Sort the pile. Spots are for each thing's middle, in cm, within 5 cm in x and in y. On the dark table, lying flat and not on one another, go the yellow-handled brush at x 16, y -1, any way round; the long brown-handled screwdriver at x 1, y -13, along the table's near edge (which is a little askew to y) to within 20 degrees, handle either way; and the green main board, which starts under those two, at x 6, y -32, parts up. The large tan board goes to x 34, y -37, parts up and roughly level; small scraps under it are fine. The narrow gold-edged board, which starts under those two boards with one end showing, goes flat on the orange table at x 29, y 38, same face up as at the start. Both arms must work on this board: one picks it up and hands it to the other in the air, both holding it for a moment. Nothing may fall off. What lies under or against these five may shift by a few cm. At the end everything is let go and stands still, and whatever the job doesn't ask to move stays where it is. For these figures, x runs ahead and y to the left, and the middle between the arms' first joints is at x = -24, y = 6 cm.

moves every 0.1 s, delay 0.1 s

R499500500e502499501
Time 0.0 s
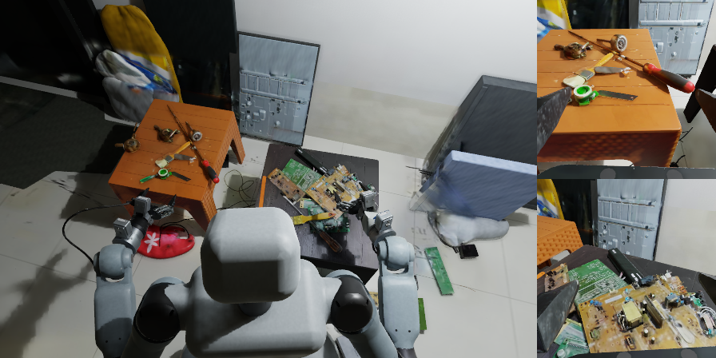C559 R568744392469526591595499532101e590752237 L407745386523528593597501476101e402757231

R495498501500498499500e506498503
R490496502500495498500e513495507
R484495504500493497500e519492511
R481495505500491497500e525488514
R476494504500489496500e529484518
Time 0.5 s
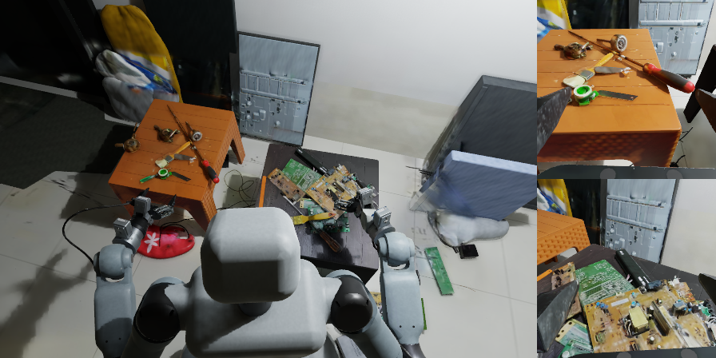C559 R563742393462528588591495540101e597748241 L407745386523528593597501476101e402757231

R473494504500488494500e533480522
R469494503499486494500e535476526
R467495501499485493500e537471530
R467496499498485492500e537466533
R465498496497483491500e536460537
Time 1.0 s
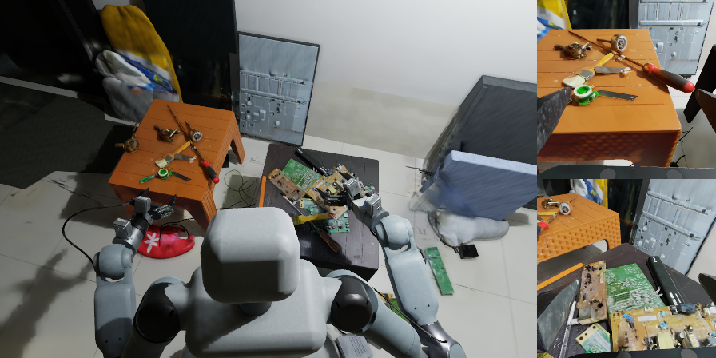C559 R547739395446535576578486561101e615735254 L407745386523528593597501476101e402757231

R465501495497483490500e534455541
R466504493497483489500e530450543
R467506490496483488500e525445545
R470508488495483487500e520441547
R473511486494483486500e513437548
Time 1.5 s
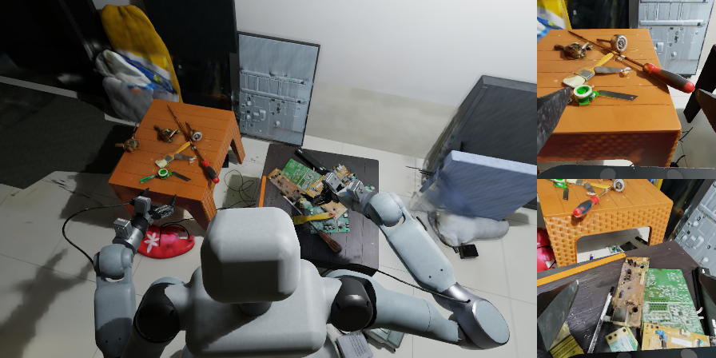C559 R530741390434552554552479583101e629709275 L407745386523528593597501476101e402757231

R477513485494484485500e506434547
R481514484494485484500e498432546
R484515483494486484500e490432545
R490516484494487484500e483431541
R494516484493488483500e475433539
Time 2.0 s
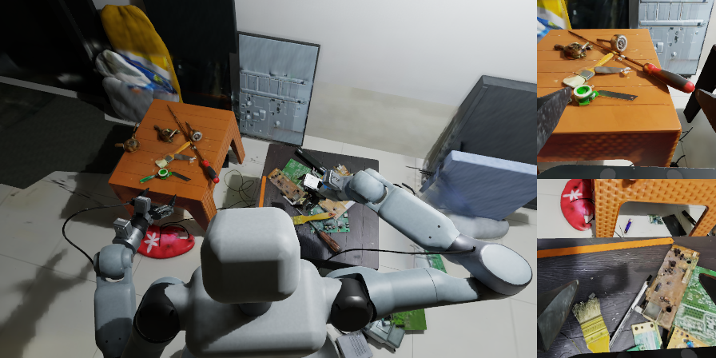C559 R520748382440574529522480596101e628676297 L407745386523528593597501476101e402757231

R497516485493489483500e468435536
R501515487494491483500e463438532
R504514488495492483500e458442527
R506512489496492483500e454447523
R508511491496493483500e452452520
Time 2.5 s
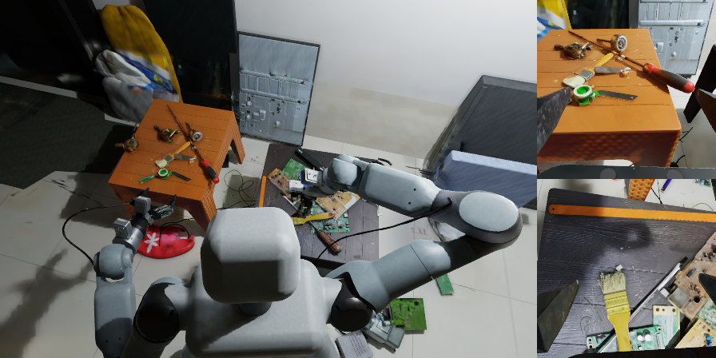C559 R520755374462592511500488599101e610646313 L407745386523528593597501476101e402757231

R510510493496495484500e450457516
R510508495497496485500e451463512
R511506495498497486500e452468509
R510505496498497488500e454473506
R510504497498497489500e458478504
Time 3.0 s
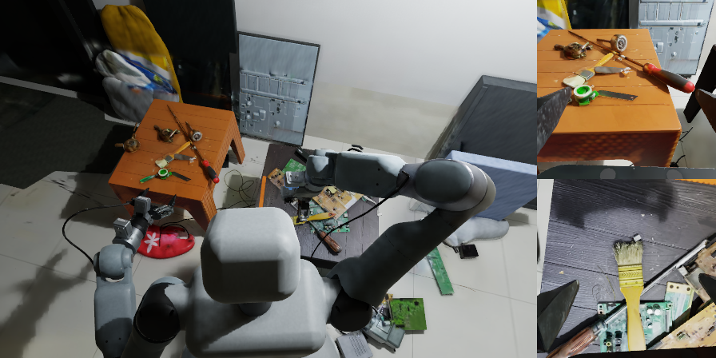C559 R524759371485599502491496599101e587627321 L407745386523528593597501476101e402757231

R509503499499498490500e462483503
R507501500499499492500e468486501
R506501500500499493500e475490501
R505501500500499495500e482493500
R503500500e489496500
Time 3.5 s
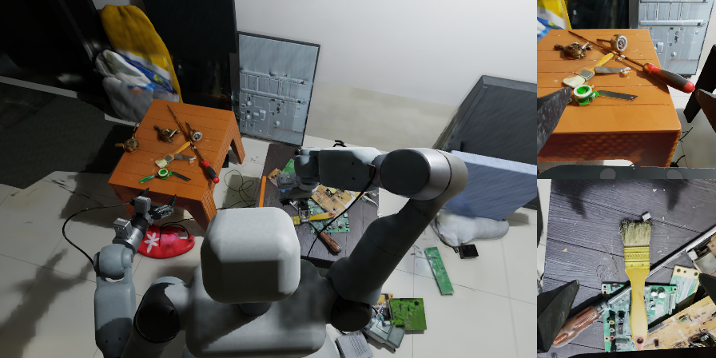C559 R528760370499600500487500599101e572620322 L407745386523528593597501476101e402757231

R501500500e496498500
hold
hold
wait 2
R500508501500501498460
R499516501501501496460
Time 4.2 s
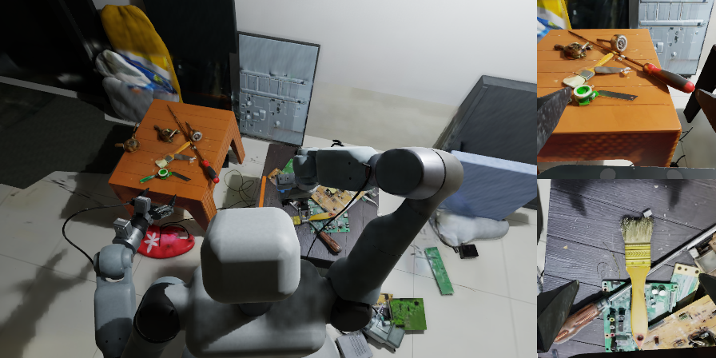C559 R528761370501600500488500599093e568620324 L407745386523528593597501476101e402757231

R498526500501500493460
R497528499500500493478
R497526499500500494490
R498517501500500497500
R499514500500500498500
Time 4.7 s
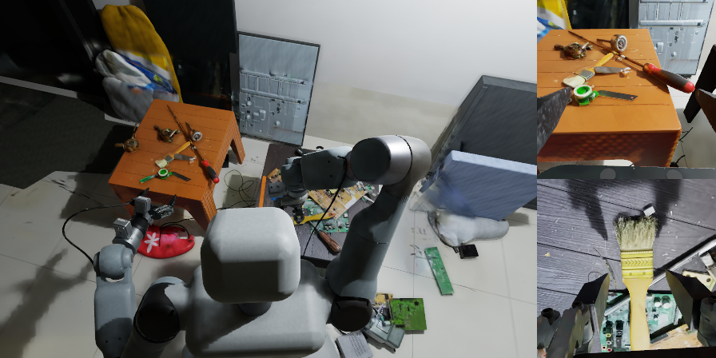C559 R528772370510599501489500599051e560624333 L407745386523528593597501476101e402757231

R500513502
R500512500
R500510500
R501508500500500499500
R501507500
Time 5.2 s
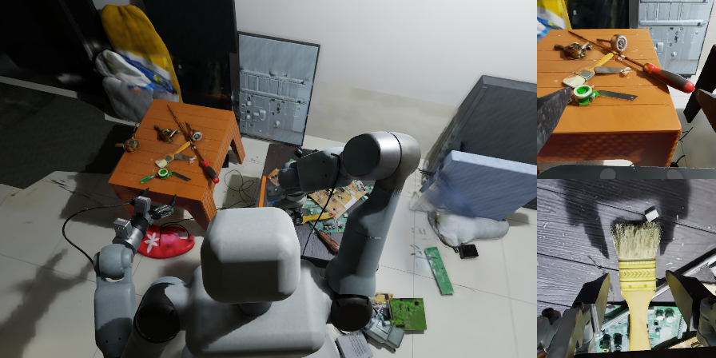C559 R528777371512599501489500599051e558627338 L407745386523528593597501476101e402757231

R501507500
R501507500
R501507500
R501504500500500499460
R501502500500500500460
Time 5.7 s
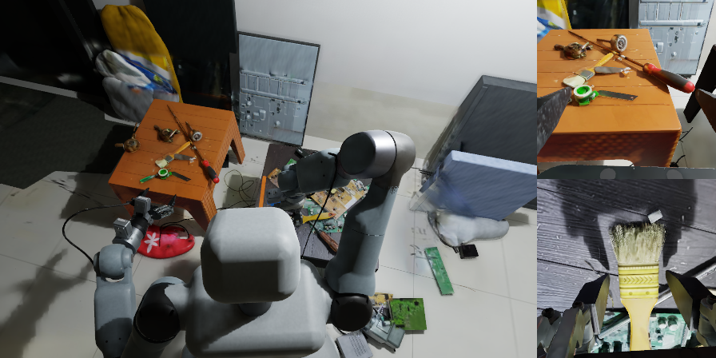C559 R528780371513599501489500599041e557628340 L407745386523528593597501476101e402757231

R500500501500500500460
R500500501500500500466
R500500501500500500466
R500501500500500500466
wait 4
R500494500
R500488500
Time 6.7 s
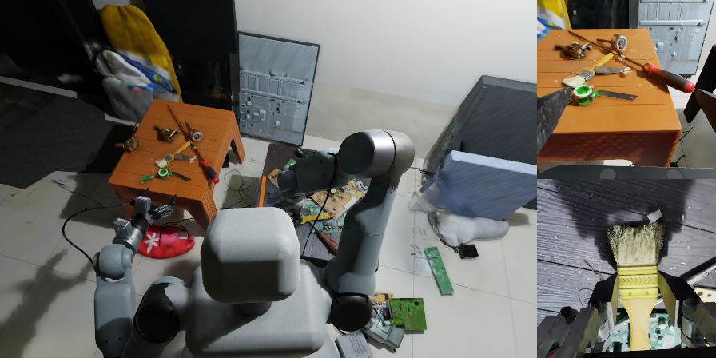C559 R528780371513599501489500599035e557627339 L407745386523528593597501476101e402757231

R498479501500498500490
R497474500500496500490
R492480500500490501490
R490488500500486502490
R488496497499483502490
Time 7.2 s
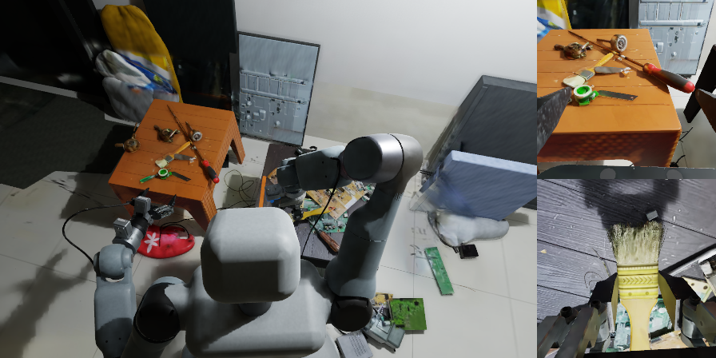C559 R526771371512599502477501597035e558624334 L407745386523528593597501476101e402757231

R487499497499481501490e508504504
R487500496498481501490e512508508
R485501496498482502490
R485501497498481502490
R486501497498480502490e510509508
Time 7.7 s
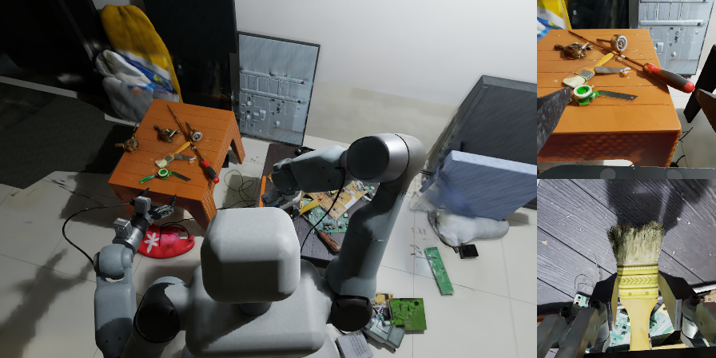C559 R520772370509600503445502583035e560626336 L407745386523528593597501476101e402757231

R487501497499481501490e514511510
R485501497498482502490
R485500496498481502490
R487500498499481502490
R487501497499481501490e508510509
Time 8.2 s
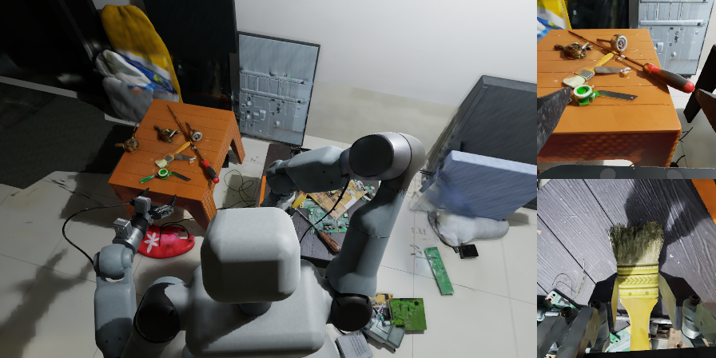C559 R513772369505600503420502559035e562629339 L407745386523528593597501476101e402757231

R487501497498481501490e511513512
R484501496497481502490
R485500498499481502490
R487502499499481502490
R488504498498482502490e506513511
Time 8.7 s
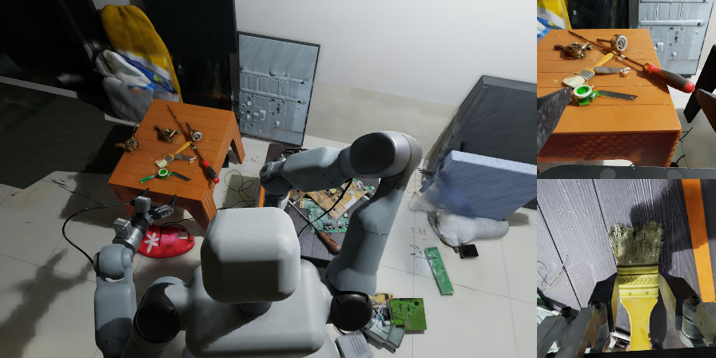C559 R507773368502600501404502528035e564633343 L407745386523528593597501476101e402757231

R492507499499486501490e509517514
R494509499499491501490
R496508498499494501490
R497507500500495501490
R498504500500496500490e507510507
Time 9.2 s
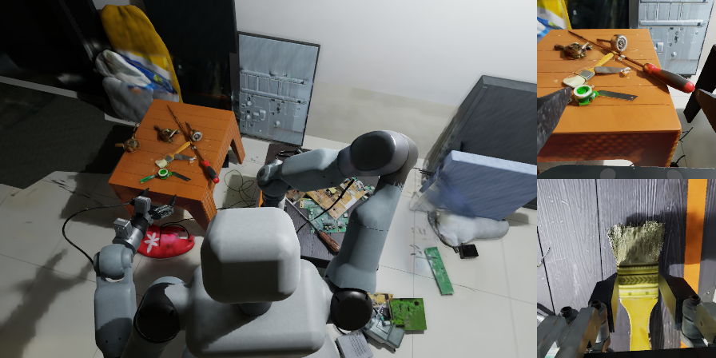C559 R504777368500600501401500511035e566638347 L407745386523528593597501476101e402757231

R500505499500497500490e508512508
R498506500500498501490
R499507500500497501490
R499504500
hold
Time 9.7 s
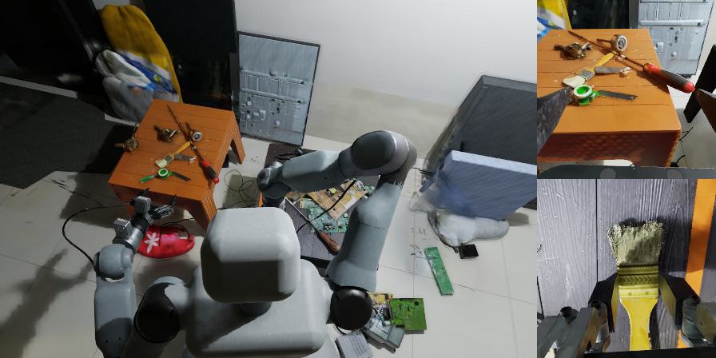C559 R504780368500600500400500506035e567642350 L407745386523528593597501476101e402757231

Re504505502
Re504505502
hold
hold
hold
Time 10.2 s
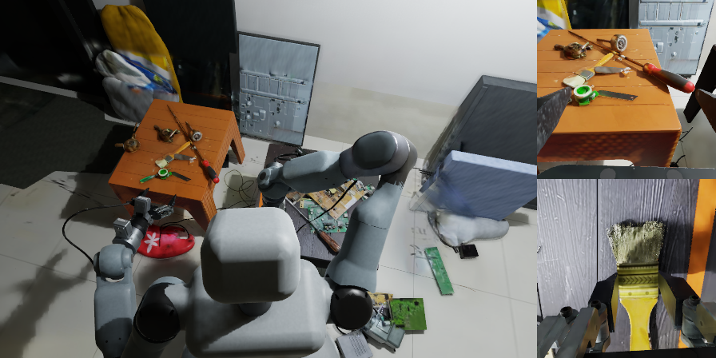C559 R504780368500600500400500506035e568643350 L407745386523528593597501476101e402757231

R500502501
R500505501
R500505500
R501506499
R501507499e504511507
R501506499e505511506
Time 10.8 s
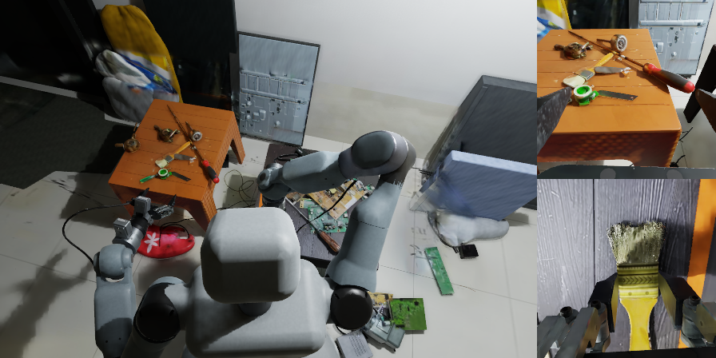C559 R504782368500600501400500506035e568644351 L407745386523528593597501476101e402757231

R500500500
hold
R500500499
hold
hold
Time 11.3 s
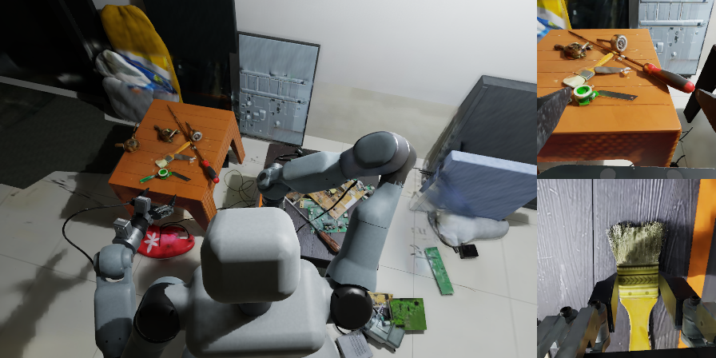C559 R504782368500600501400500506035e569645352 L407745386523528593597501476101e402757231

R501500499500500500516
R501500499500500500516
R500500499500500500514
R500500500500500500505
hold
hold
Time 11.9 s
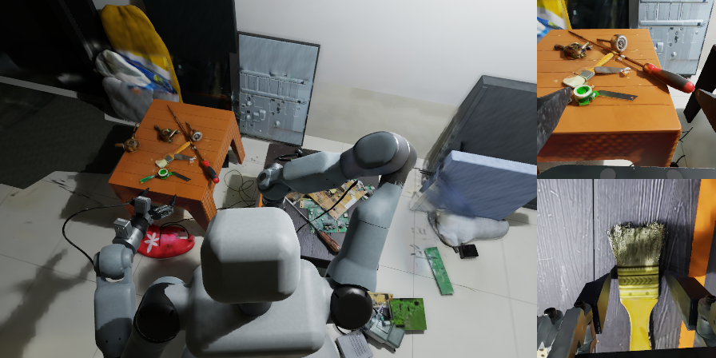C559 R504782368500600501400500506050e570645351 L407745386523528593597501476101e402757231

hold
R500493500
R500486500
R506477498500497500505
R512473497500494500505
R523479495500490500500
R531488493501486500500
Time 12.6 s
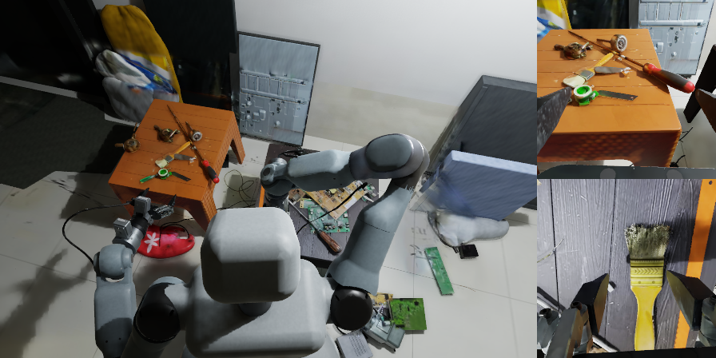C559 R509772367500600501400500497054e577641345 L407745386523528593597501476101e402757231

R528495491500489500500
R527497490499489500500
R532497491499487500500
R532498490499488500500
R531498489500488500500
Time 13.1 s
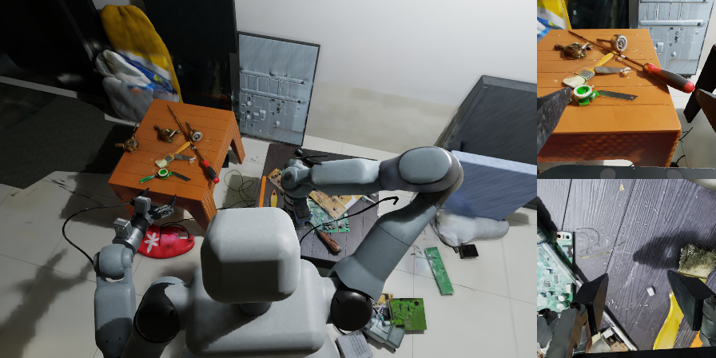C559 R524770363500600501403500475054e593642335 L407745386523528593597501476101e402757231

R533497489500486500500
R530497489499488500500
R530497490499488500500
R533497490499486500500
R530498490499488501500e477447463
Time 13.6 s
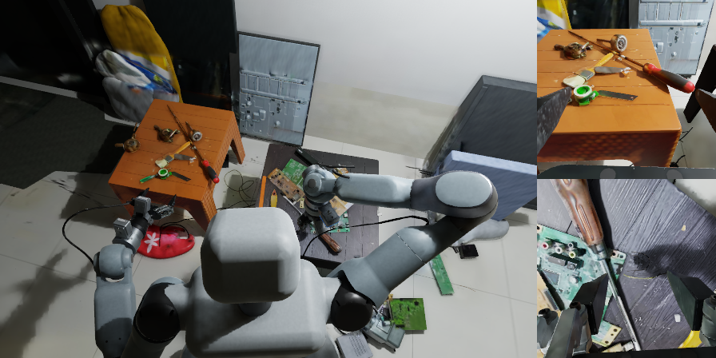C559 R539769358499600500412499452054e605643321 L407745386523528593597501476101e402757231

R532496492500490498500
R529498493500493498500
R521499493499494499500e488480481
R517499494499495500500e489484485
R514498497500496500500
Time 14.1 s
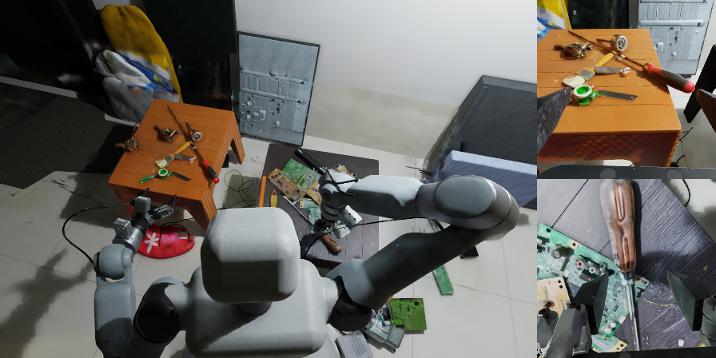C559 R550767355500600500421500439054e597629310 L407745386523528593597501476101e402757231

R510499497500497500500
R507499497e488489494
R507500497500498500500e481484495
R510499498500497499500
R509500497499497499500
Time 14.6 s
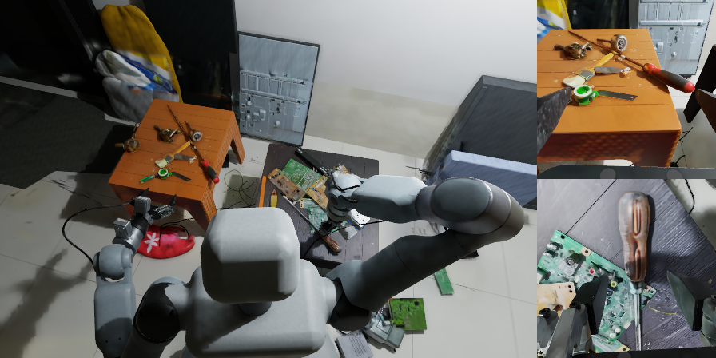C559 R554767353500600500424500435054e593624306 L407745386523528593597501476101e402757231

R507499498e483488496
R504499499e481487498
R505499500
hold
hold
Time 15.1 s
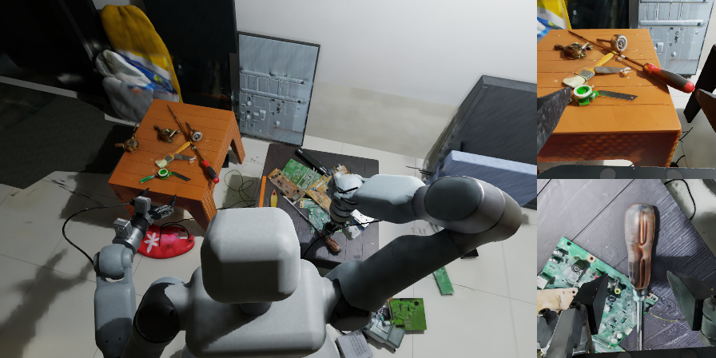C559 R556767353500600500425500434054e589622306 L407745386523528593597501476101e402757231

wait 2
R498509501
R495517501
R495520499e472495526
R496518499e466492523
R501515498
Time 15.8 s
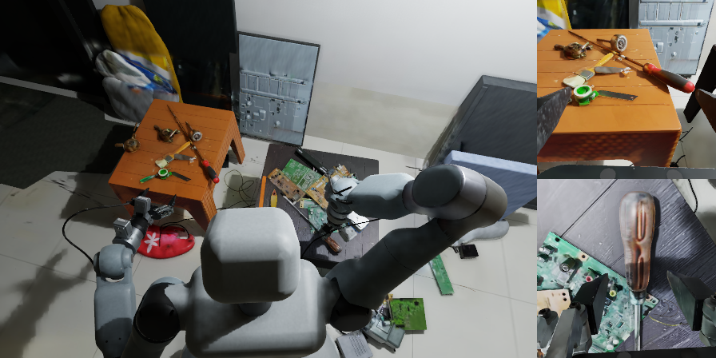C559 R554774353500600500425500433054e584621313 L407745386523528593597501476101e402757231

R501512499
R500509500e484499512
R499507501e481497510
R501507500
R501508500
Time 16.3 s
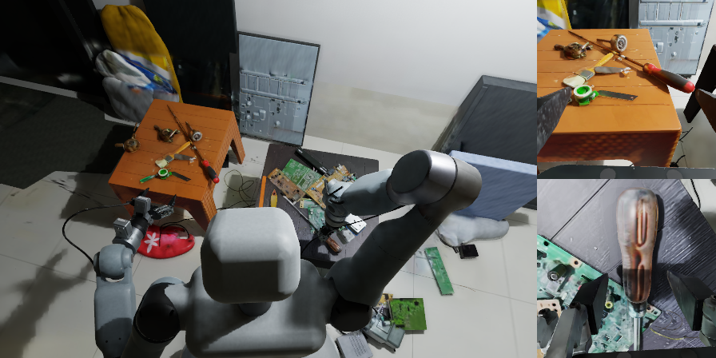C559 R554778353500600500425500433054e577621320 L407745386523528593597501476101e402757231

R501508500
R500505500
R500502500500501500460e494499503
R500501501500501500460e494498501
R501501500500501500460
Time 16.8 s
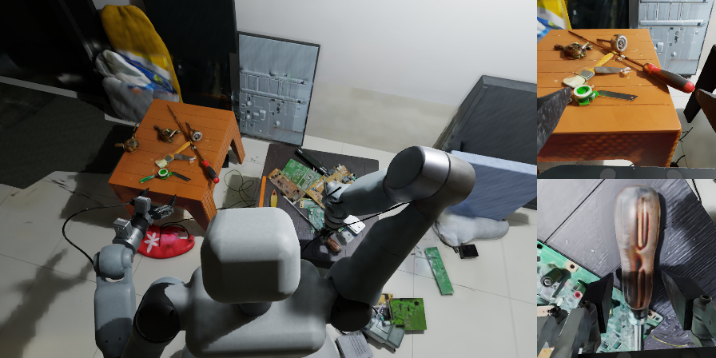C559 R554780353500600500425500434028e576622322 L407745386523528593597501476101e402757231

R500501500500500500474
R500500500500500500474
R500500500500500500474
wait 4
R501500498
R502499496
R505497492500499500490
R506495490500498500490
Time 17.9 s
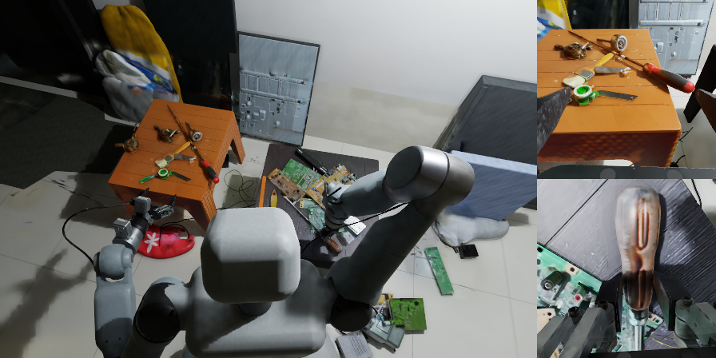C559 R555780352500600500425500433028e575620320 L407745386523528593597501476101e402757231

R505487491500497500490
R504480492500496500490
R504479495501493500490e492485472
R503481496501490500490e490486475
R504489495500486500490
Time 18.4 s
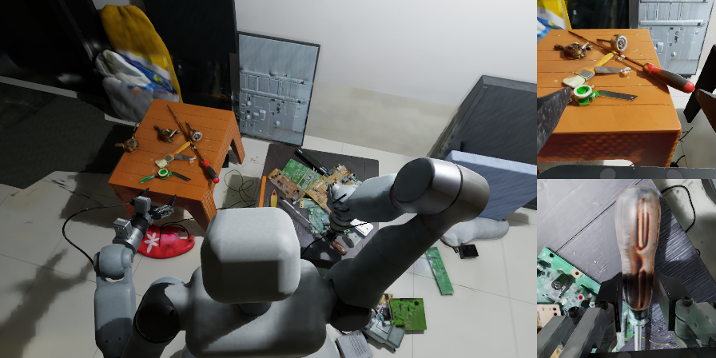C559 R557772348500600500433500426028e575616311 L407745386523528593597501476101e402757231

R504496494500484500490
R504501492500483500490
R503502492500482501490
R503502491500482501490
R504502492500482500490
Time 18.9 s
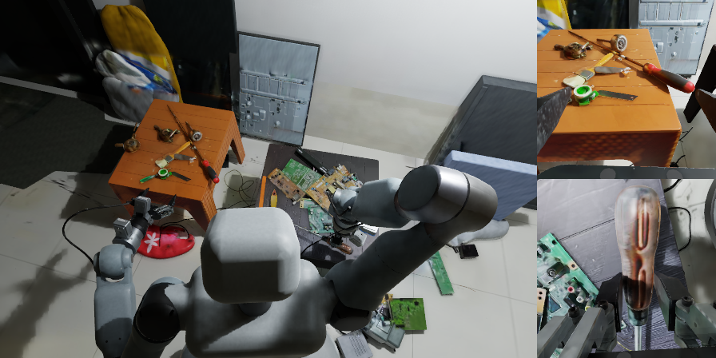C559 R559772344500600500461500408028e575615307 L407745386523528593597501476101e402757231

R503505492500483500490
R503507493500484500490
R501510493499489501490e496502511
R500511496499494501490e496503514
R502510498500496499490
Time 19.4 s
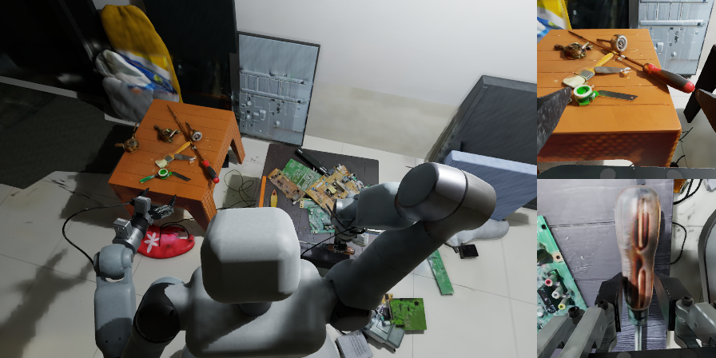C559 R560776341500600500483500401028e576616309 L407745386523528593597501476101e402757231

R501508499500497499490
R500506499
R500506500500498500490
R499506501
R499506501500498501490
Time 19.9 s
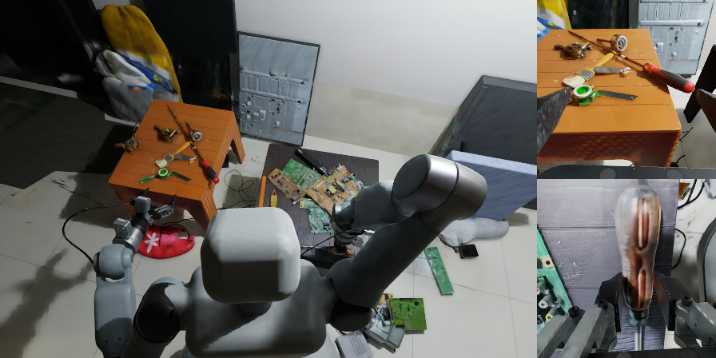C559 R560779341501600500487500401028e575618314 L407745386523528593597501476101e402757231

R499504501
R500501502
hold
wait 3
R500500501501500500528
R500500500501500500528
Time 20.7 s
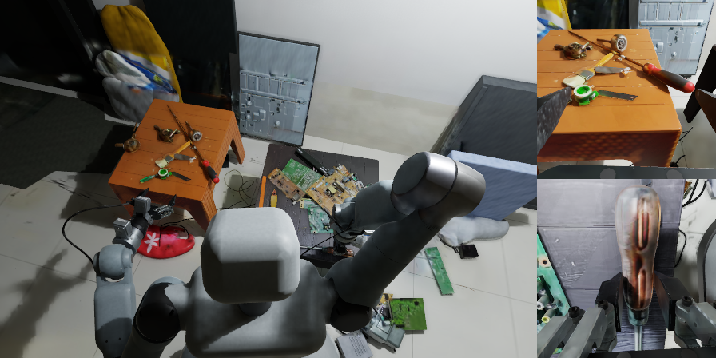C559 R560780341500600500488500401029e576618316 L407745386523528593597501476101e402757231

R500500499500500500524
R500500499500500500508
hold
hold
hold
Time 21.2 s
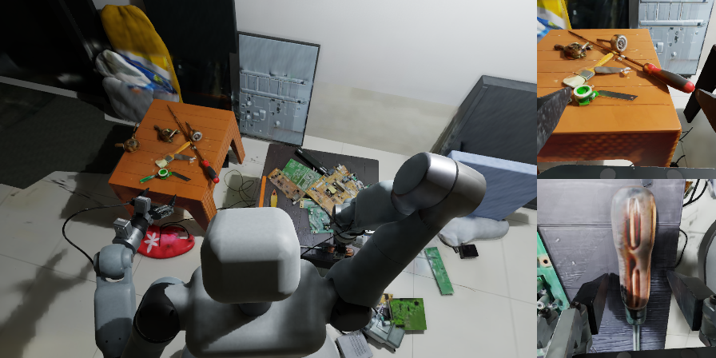C559 R560780341500600500488500401054e576618314 L407745386523528593597501476101e402757231

R500494500
R500487500
R501478508500503500469
R503473516500505500469
R506478530502507501477
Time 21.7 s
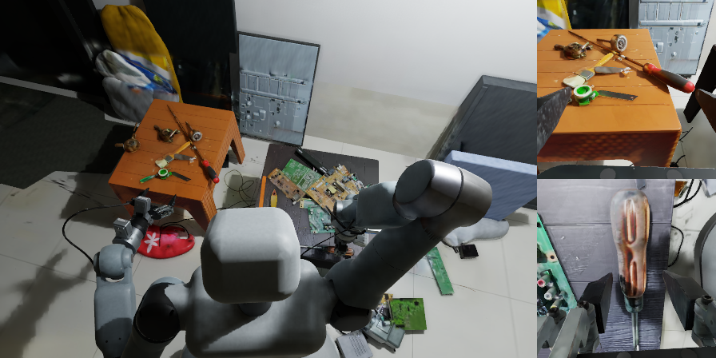C559 R560773343499600499485499401029e575616309 L407745386523528593597501476101e402757231

R507485537502509501493
R507489536502510501500
R507492537502510501500
R506494537501511502500
R507494539501511501500
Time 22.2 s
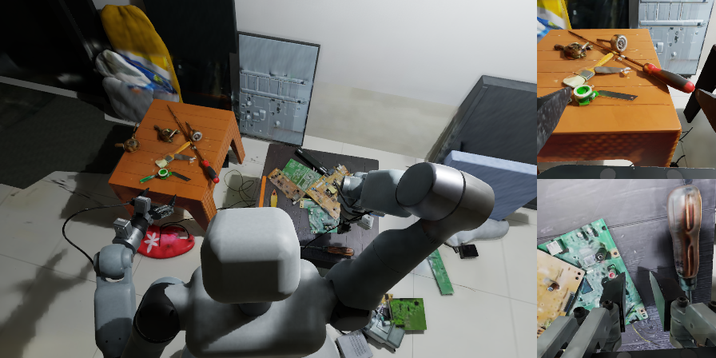C559 R564768359497600502468500405023e575615309 L407745386523528593597501476101e402757231

R505496528501507501500
R505496528501507501500
R505496531500510502500e495505516
R507494539501511501500e494506518
R506495528501507500500
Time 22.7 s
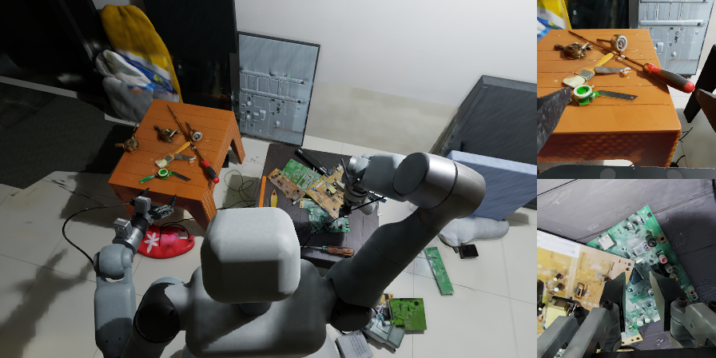C559 R567765375495600503452500412023e575618316 L407745386523528593597501476101e402757231

R505495528501507501500
R505496532501509501500
R507495539501511501500
R504496527501507501500
R504496525501506501500
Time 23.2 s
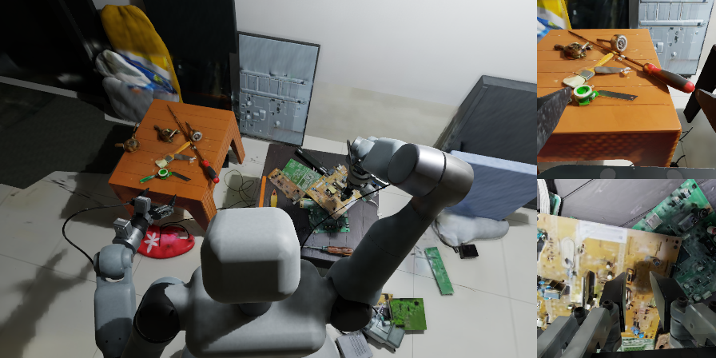C559 R571763389494600505441501419023e575621322 L407745386523528593597501476101e402757231

R503496523500507501500
R504496524501506501500
R503497520501505501500
R501498515500504501500
R500499511500503501500
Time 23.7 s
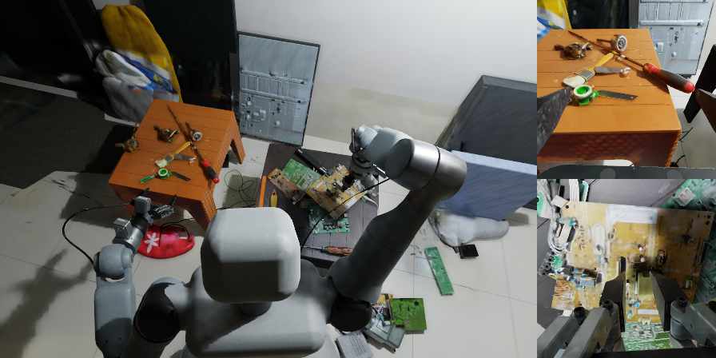C559 R573762398493600506433500426023e575624327 L407745386523528593597501476101e402757231

R500499509501503500500
R501499508e495501505
R500499508500502501500
R501499509500503501500
R502499508
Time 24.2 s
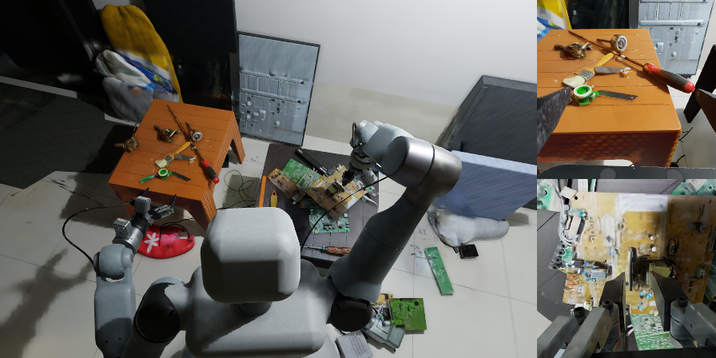C559 R573761402493599507430500429023e574625329 L407745386523528593597501476101e402757231

R501499506
R500500503
hold
hold
hold
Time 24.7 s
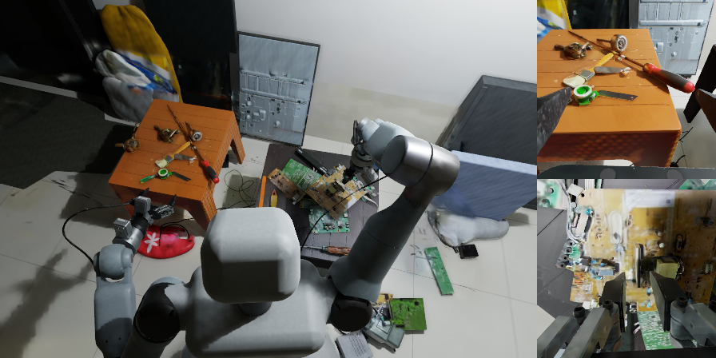C559 R574761404493599508429500429023e574626330 L407745386523528593597501476101e402757231

hold
R498509500
R497518500
R497522499500501500500
R498519499
R498515499
R498512500
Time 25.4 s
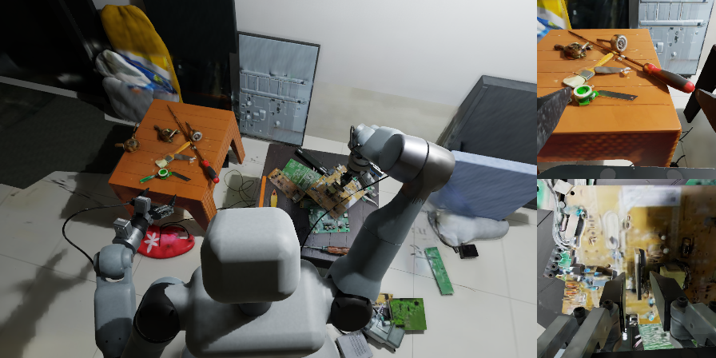C559 R573769404493599508429501430023e574629334 L407745386523528593597501476101e402757231

R498509500
R499507500
R499507500
R499508500
R499508501
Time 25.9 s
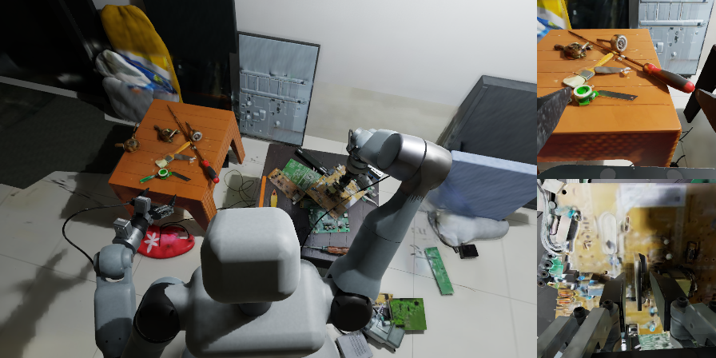C559 R573773404493599508429500430023e575631336 L407745386523528593597501476101e402757231

R499506501
R499502501500500500478
R499500501500500500478
R500500501500500500486
hold
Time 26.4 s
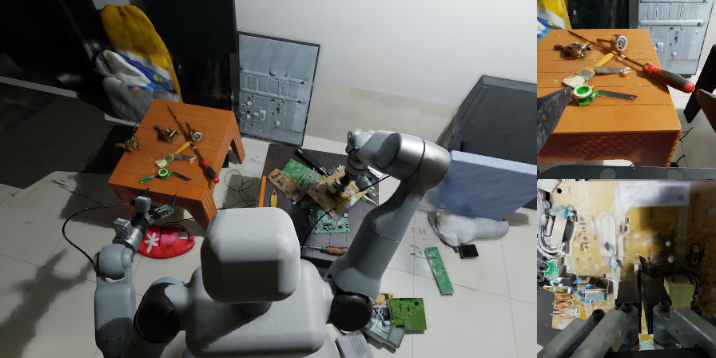C559 R573774404493599507429500430005e575631337 L407745386523528593597501476101e402757231

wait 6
R500494500
R500488500
R505480507
R511477514
R520483525500500498497
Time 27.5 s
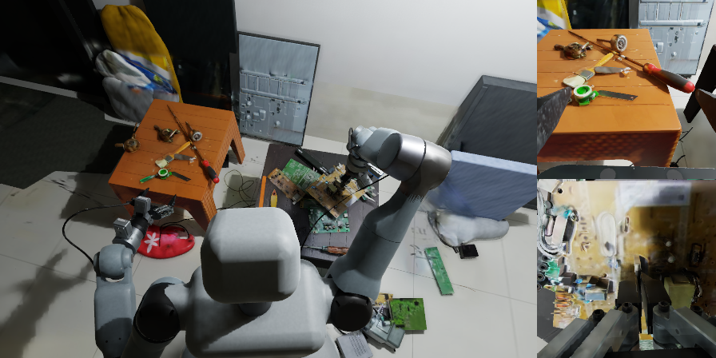C559 R574769405492600506429499430004e574631337 L407745386523528593597501476101e402757231

R525491531499500497497
R525497530499500497497
R525498530
R525499531499500497497
R527500533499500497497e493523523
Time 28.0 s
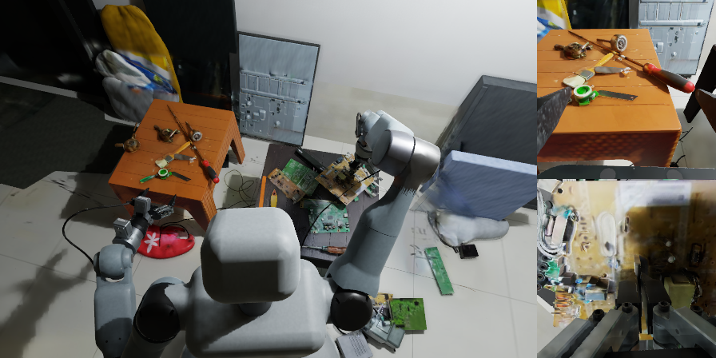C559 R585768418495600503429499430004e573638344 L407745386523528593597501476101e402757231

R519499523
R519500523501500498497
R519502523500500498497
R520503524499500498497
R516501519
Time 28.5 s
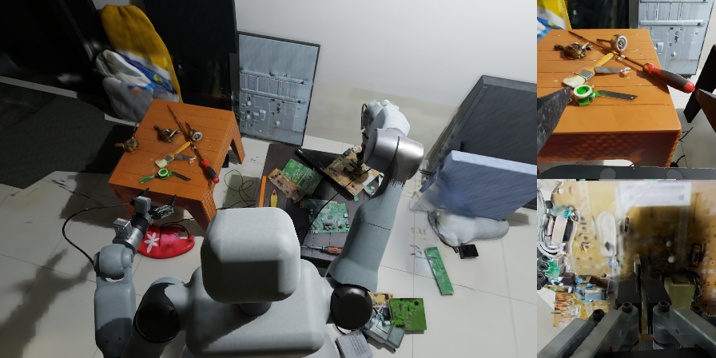C559 R593770428498600500429498430004e572647352 L407745386523528593597501476101e402757231

R512504515501500498497
R509506510
R507507507
R505505506500499499497
R505505505
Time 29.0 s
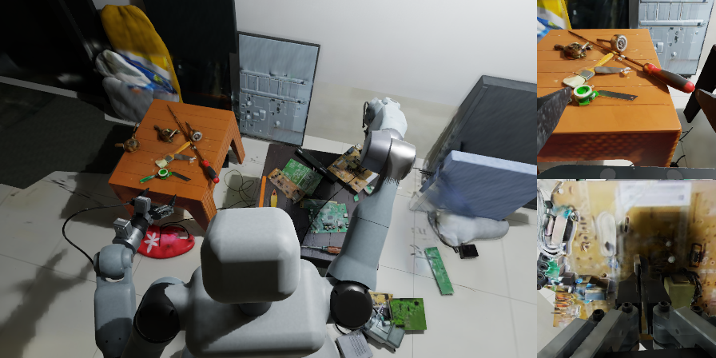C559 R598773432499600500429500429004e572654356 L407745386523528593597501476101e402757231

R503502504
R501503502
R501503502
R501505502
R501503502
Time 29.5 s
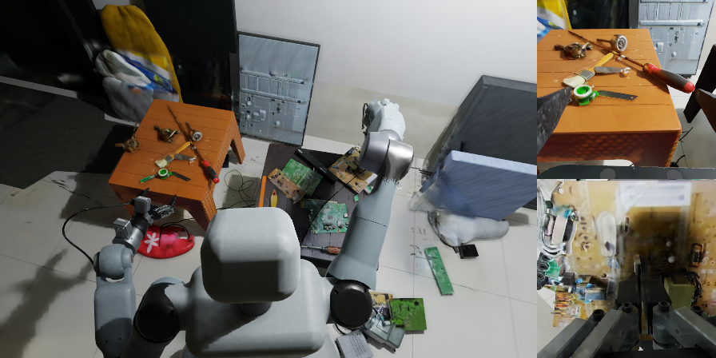C559 R598776433500600500430500429004e572656357 L407745386523528593597501476101e402757231

hold
R501498502
R501498502
R501498502
R500498501
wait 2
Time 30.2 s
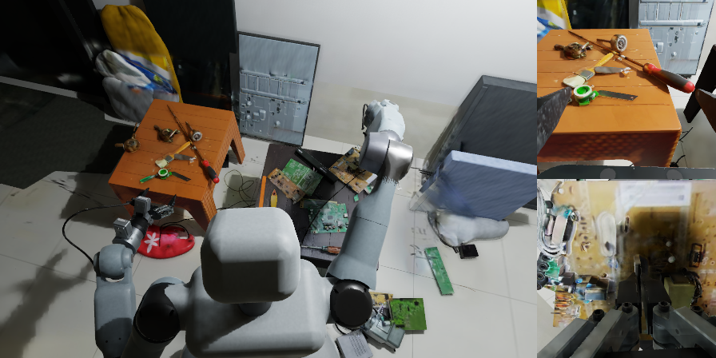C559 R598776433500600500430500429004e573657357 L407745386523528593597501476101e402757231

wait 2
R500503500
R500506500
R500506500
R501507500
R501508500
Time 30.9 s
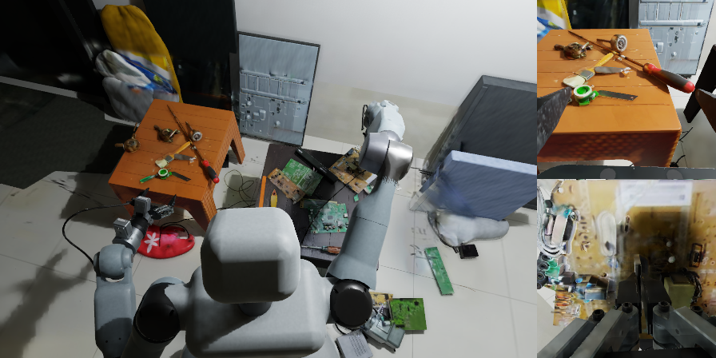C559 R598777434500600501430500429004e573658358 L407745386523528593597501476101e402757231

R501508499
R500500500
R500500500
hold
hold
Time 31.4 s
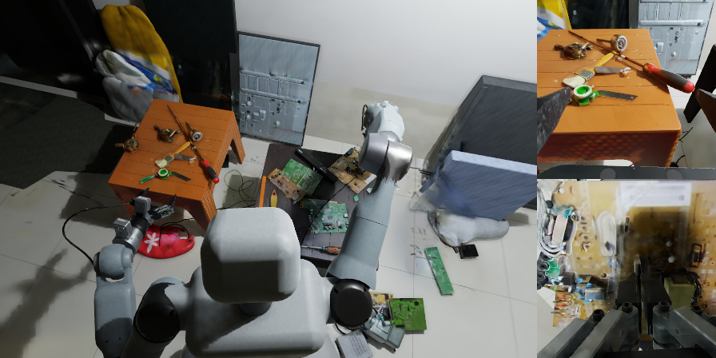C559 R598778434499600501430500429004e573659358 L407745386523528593597501476101e402757231

hold
hold
R501500500500500500519
R501500500501500500519
R500500499500500500516
R499501498500500500505
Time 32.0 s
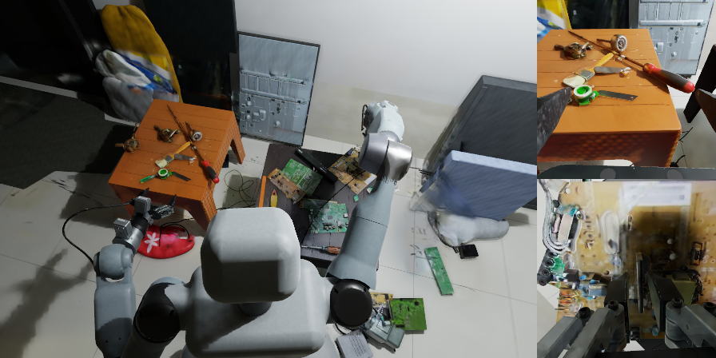C559 R598778434500600501430501429022e573658358 L407745386523528593597501476101e402757231

hold
hold
hold
R500493500
R500486500
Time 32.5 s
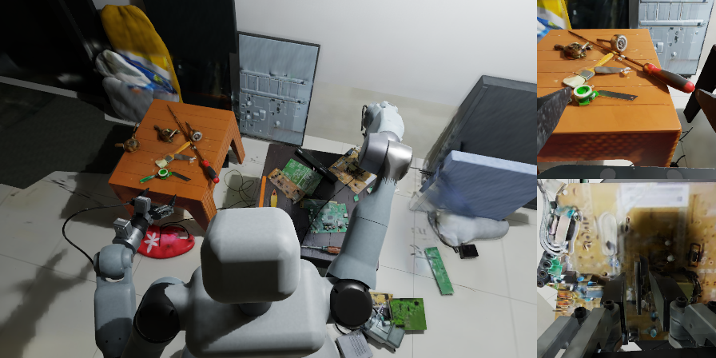C559 R598778434500600501430501429022e573656357 L407745386523528593597501476101e402757231

R497476494500498500517
R495471488500496500517
R488479478500492500513
R484490469499490500500
R482498465498490500500
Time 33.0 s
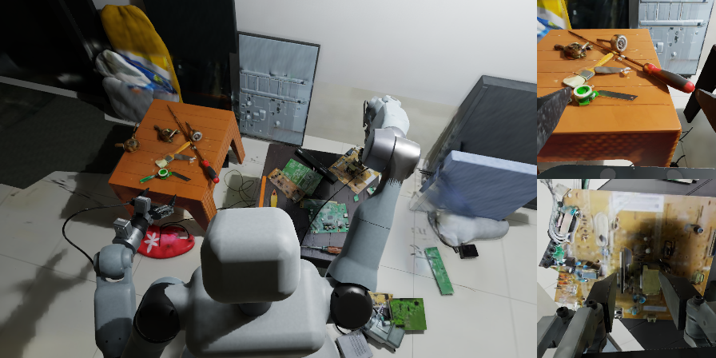C559 R594767427500600502437501422039e572646351 L407745386523528593597501476101e402757231

R483500465499490500500
R482500465499490500500
R481501463499489500500
R486501472499492500500
R487502471499493500500
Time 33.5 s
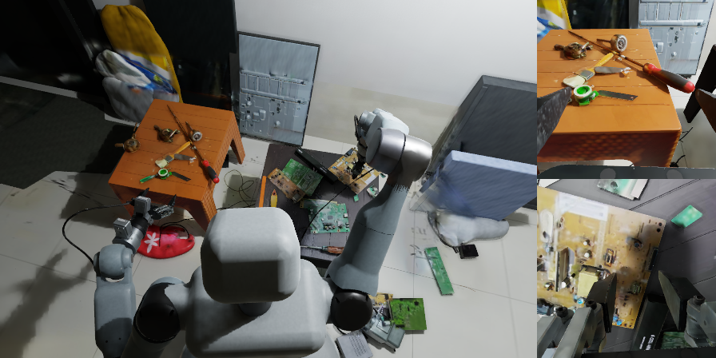C559 R585767412499600501451500413039e570634342 L407745386523528593597501476101e402757231

R486501469500491499500
R482501464500489500500
R486501472499492500500
R487501472499492500500
R485501470500490500500e504488482
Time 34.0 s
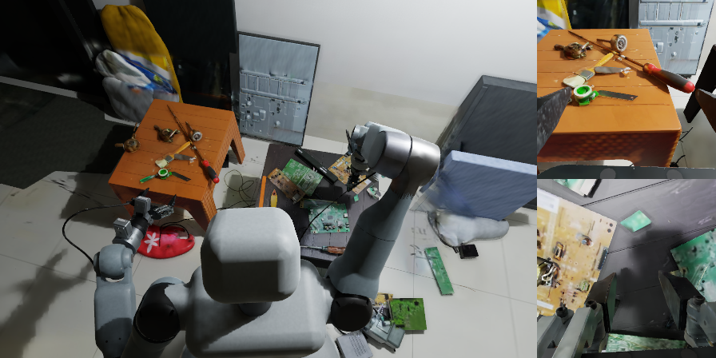C559 R578767399500600501465501406039e568627334 L407745386523528593597501476101e402757231

R482501464499489500500e506487479
R484501472499492500500
R484501473499492500500
R483501470500490500500
R481501465500489501500e504489480
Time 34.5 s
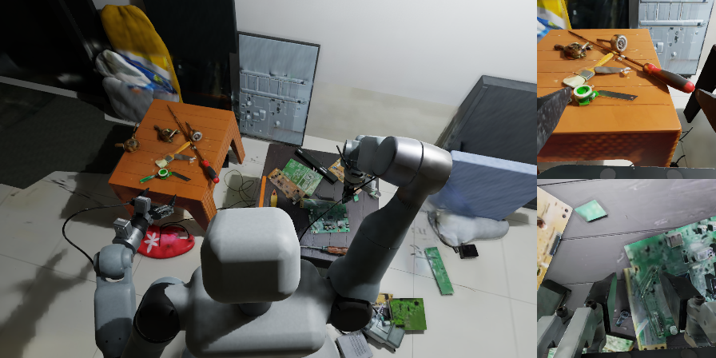C559 R570767385501600501481501402039e569622327 L407745386523528593597501476101e402757231

R486500473499492500500e507493484
R486500475499493500500
R486500477500493500500
R487501477500493501500
R490501481500494500500
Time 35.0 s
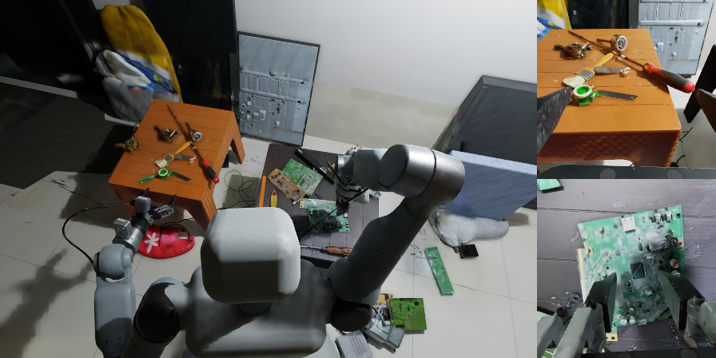C559 R563767373500600501495501400039e570618320 L407745386523528593597501476101e402757231

R492500485500495500500
R494500489500496500500e510500493
R495500491e512501494
R495500492500498500500
R496500492500497500500
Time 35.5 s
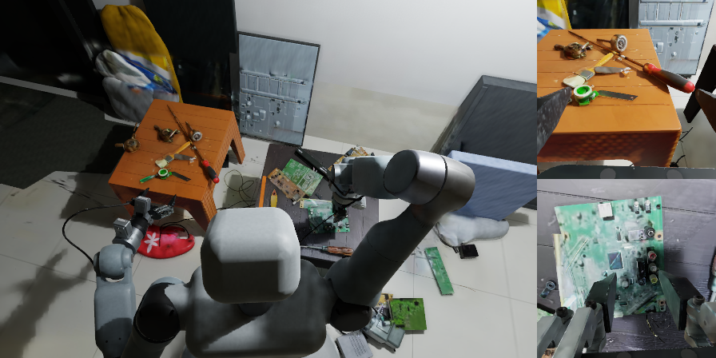C559 R560767368500600500501500400039e571617316 L407745386523528593597501476101e402757231

R496501493
R496500493500498500500
R496500494500497500500
R498500497e506501498
Re506502499
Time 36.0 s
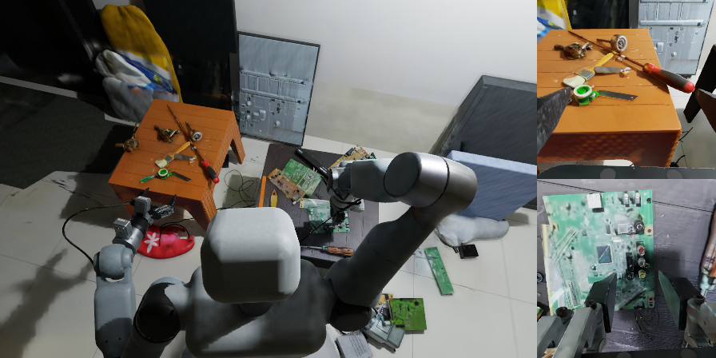C559 R558768365500600501505501400039e572617315 L407745386523528593597501476101e402757231

hold
hold
hold
R500508500
R501516500
R501519498499499500500
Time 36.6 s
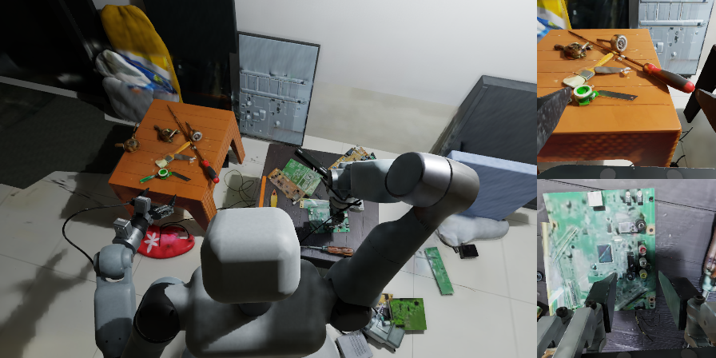C559 R558770366500600501505501400039e573618317 L407745386523528593597501476101e402757231

R501517498
R500514500
R500511501
R500508501
R500506500
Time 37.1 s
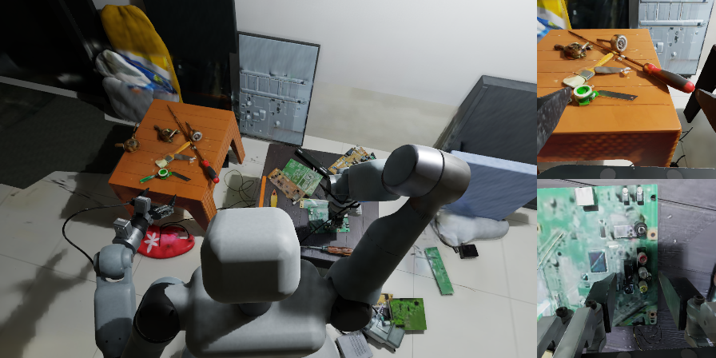C559 R558777365500600500506500400039e574621323 L407745386523528593597501476101e402757231

R500507500
R500508501
R500508500
R501505501500499500461
R501502501500499500461
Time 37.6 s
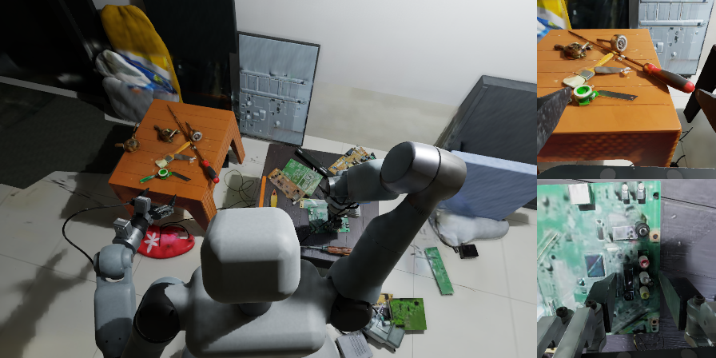C559 R558780365500600500506500400029e574623326 L407745386523528593597501476101e402757231

R500500501500500500472
R500500500500501500479
R500500500500500500479
R500500500500500500479
hold
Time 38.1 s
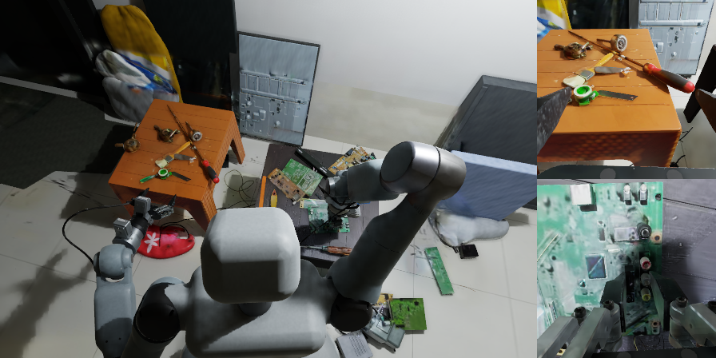C559 R558780365500600500506500400022e574622325 L407745386523528593597501476101e402757231

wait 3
R500496500
R500491500
R506485498500502500490
R512482494500503500490
R523487489501506500490
R530493484501508500490
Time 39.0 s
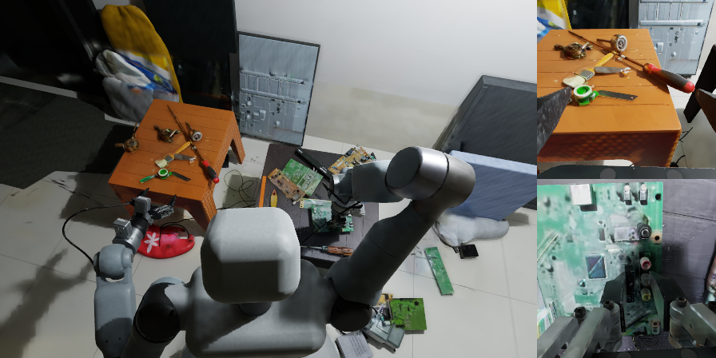C559 R563773363500600501502501400022e575620319 L407745386523528593597501476101e402757231

R525498485500507500490
R522501488500506500490e503497491
R521503489500505500490e502498494
R522504489500505500490
R515503492500504500490
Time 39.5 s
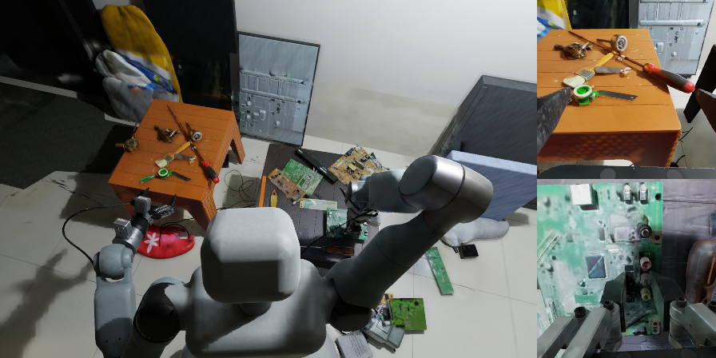C559 R574774356500600501491501400022e579618313 L407745386523528593597501476101e402757231

R511505494500504500490
R508507496
R507507496500502500490
R506506496
R505505496500502500490
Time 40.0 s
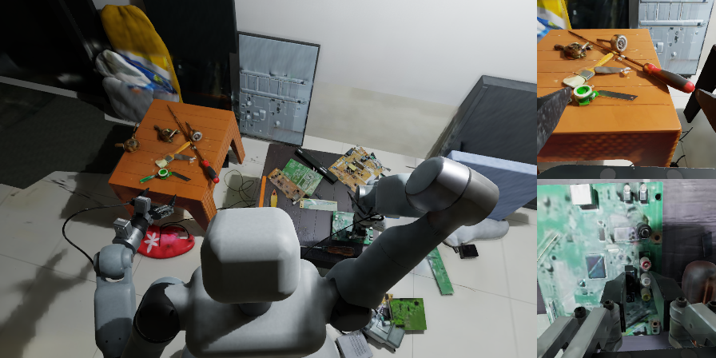C559 R578777354500600501487501401022e581620313 L407745386523528593597501476101e402757231

R503507497
R501508498
R500507499
R500503500e497501506
Re496499503
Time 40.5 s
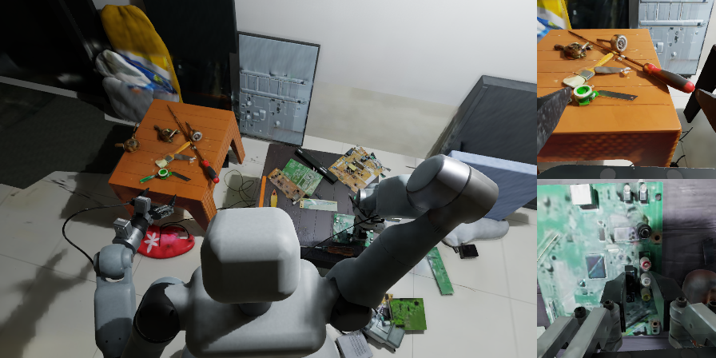C559 R579780354500600501485501401022e582621315 L407745386523528593597501476101e402757231

hold
hold
hold
R501500500500500500518
R501500500500500500518
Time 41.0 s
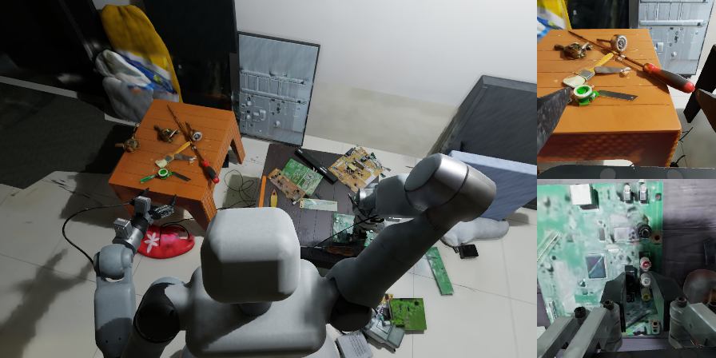C559 R579780354500600501485501401023e582621315 L407745386523528593597501476101e402757231

R500500500500500500516
R500500500500500500505
hold
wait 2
R500494500
R500488500
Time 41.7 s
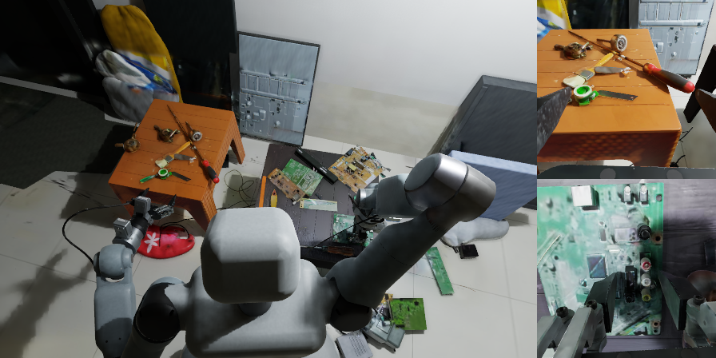C559 R579779354500600501485501401039e581620315 L407745386523528593597501476101e402757231

R496483507500500500522
R492481513500500500522
R487487526501499500516
R484495533
R486499529500498499500e487504521
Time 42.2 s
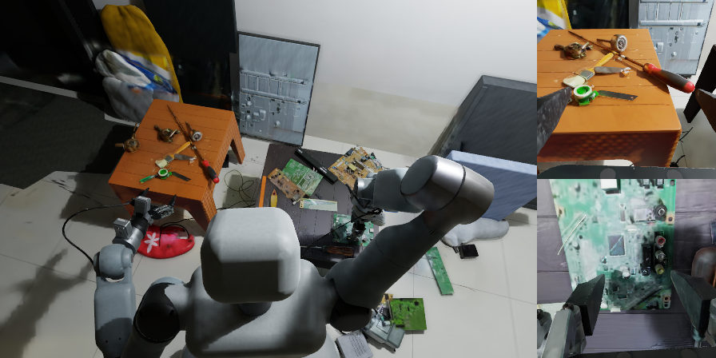C559 R575773362500600501485501401060e577619315 L407745386523528593597501476101e402757231

R486501529e485505523
R484504531
R483505533
R489503521
R491502519500499500500
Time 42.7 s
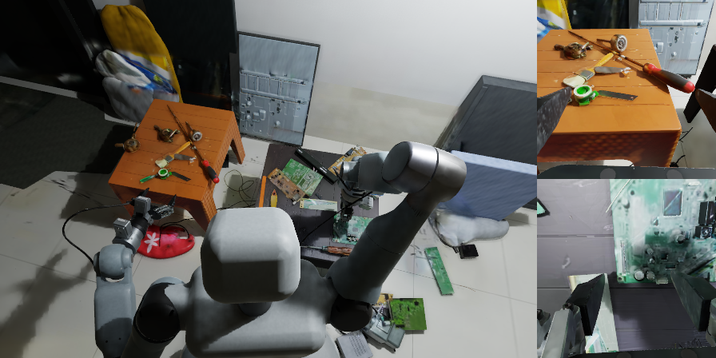C559 R568774376500600501487501401060e572622325 L407745386523528593597501476101e402757231

R491502518
R490502519
R493502515500499500500
R494502512
R495501510
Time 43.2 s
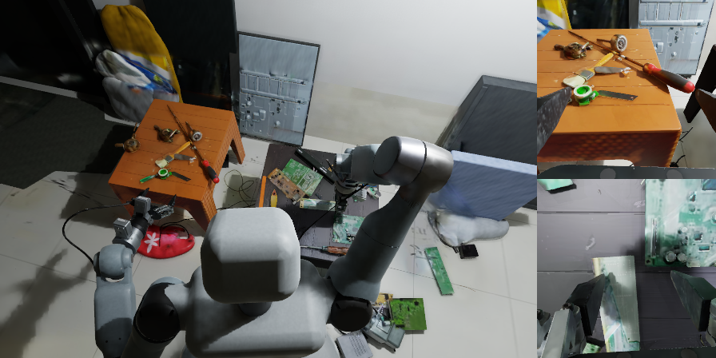C559 R565775383500600500488500401060e571625331 L407745386523528593597501476101e402757231

R495500508
R497500507e506504502
R497501507e507504502
R496501507
R496501506
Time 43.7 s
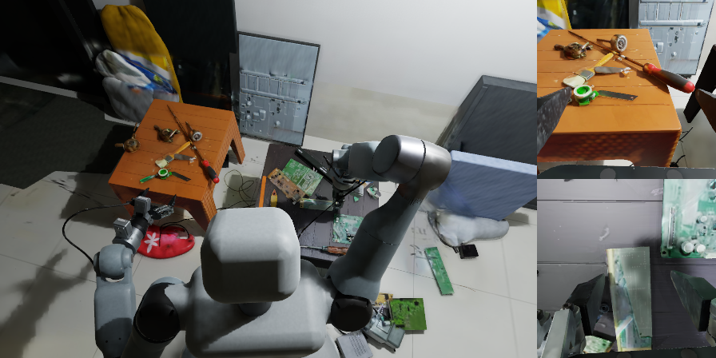C559 R563776387500600500488500401060e571627333 L407745386523528593597501476101e402757231

R498500504
hold
hold
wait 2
R499503500500499500500
R499506500
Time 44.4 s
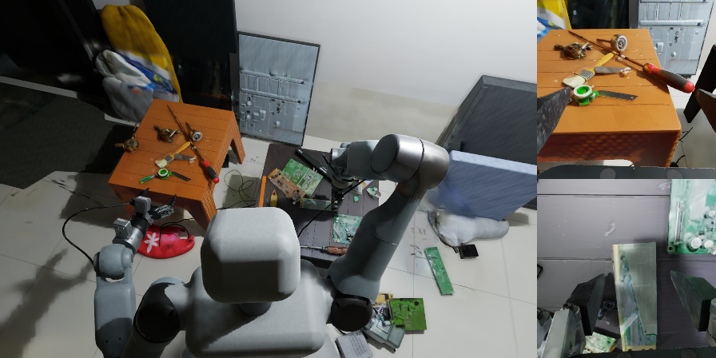C559 R562776388500600500488500401060e571627334 L407745386523528593597501476101e402757231

R500507501
R500507501
R500507502501498500500
R500506501
R500505500
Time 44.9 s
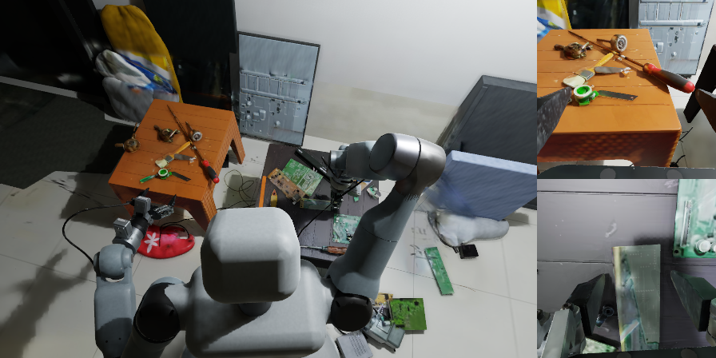C559 R562779388501600501490501400060e571629336 L407745386523528593597501476101e402757231

R499506499
R499506499e507505503
R500506500e507505503
R500506500
R500506500
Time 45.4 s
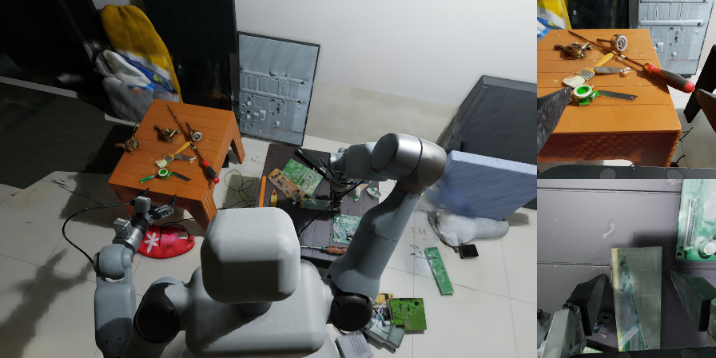C559 R562782388500600500490500400060e573631337 L407745386523528593597501476101e402757231

R500505500
R500500500
hold
hold
hold
R500500500500500500460
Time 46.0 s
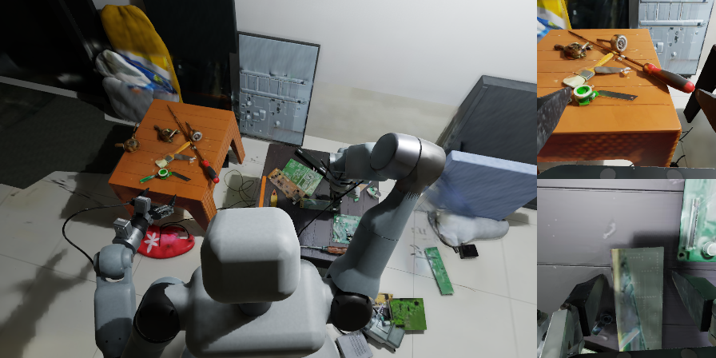C559 R562782388500600501490501400062e573631338 L407745386523528593597501476101e402757231

R500500500500500500460
R500500502501500500460
R501500500500500500460
R501500498499500500460
R501499499500500500460
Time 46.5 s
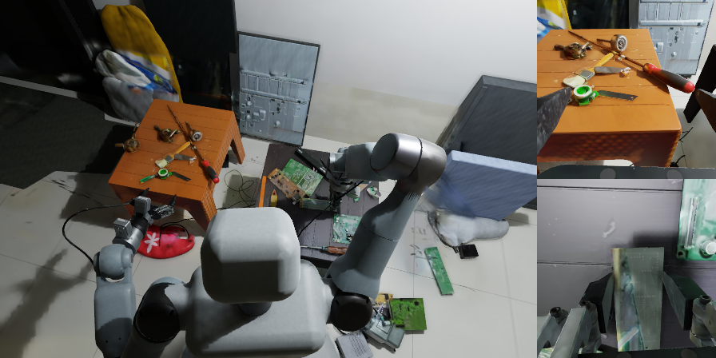C559 R562782388500600500490500400045e573631337 L407745386523528593597501476101e402757231

hold
hold
hold
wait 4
R502499500 L504500501499502501464
R505499499 L507501502498505502464
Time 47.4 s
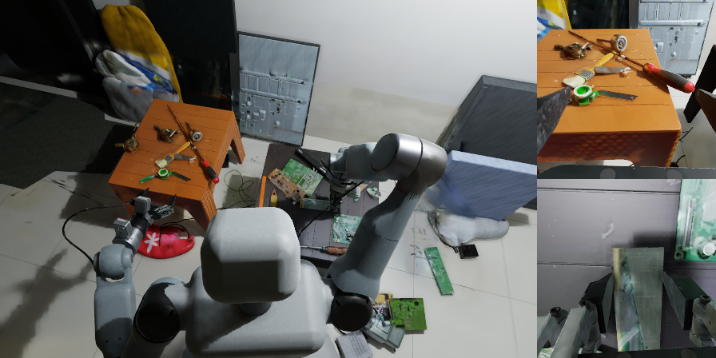C559 R562782388500600501491501400045e573630336 L408745386523528593597502475093e398755232

R510497498 L515502504497510505473e461475503
R513495497 L520503505495513507492e448464506
R513486497 L524506505493516508500
R510478496 L525506506493517508500
R505469497 L523505507494516508500e451459526
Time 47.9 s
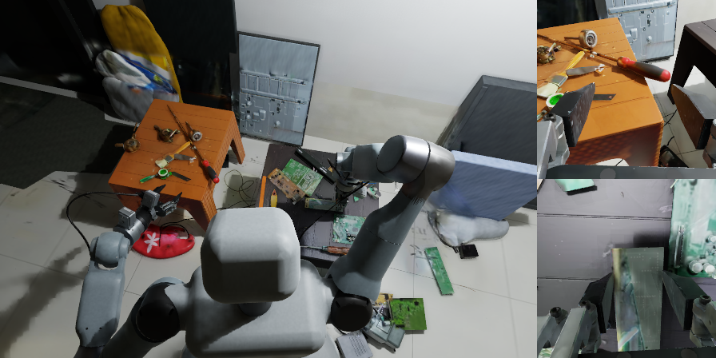C559 R568776386500600501491501400045e574628332 L419746388541539583587510452066e380742238

R502464497 L523504507494516508500e452452528
R500475500 L514505503496510506500
R490482501e489490491 L514505504496510505500
R479482499 L522504505494514506500e467453533
R468485502 L521502507495515508500e466444539
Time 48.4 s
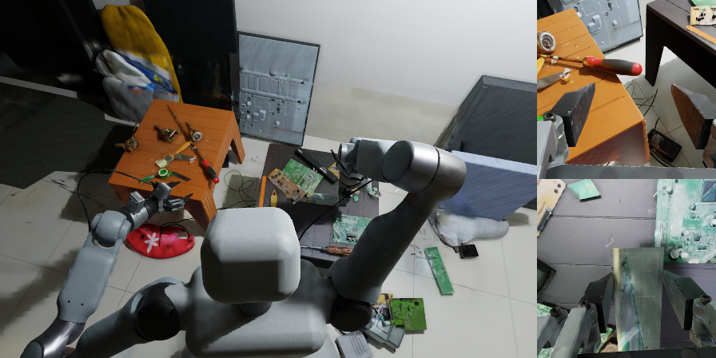C559 R564764386500600501490501400045e572622325 L430747389554550567572514432066e363724252

R464493503500501500490 L517505505495513508500
R466498501 L515506503495510505500
R467499501 L515503505496510505500
R464499502e496503507 L515503505495511506500
R464498502e500505508 L514503505496511506500
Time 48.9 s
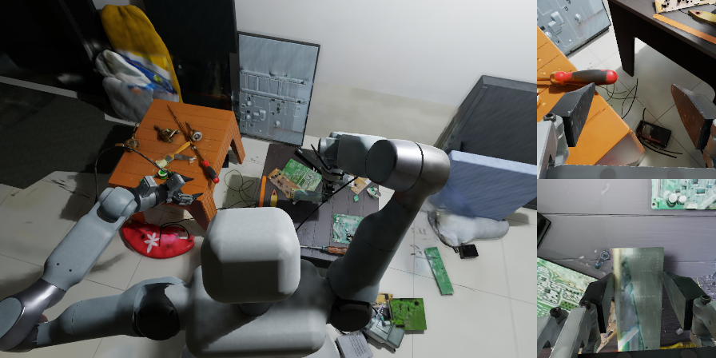C559 R548762387501600500489501401045e564620326 L439749391560561551554515417066e354699271

R463498503 L514504505496511506500
R462498503500501500490 L515505504495511506500
R464498503 L513504504496511506500
R464498503e497507511 L514504505496511506500
R464498503e498508512 L515504506495511506500
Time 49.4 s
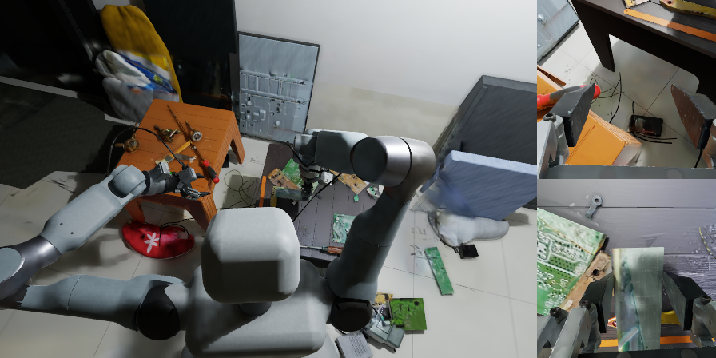C559 R531760389502600500488501401045e559621330 L447750392563570534535514407066e356675291

R463499503 L515502506496510506500
R463498503500501501490 L514502506496510506500e515478535
R463498503 L516502505496512506500
R465498503 L516502506497511505500
R464498503 L515502507496510506500
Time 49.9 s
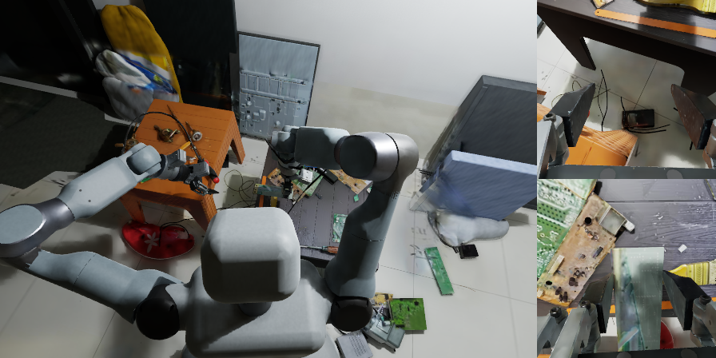C559 R513760391500600500487500401045e554624335 L456751394560579516514510401066e365662309

R463498503 L516502506496511506500
R464498503e484508510 L516501507497511505500
R469499503500501500490e487508510 L513502506497509504500
R473499502 L510502505497507504500
R478499502 L509501505498506503500
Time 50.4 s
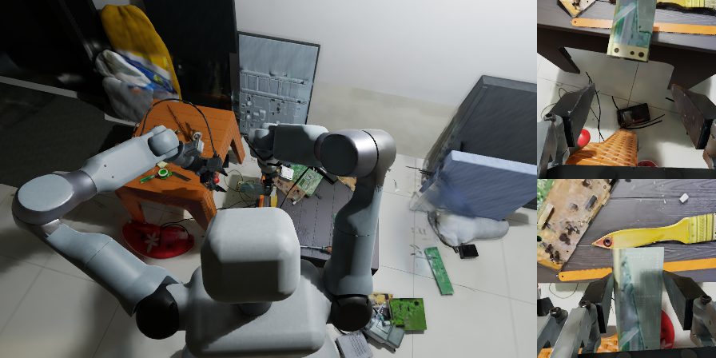C559 R498759392500600500486500401045e546626339 L463752395554584501496504400066e376655323

R483499501 L507500504498505503500
R486500500 L506500503499504502500
R489500500 L505500503499503501500
R491500500 L503501502499502501500
R491500499 L503501502499502502500
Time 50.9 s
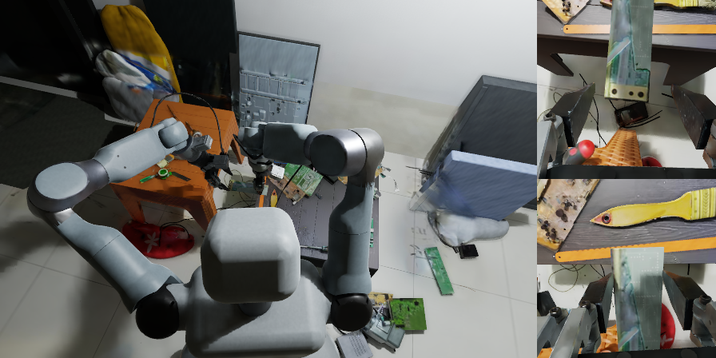C559 R492758394500600501486501401045e542628341 L465752396551586495489501401066e382653329

R490500498 L504500502499503502500
R490500499e499504505 L504500502500503501500
R491500499e500504505 L503500502500502501500
R494500499
R498500500
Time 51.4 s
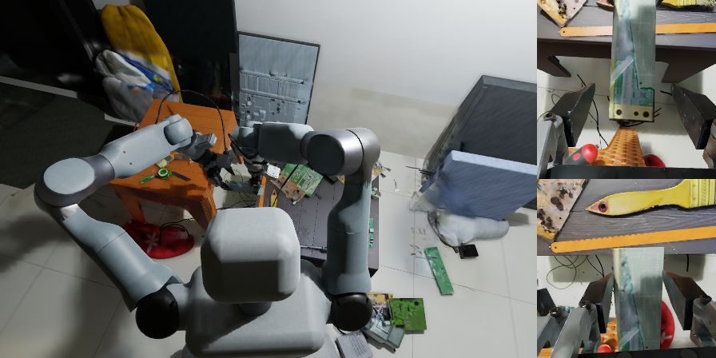C559 R488758393500600500486500401045e541629342 L467752396549587493485500401066e384653332

hold
hold
L502504500
L504507500
L506510499
L507509499
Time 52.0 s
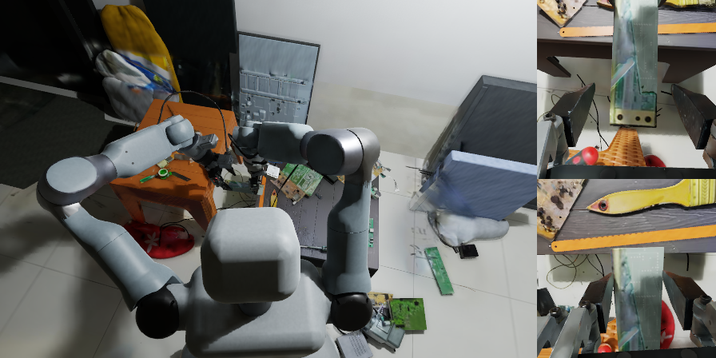C559 R488758393500600500486500401045e541629342 L468754397549587493486500401066e385653333

L507509498
L506507498
L505506498
L505506498
L505506498
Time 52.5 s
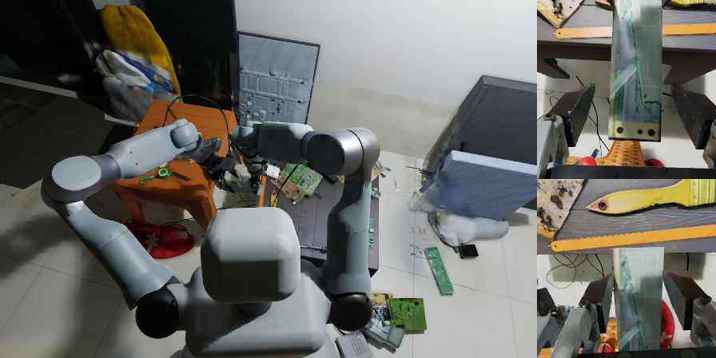C559 R488758393500600500486500401045e541629342 L470758396549587493485500401066e386654334

L505505498
L503503499500500500460
L502501499500500500460
L502500499500501499460
L501500499500500500460
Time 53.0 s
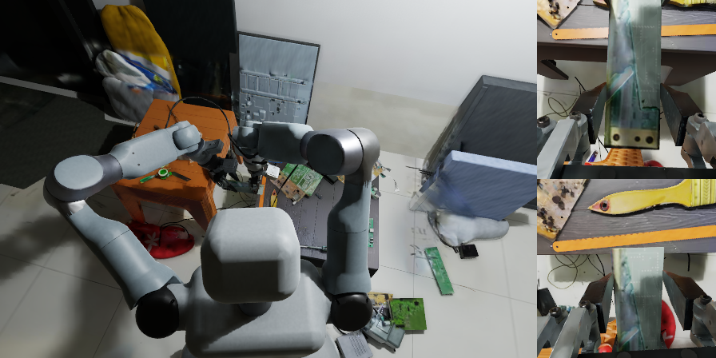C559 R489758394501600501486501401045e541629342 L471759396549587493485500401045e386655335

L501500499500500500460
L501500499500500500460
hold
hold
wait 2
R499500500500500500526
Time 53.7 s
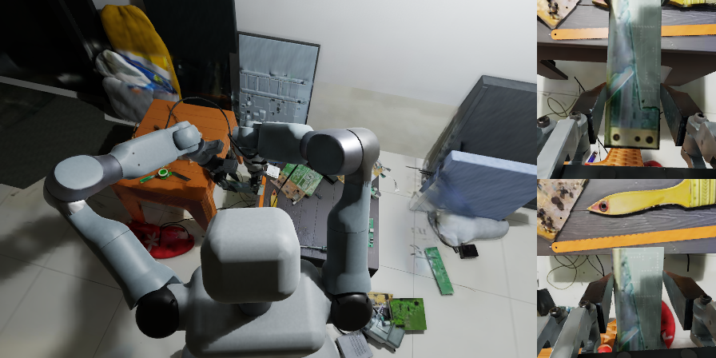C559 R489758393501600500486500401045e541629342 L471759396548587493485500401045e386655335

R499500500500500500526
R499500500500500500524
R502500501501501499508
R502500501
hold
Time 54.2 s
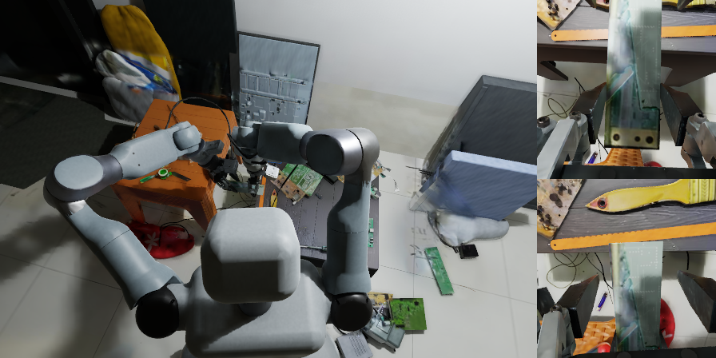C559 R488758393500600500485500401070e541629342 L472759396549587493485500401045e386655335

hold
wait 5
R503495500
R505490500
R515483502 L491501502
R523480502 L483501503
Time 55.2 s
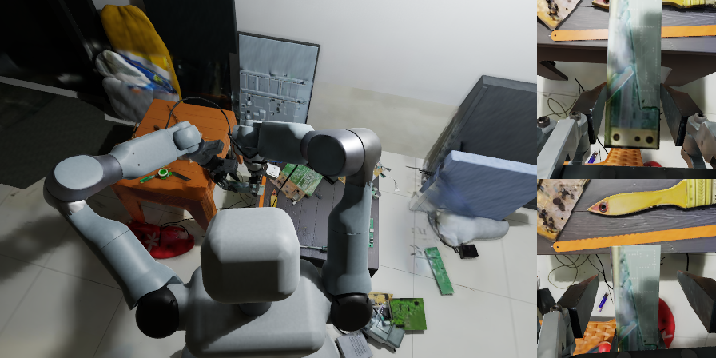C559 R490755393501600500486501401070e543627339 L471759396549587492485500401045e386655335

R529482502 L471502505
R530486500 L464503505500500501490
R530489499 L463503506
R526492499 L463503506
R524495499e510493488 L462503506500500501490
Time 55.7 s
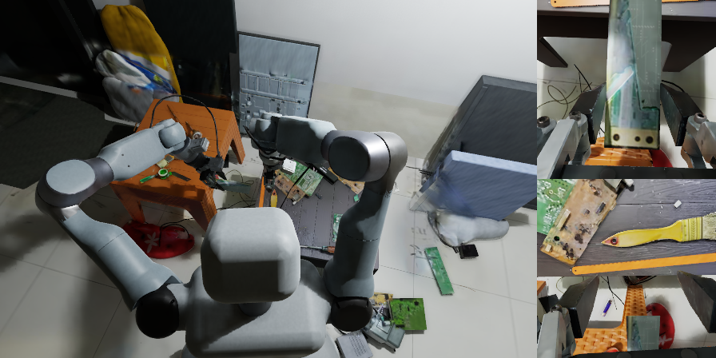C559 R504748393501600501485501401070e551622333 L456760398548587492484500401045e382657332

R524495499e508493489 L461503507
R517496499 L474502505
R511498500 L472503504500500501490
R509499499 L468504503
R511498500 L460505506
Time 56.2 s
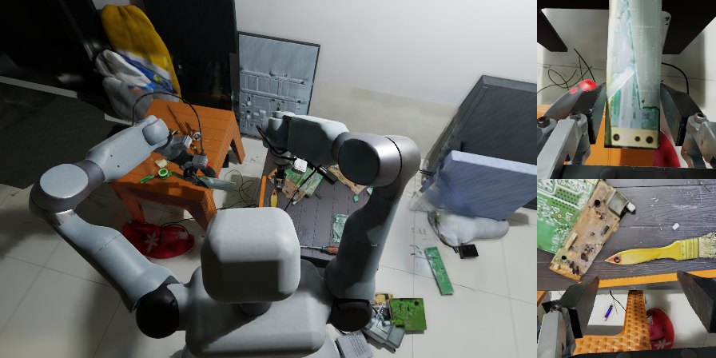C559 R511746392501600501485501401070e554620330 L440760401547588491482500402045e378659329

R507499500 L472504504
R503500500 L472504504500499501490
L468504504500501501490
L460505506
L472504504
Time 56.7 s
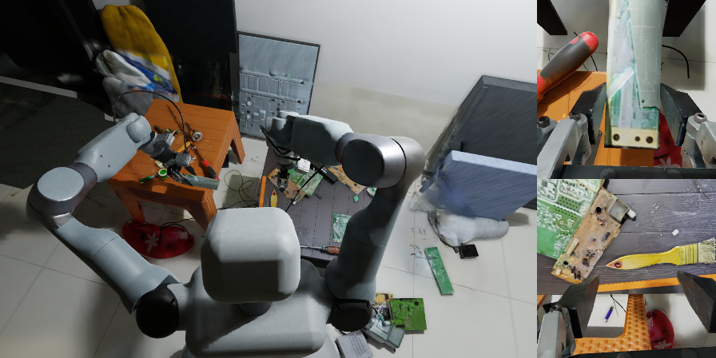C559 R513746392501600501485501401070e556620329 L425762404546588491481500402045e376661328

L472506504500499502490
L468508503
L465508504
L471516503
L478521503
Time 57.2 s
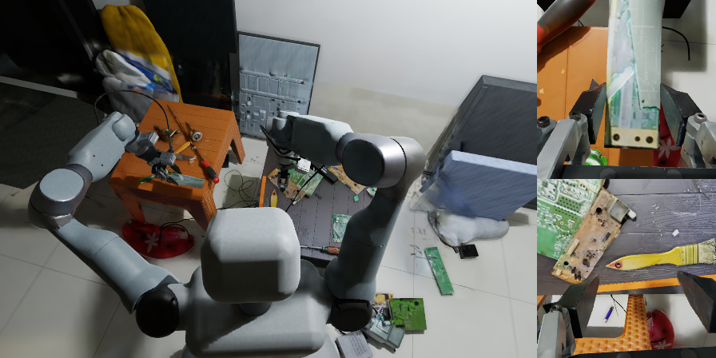C559 R513746392501600501485501401070e556620329 L411765407544589492482500402045e375665329

L485520500e504504507
L489517501e505501507
L492515500
L494514500
L495513499
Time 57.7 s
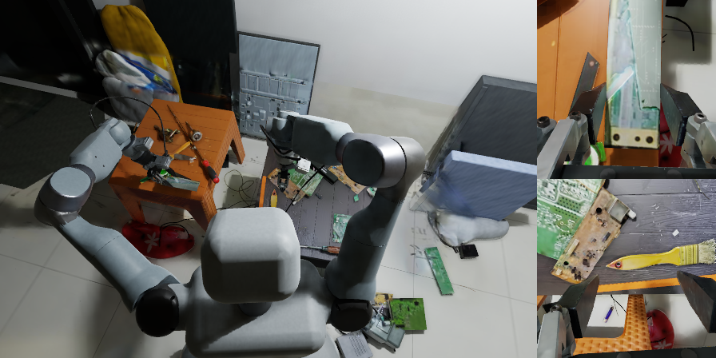C559 R513746392501600501485501401070e556620329 L406773407544589492482500402045e376667332

L496511500
L497508500
L498507500
L498508500e505498505
L497509499e505498505
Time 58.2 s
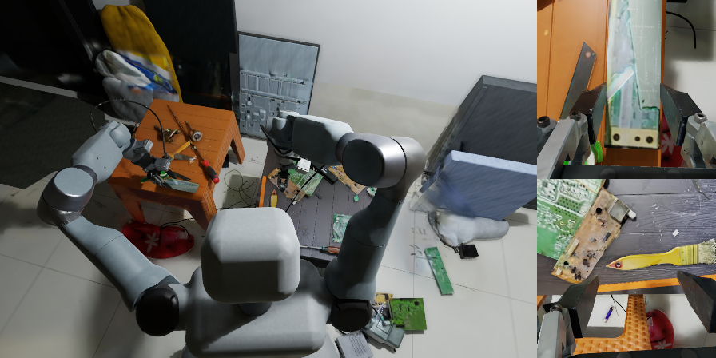C559 R513746392501600501485501401070e556620329 L405776408545589492482500402045e377669333

L496507499
L498503500
L500502500
L500502499
L500502499
L500502499
hold
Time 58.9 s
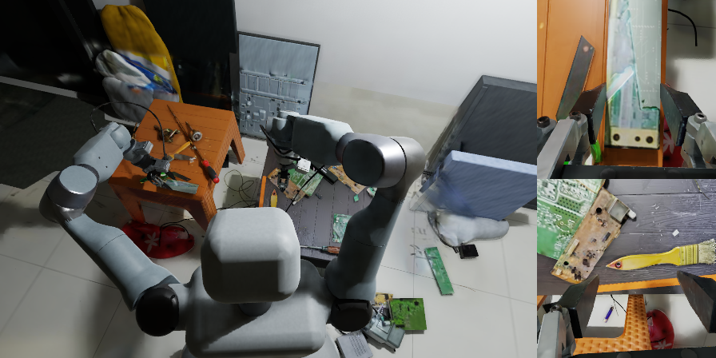C559 R513746392501600501485501401070e556620329 L404778408544589492482500402045e378669334

hold
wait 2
L500503500
L500506500
L500506500
L499505500
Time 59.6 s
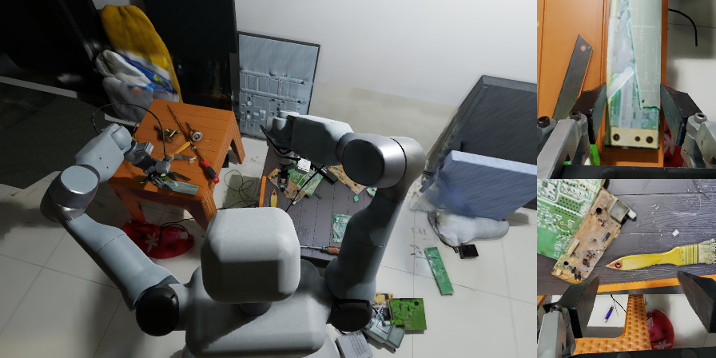C559 R513746392501600501485501401070e556620329 L405780407544589491482499402045e378670335

L499506500
L499506500
L499505500
L498504501
L498504500
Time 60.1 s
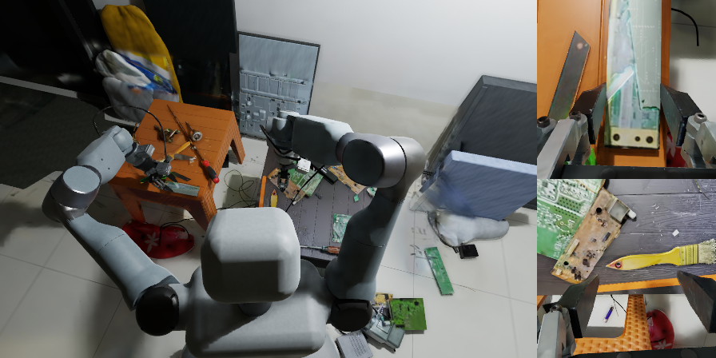C559 R513746392501600501485501401070e556620329 L405782407545589491482499402045e378671335

L499504500
L500500500
hold
L500499500
hold
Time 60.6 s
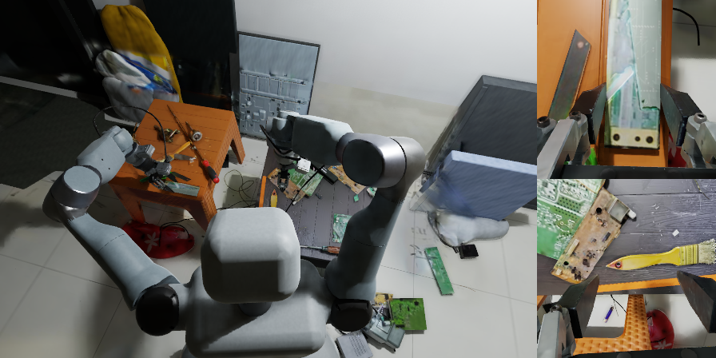C559 R513746392501600501485501401070e556620329 L405782408545589492482500402045e378671336

L500500499500500500514
L500500499500500500514
L500500499500500500512
hold
hold
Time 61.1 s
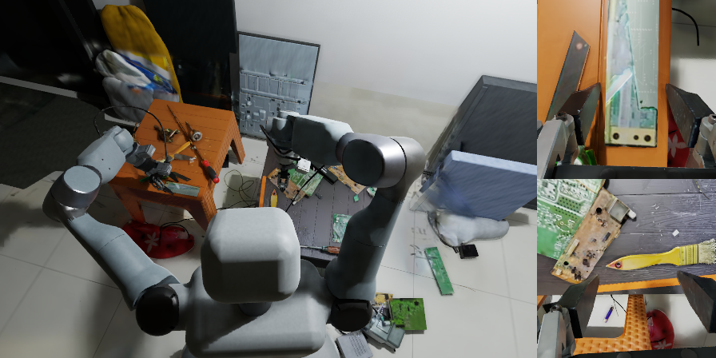C559 R513746392501600501485501401070e556620329 L405782407545589491482500402057e378670335

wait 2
L499495500
L499490500
L500478497
L501469494
L502463492
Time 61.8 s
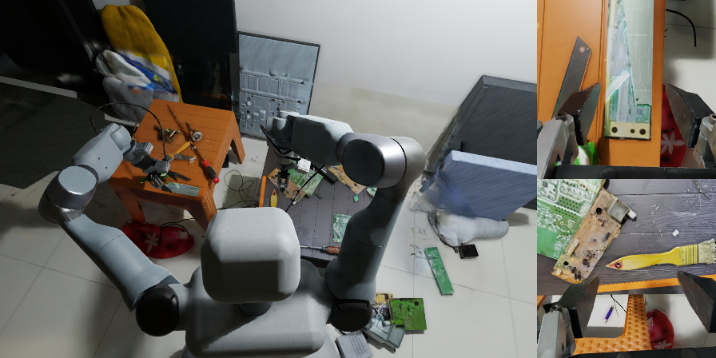C559 R513746392501600501485501401070e556620329 L405774406544589492482500402057e377667332

L502463489
L501472490
L501481493
L501492495e503490498
L500497498e504493501
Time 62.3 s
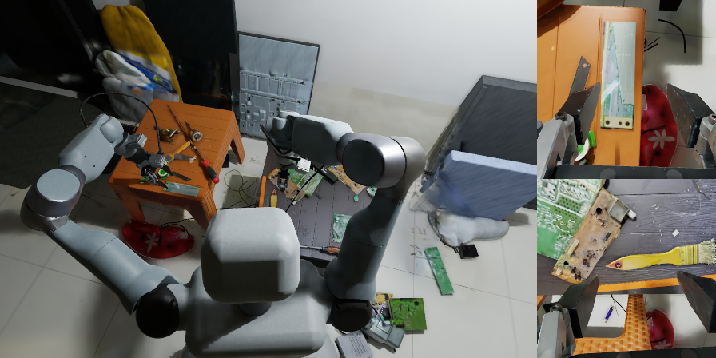C559 R513746392501600501485501401070e556620329 L405762403545589492483500402057e375661326

hold
hold
hold
hold
hold
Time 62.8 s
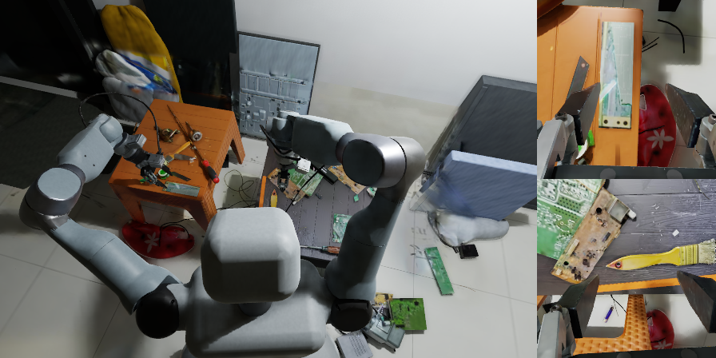C559 R513746392501600501485501401070e556620329 L405762402545589492482500402057e376659326

hold
hold
hold
hold
hold
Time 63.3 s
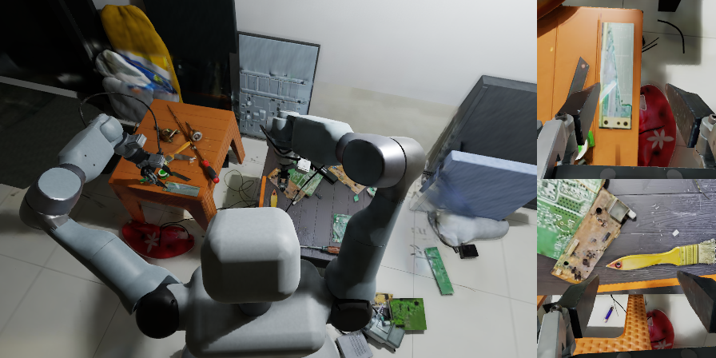C559 R513746392501600501485501401070e556620329 L405762402545589492482500402057e376659326

hold
hold
hold
hold
hold
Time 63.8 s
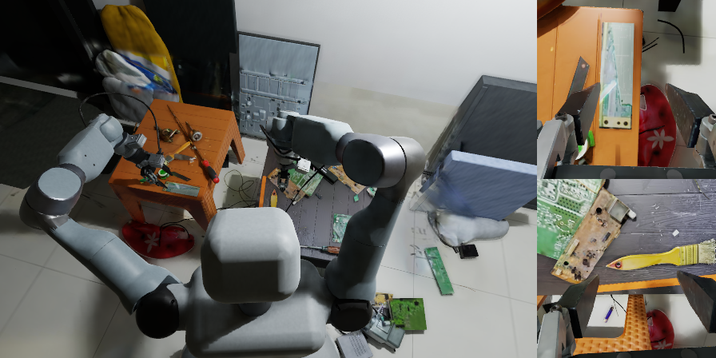C559 R513746392501600501485501401070e556620329 L405762402545589492482500402057e376659326

done
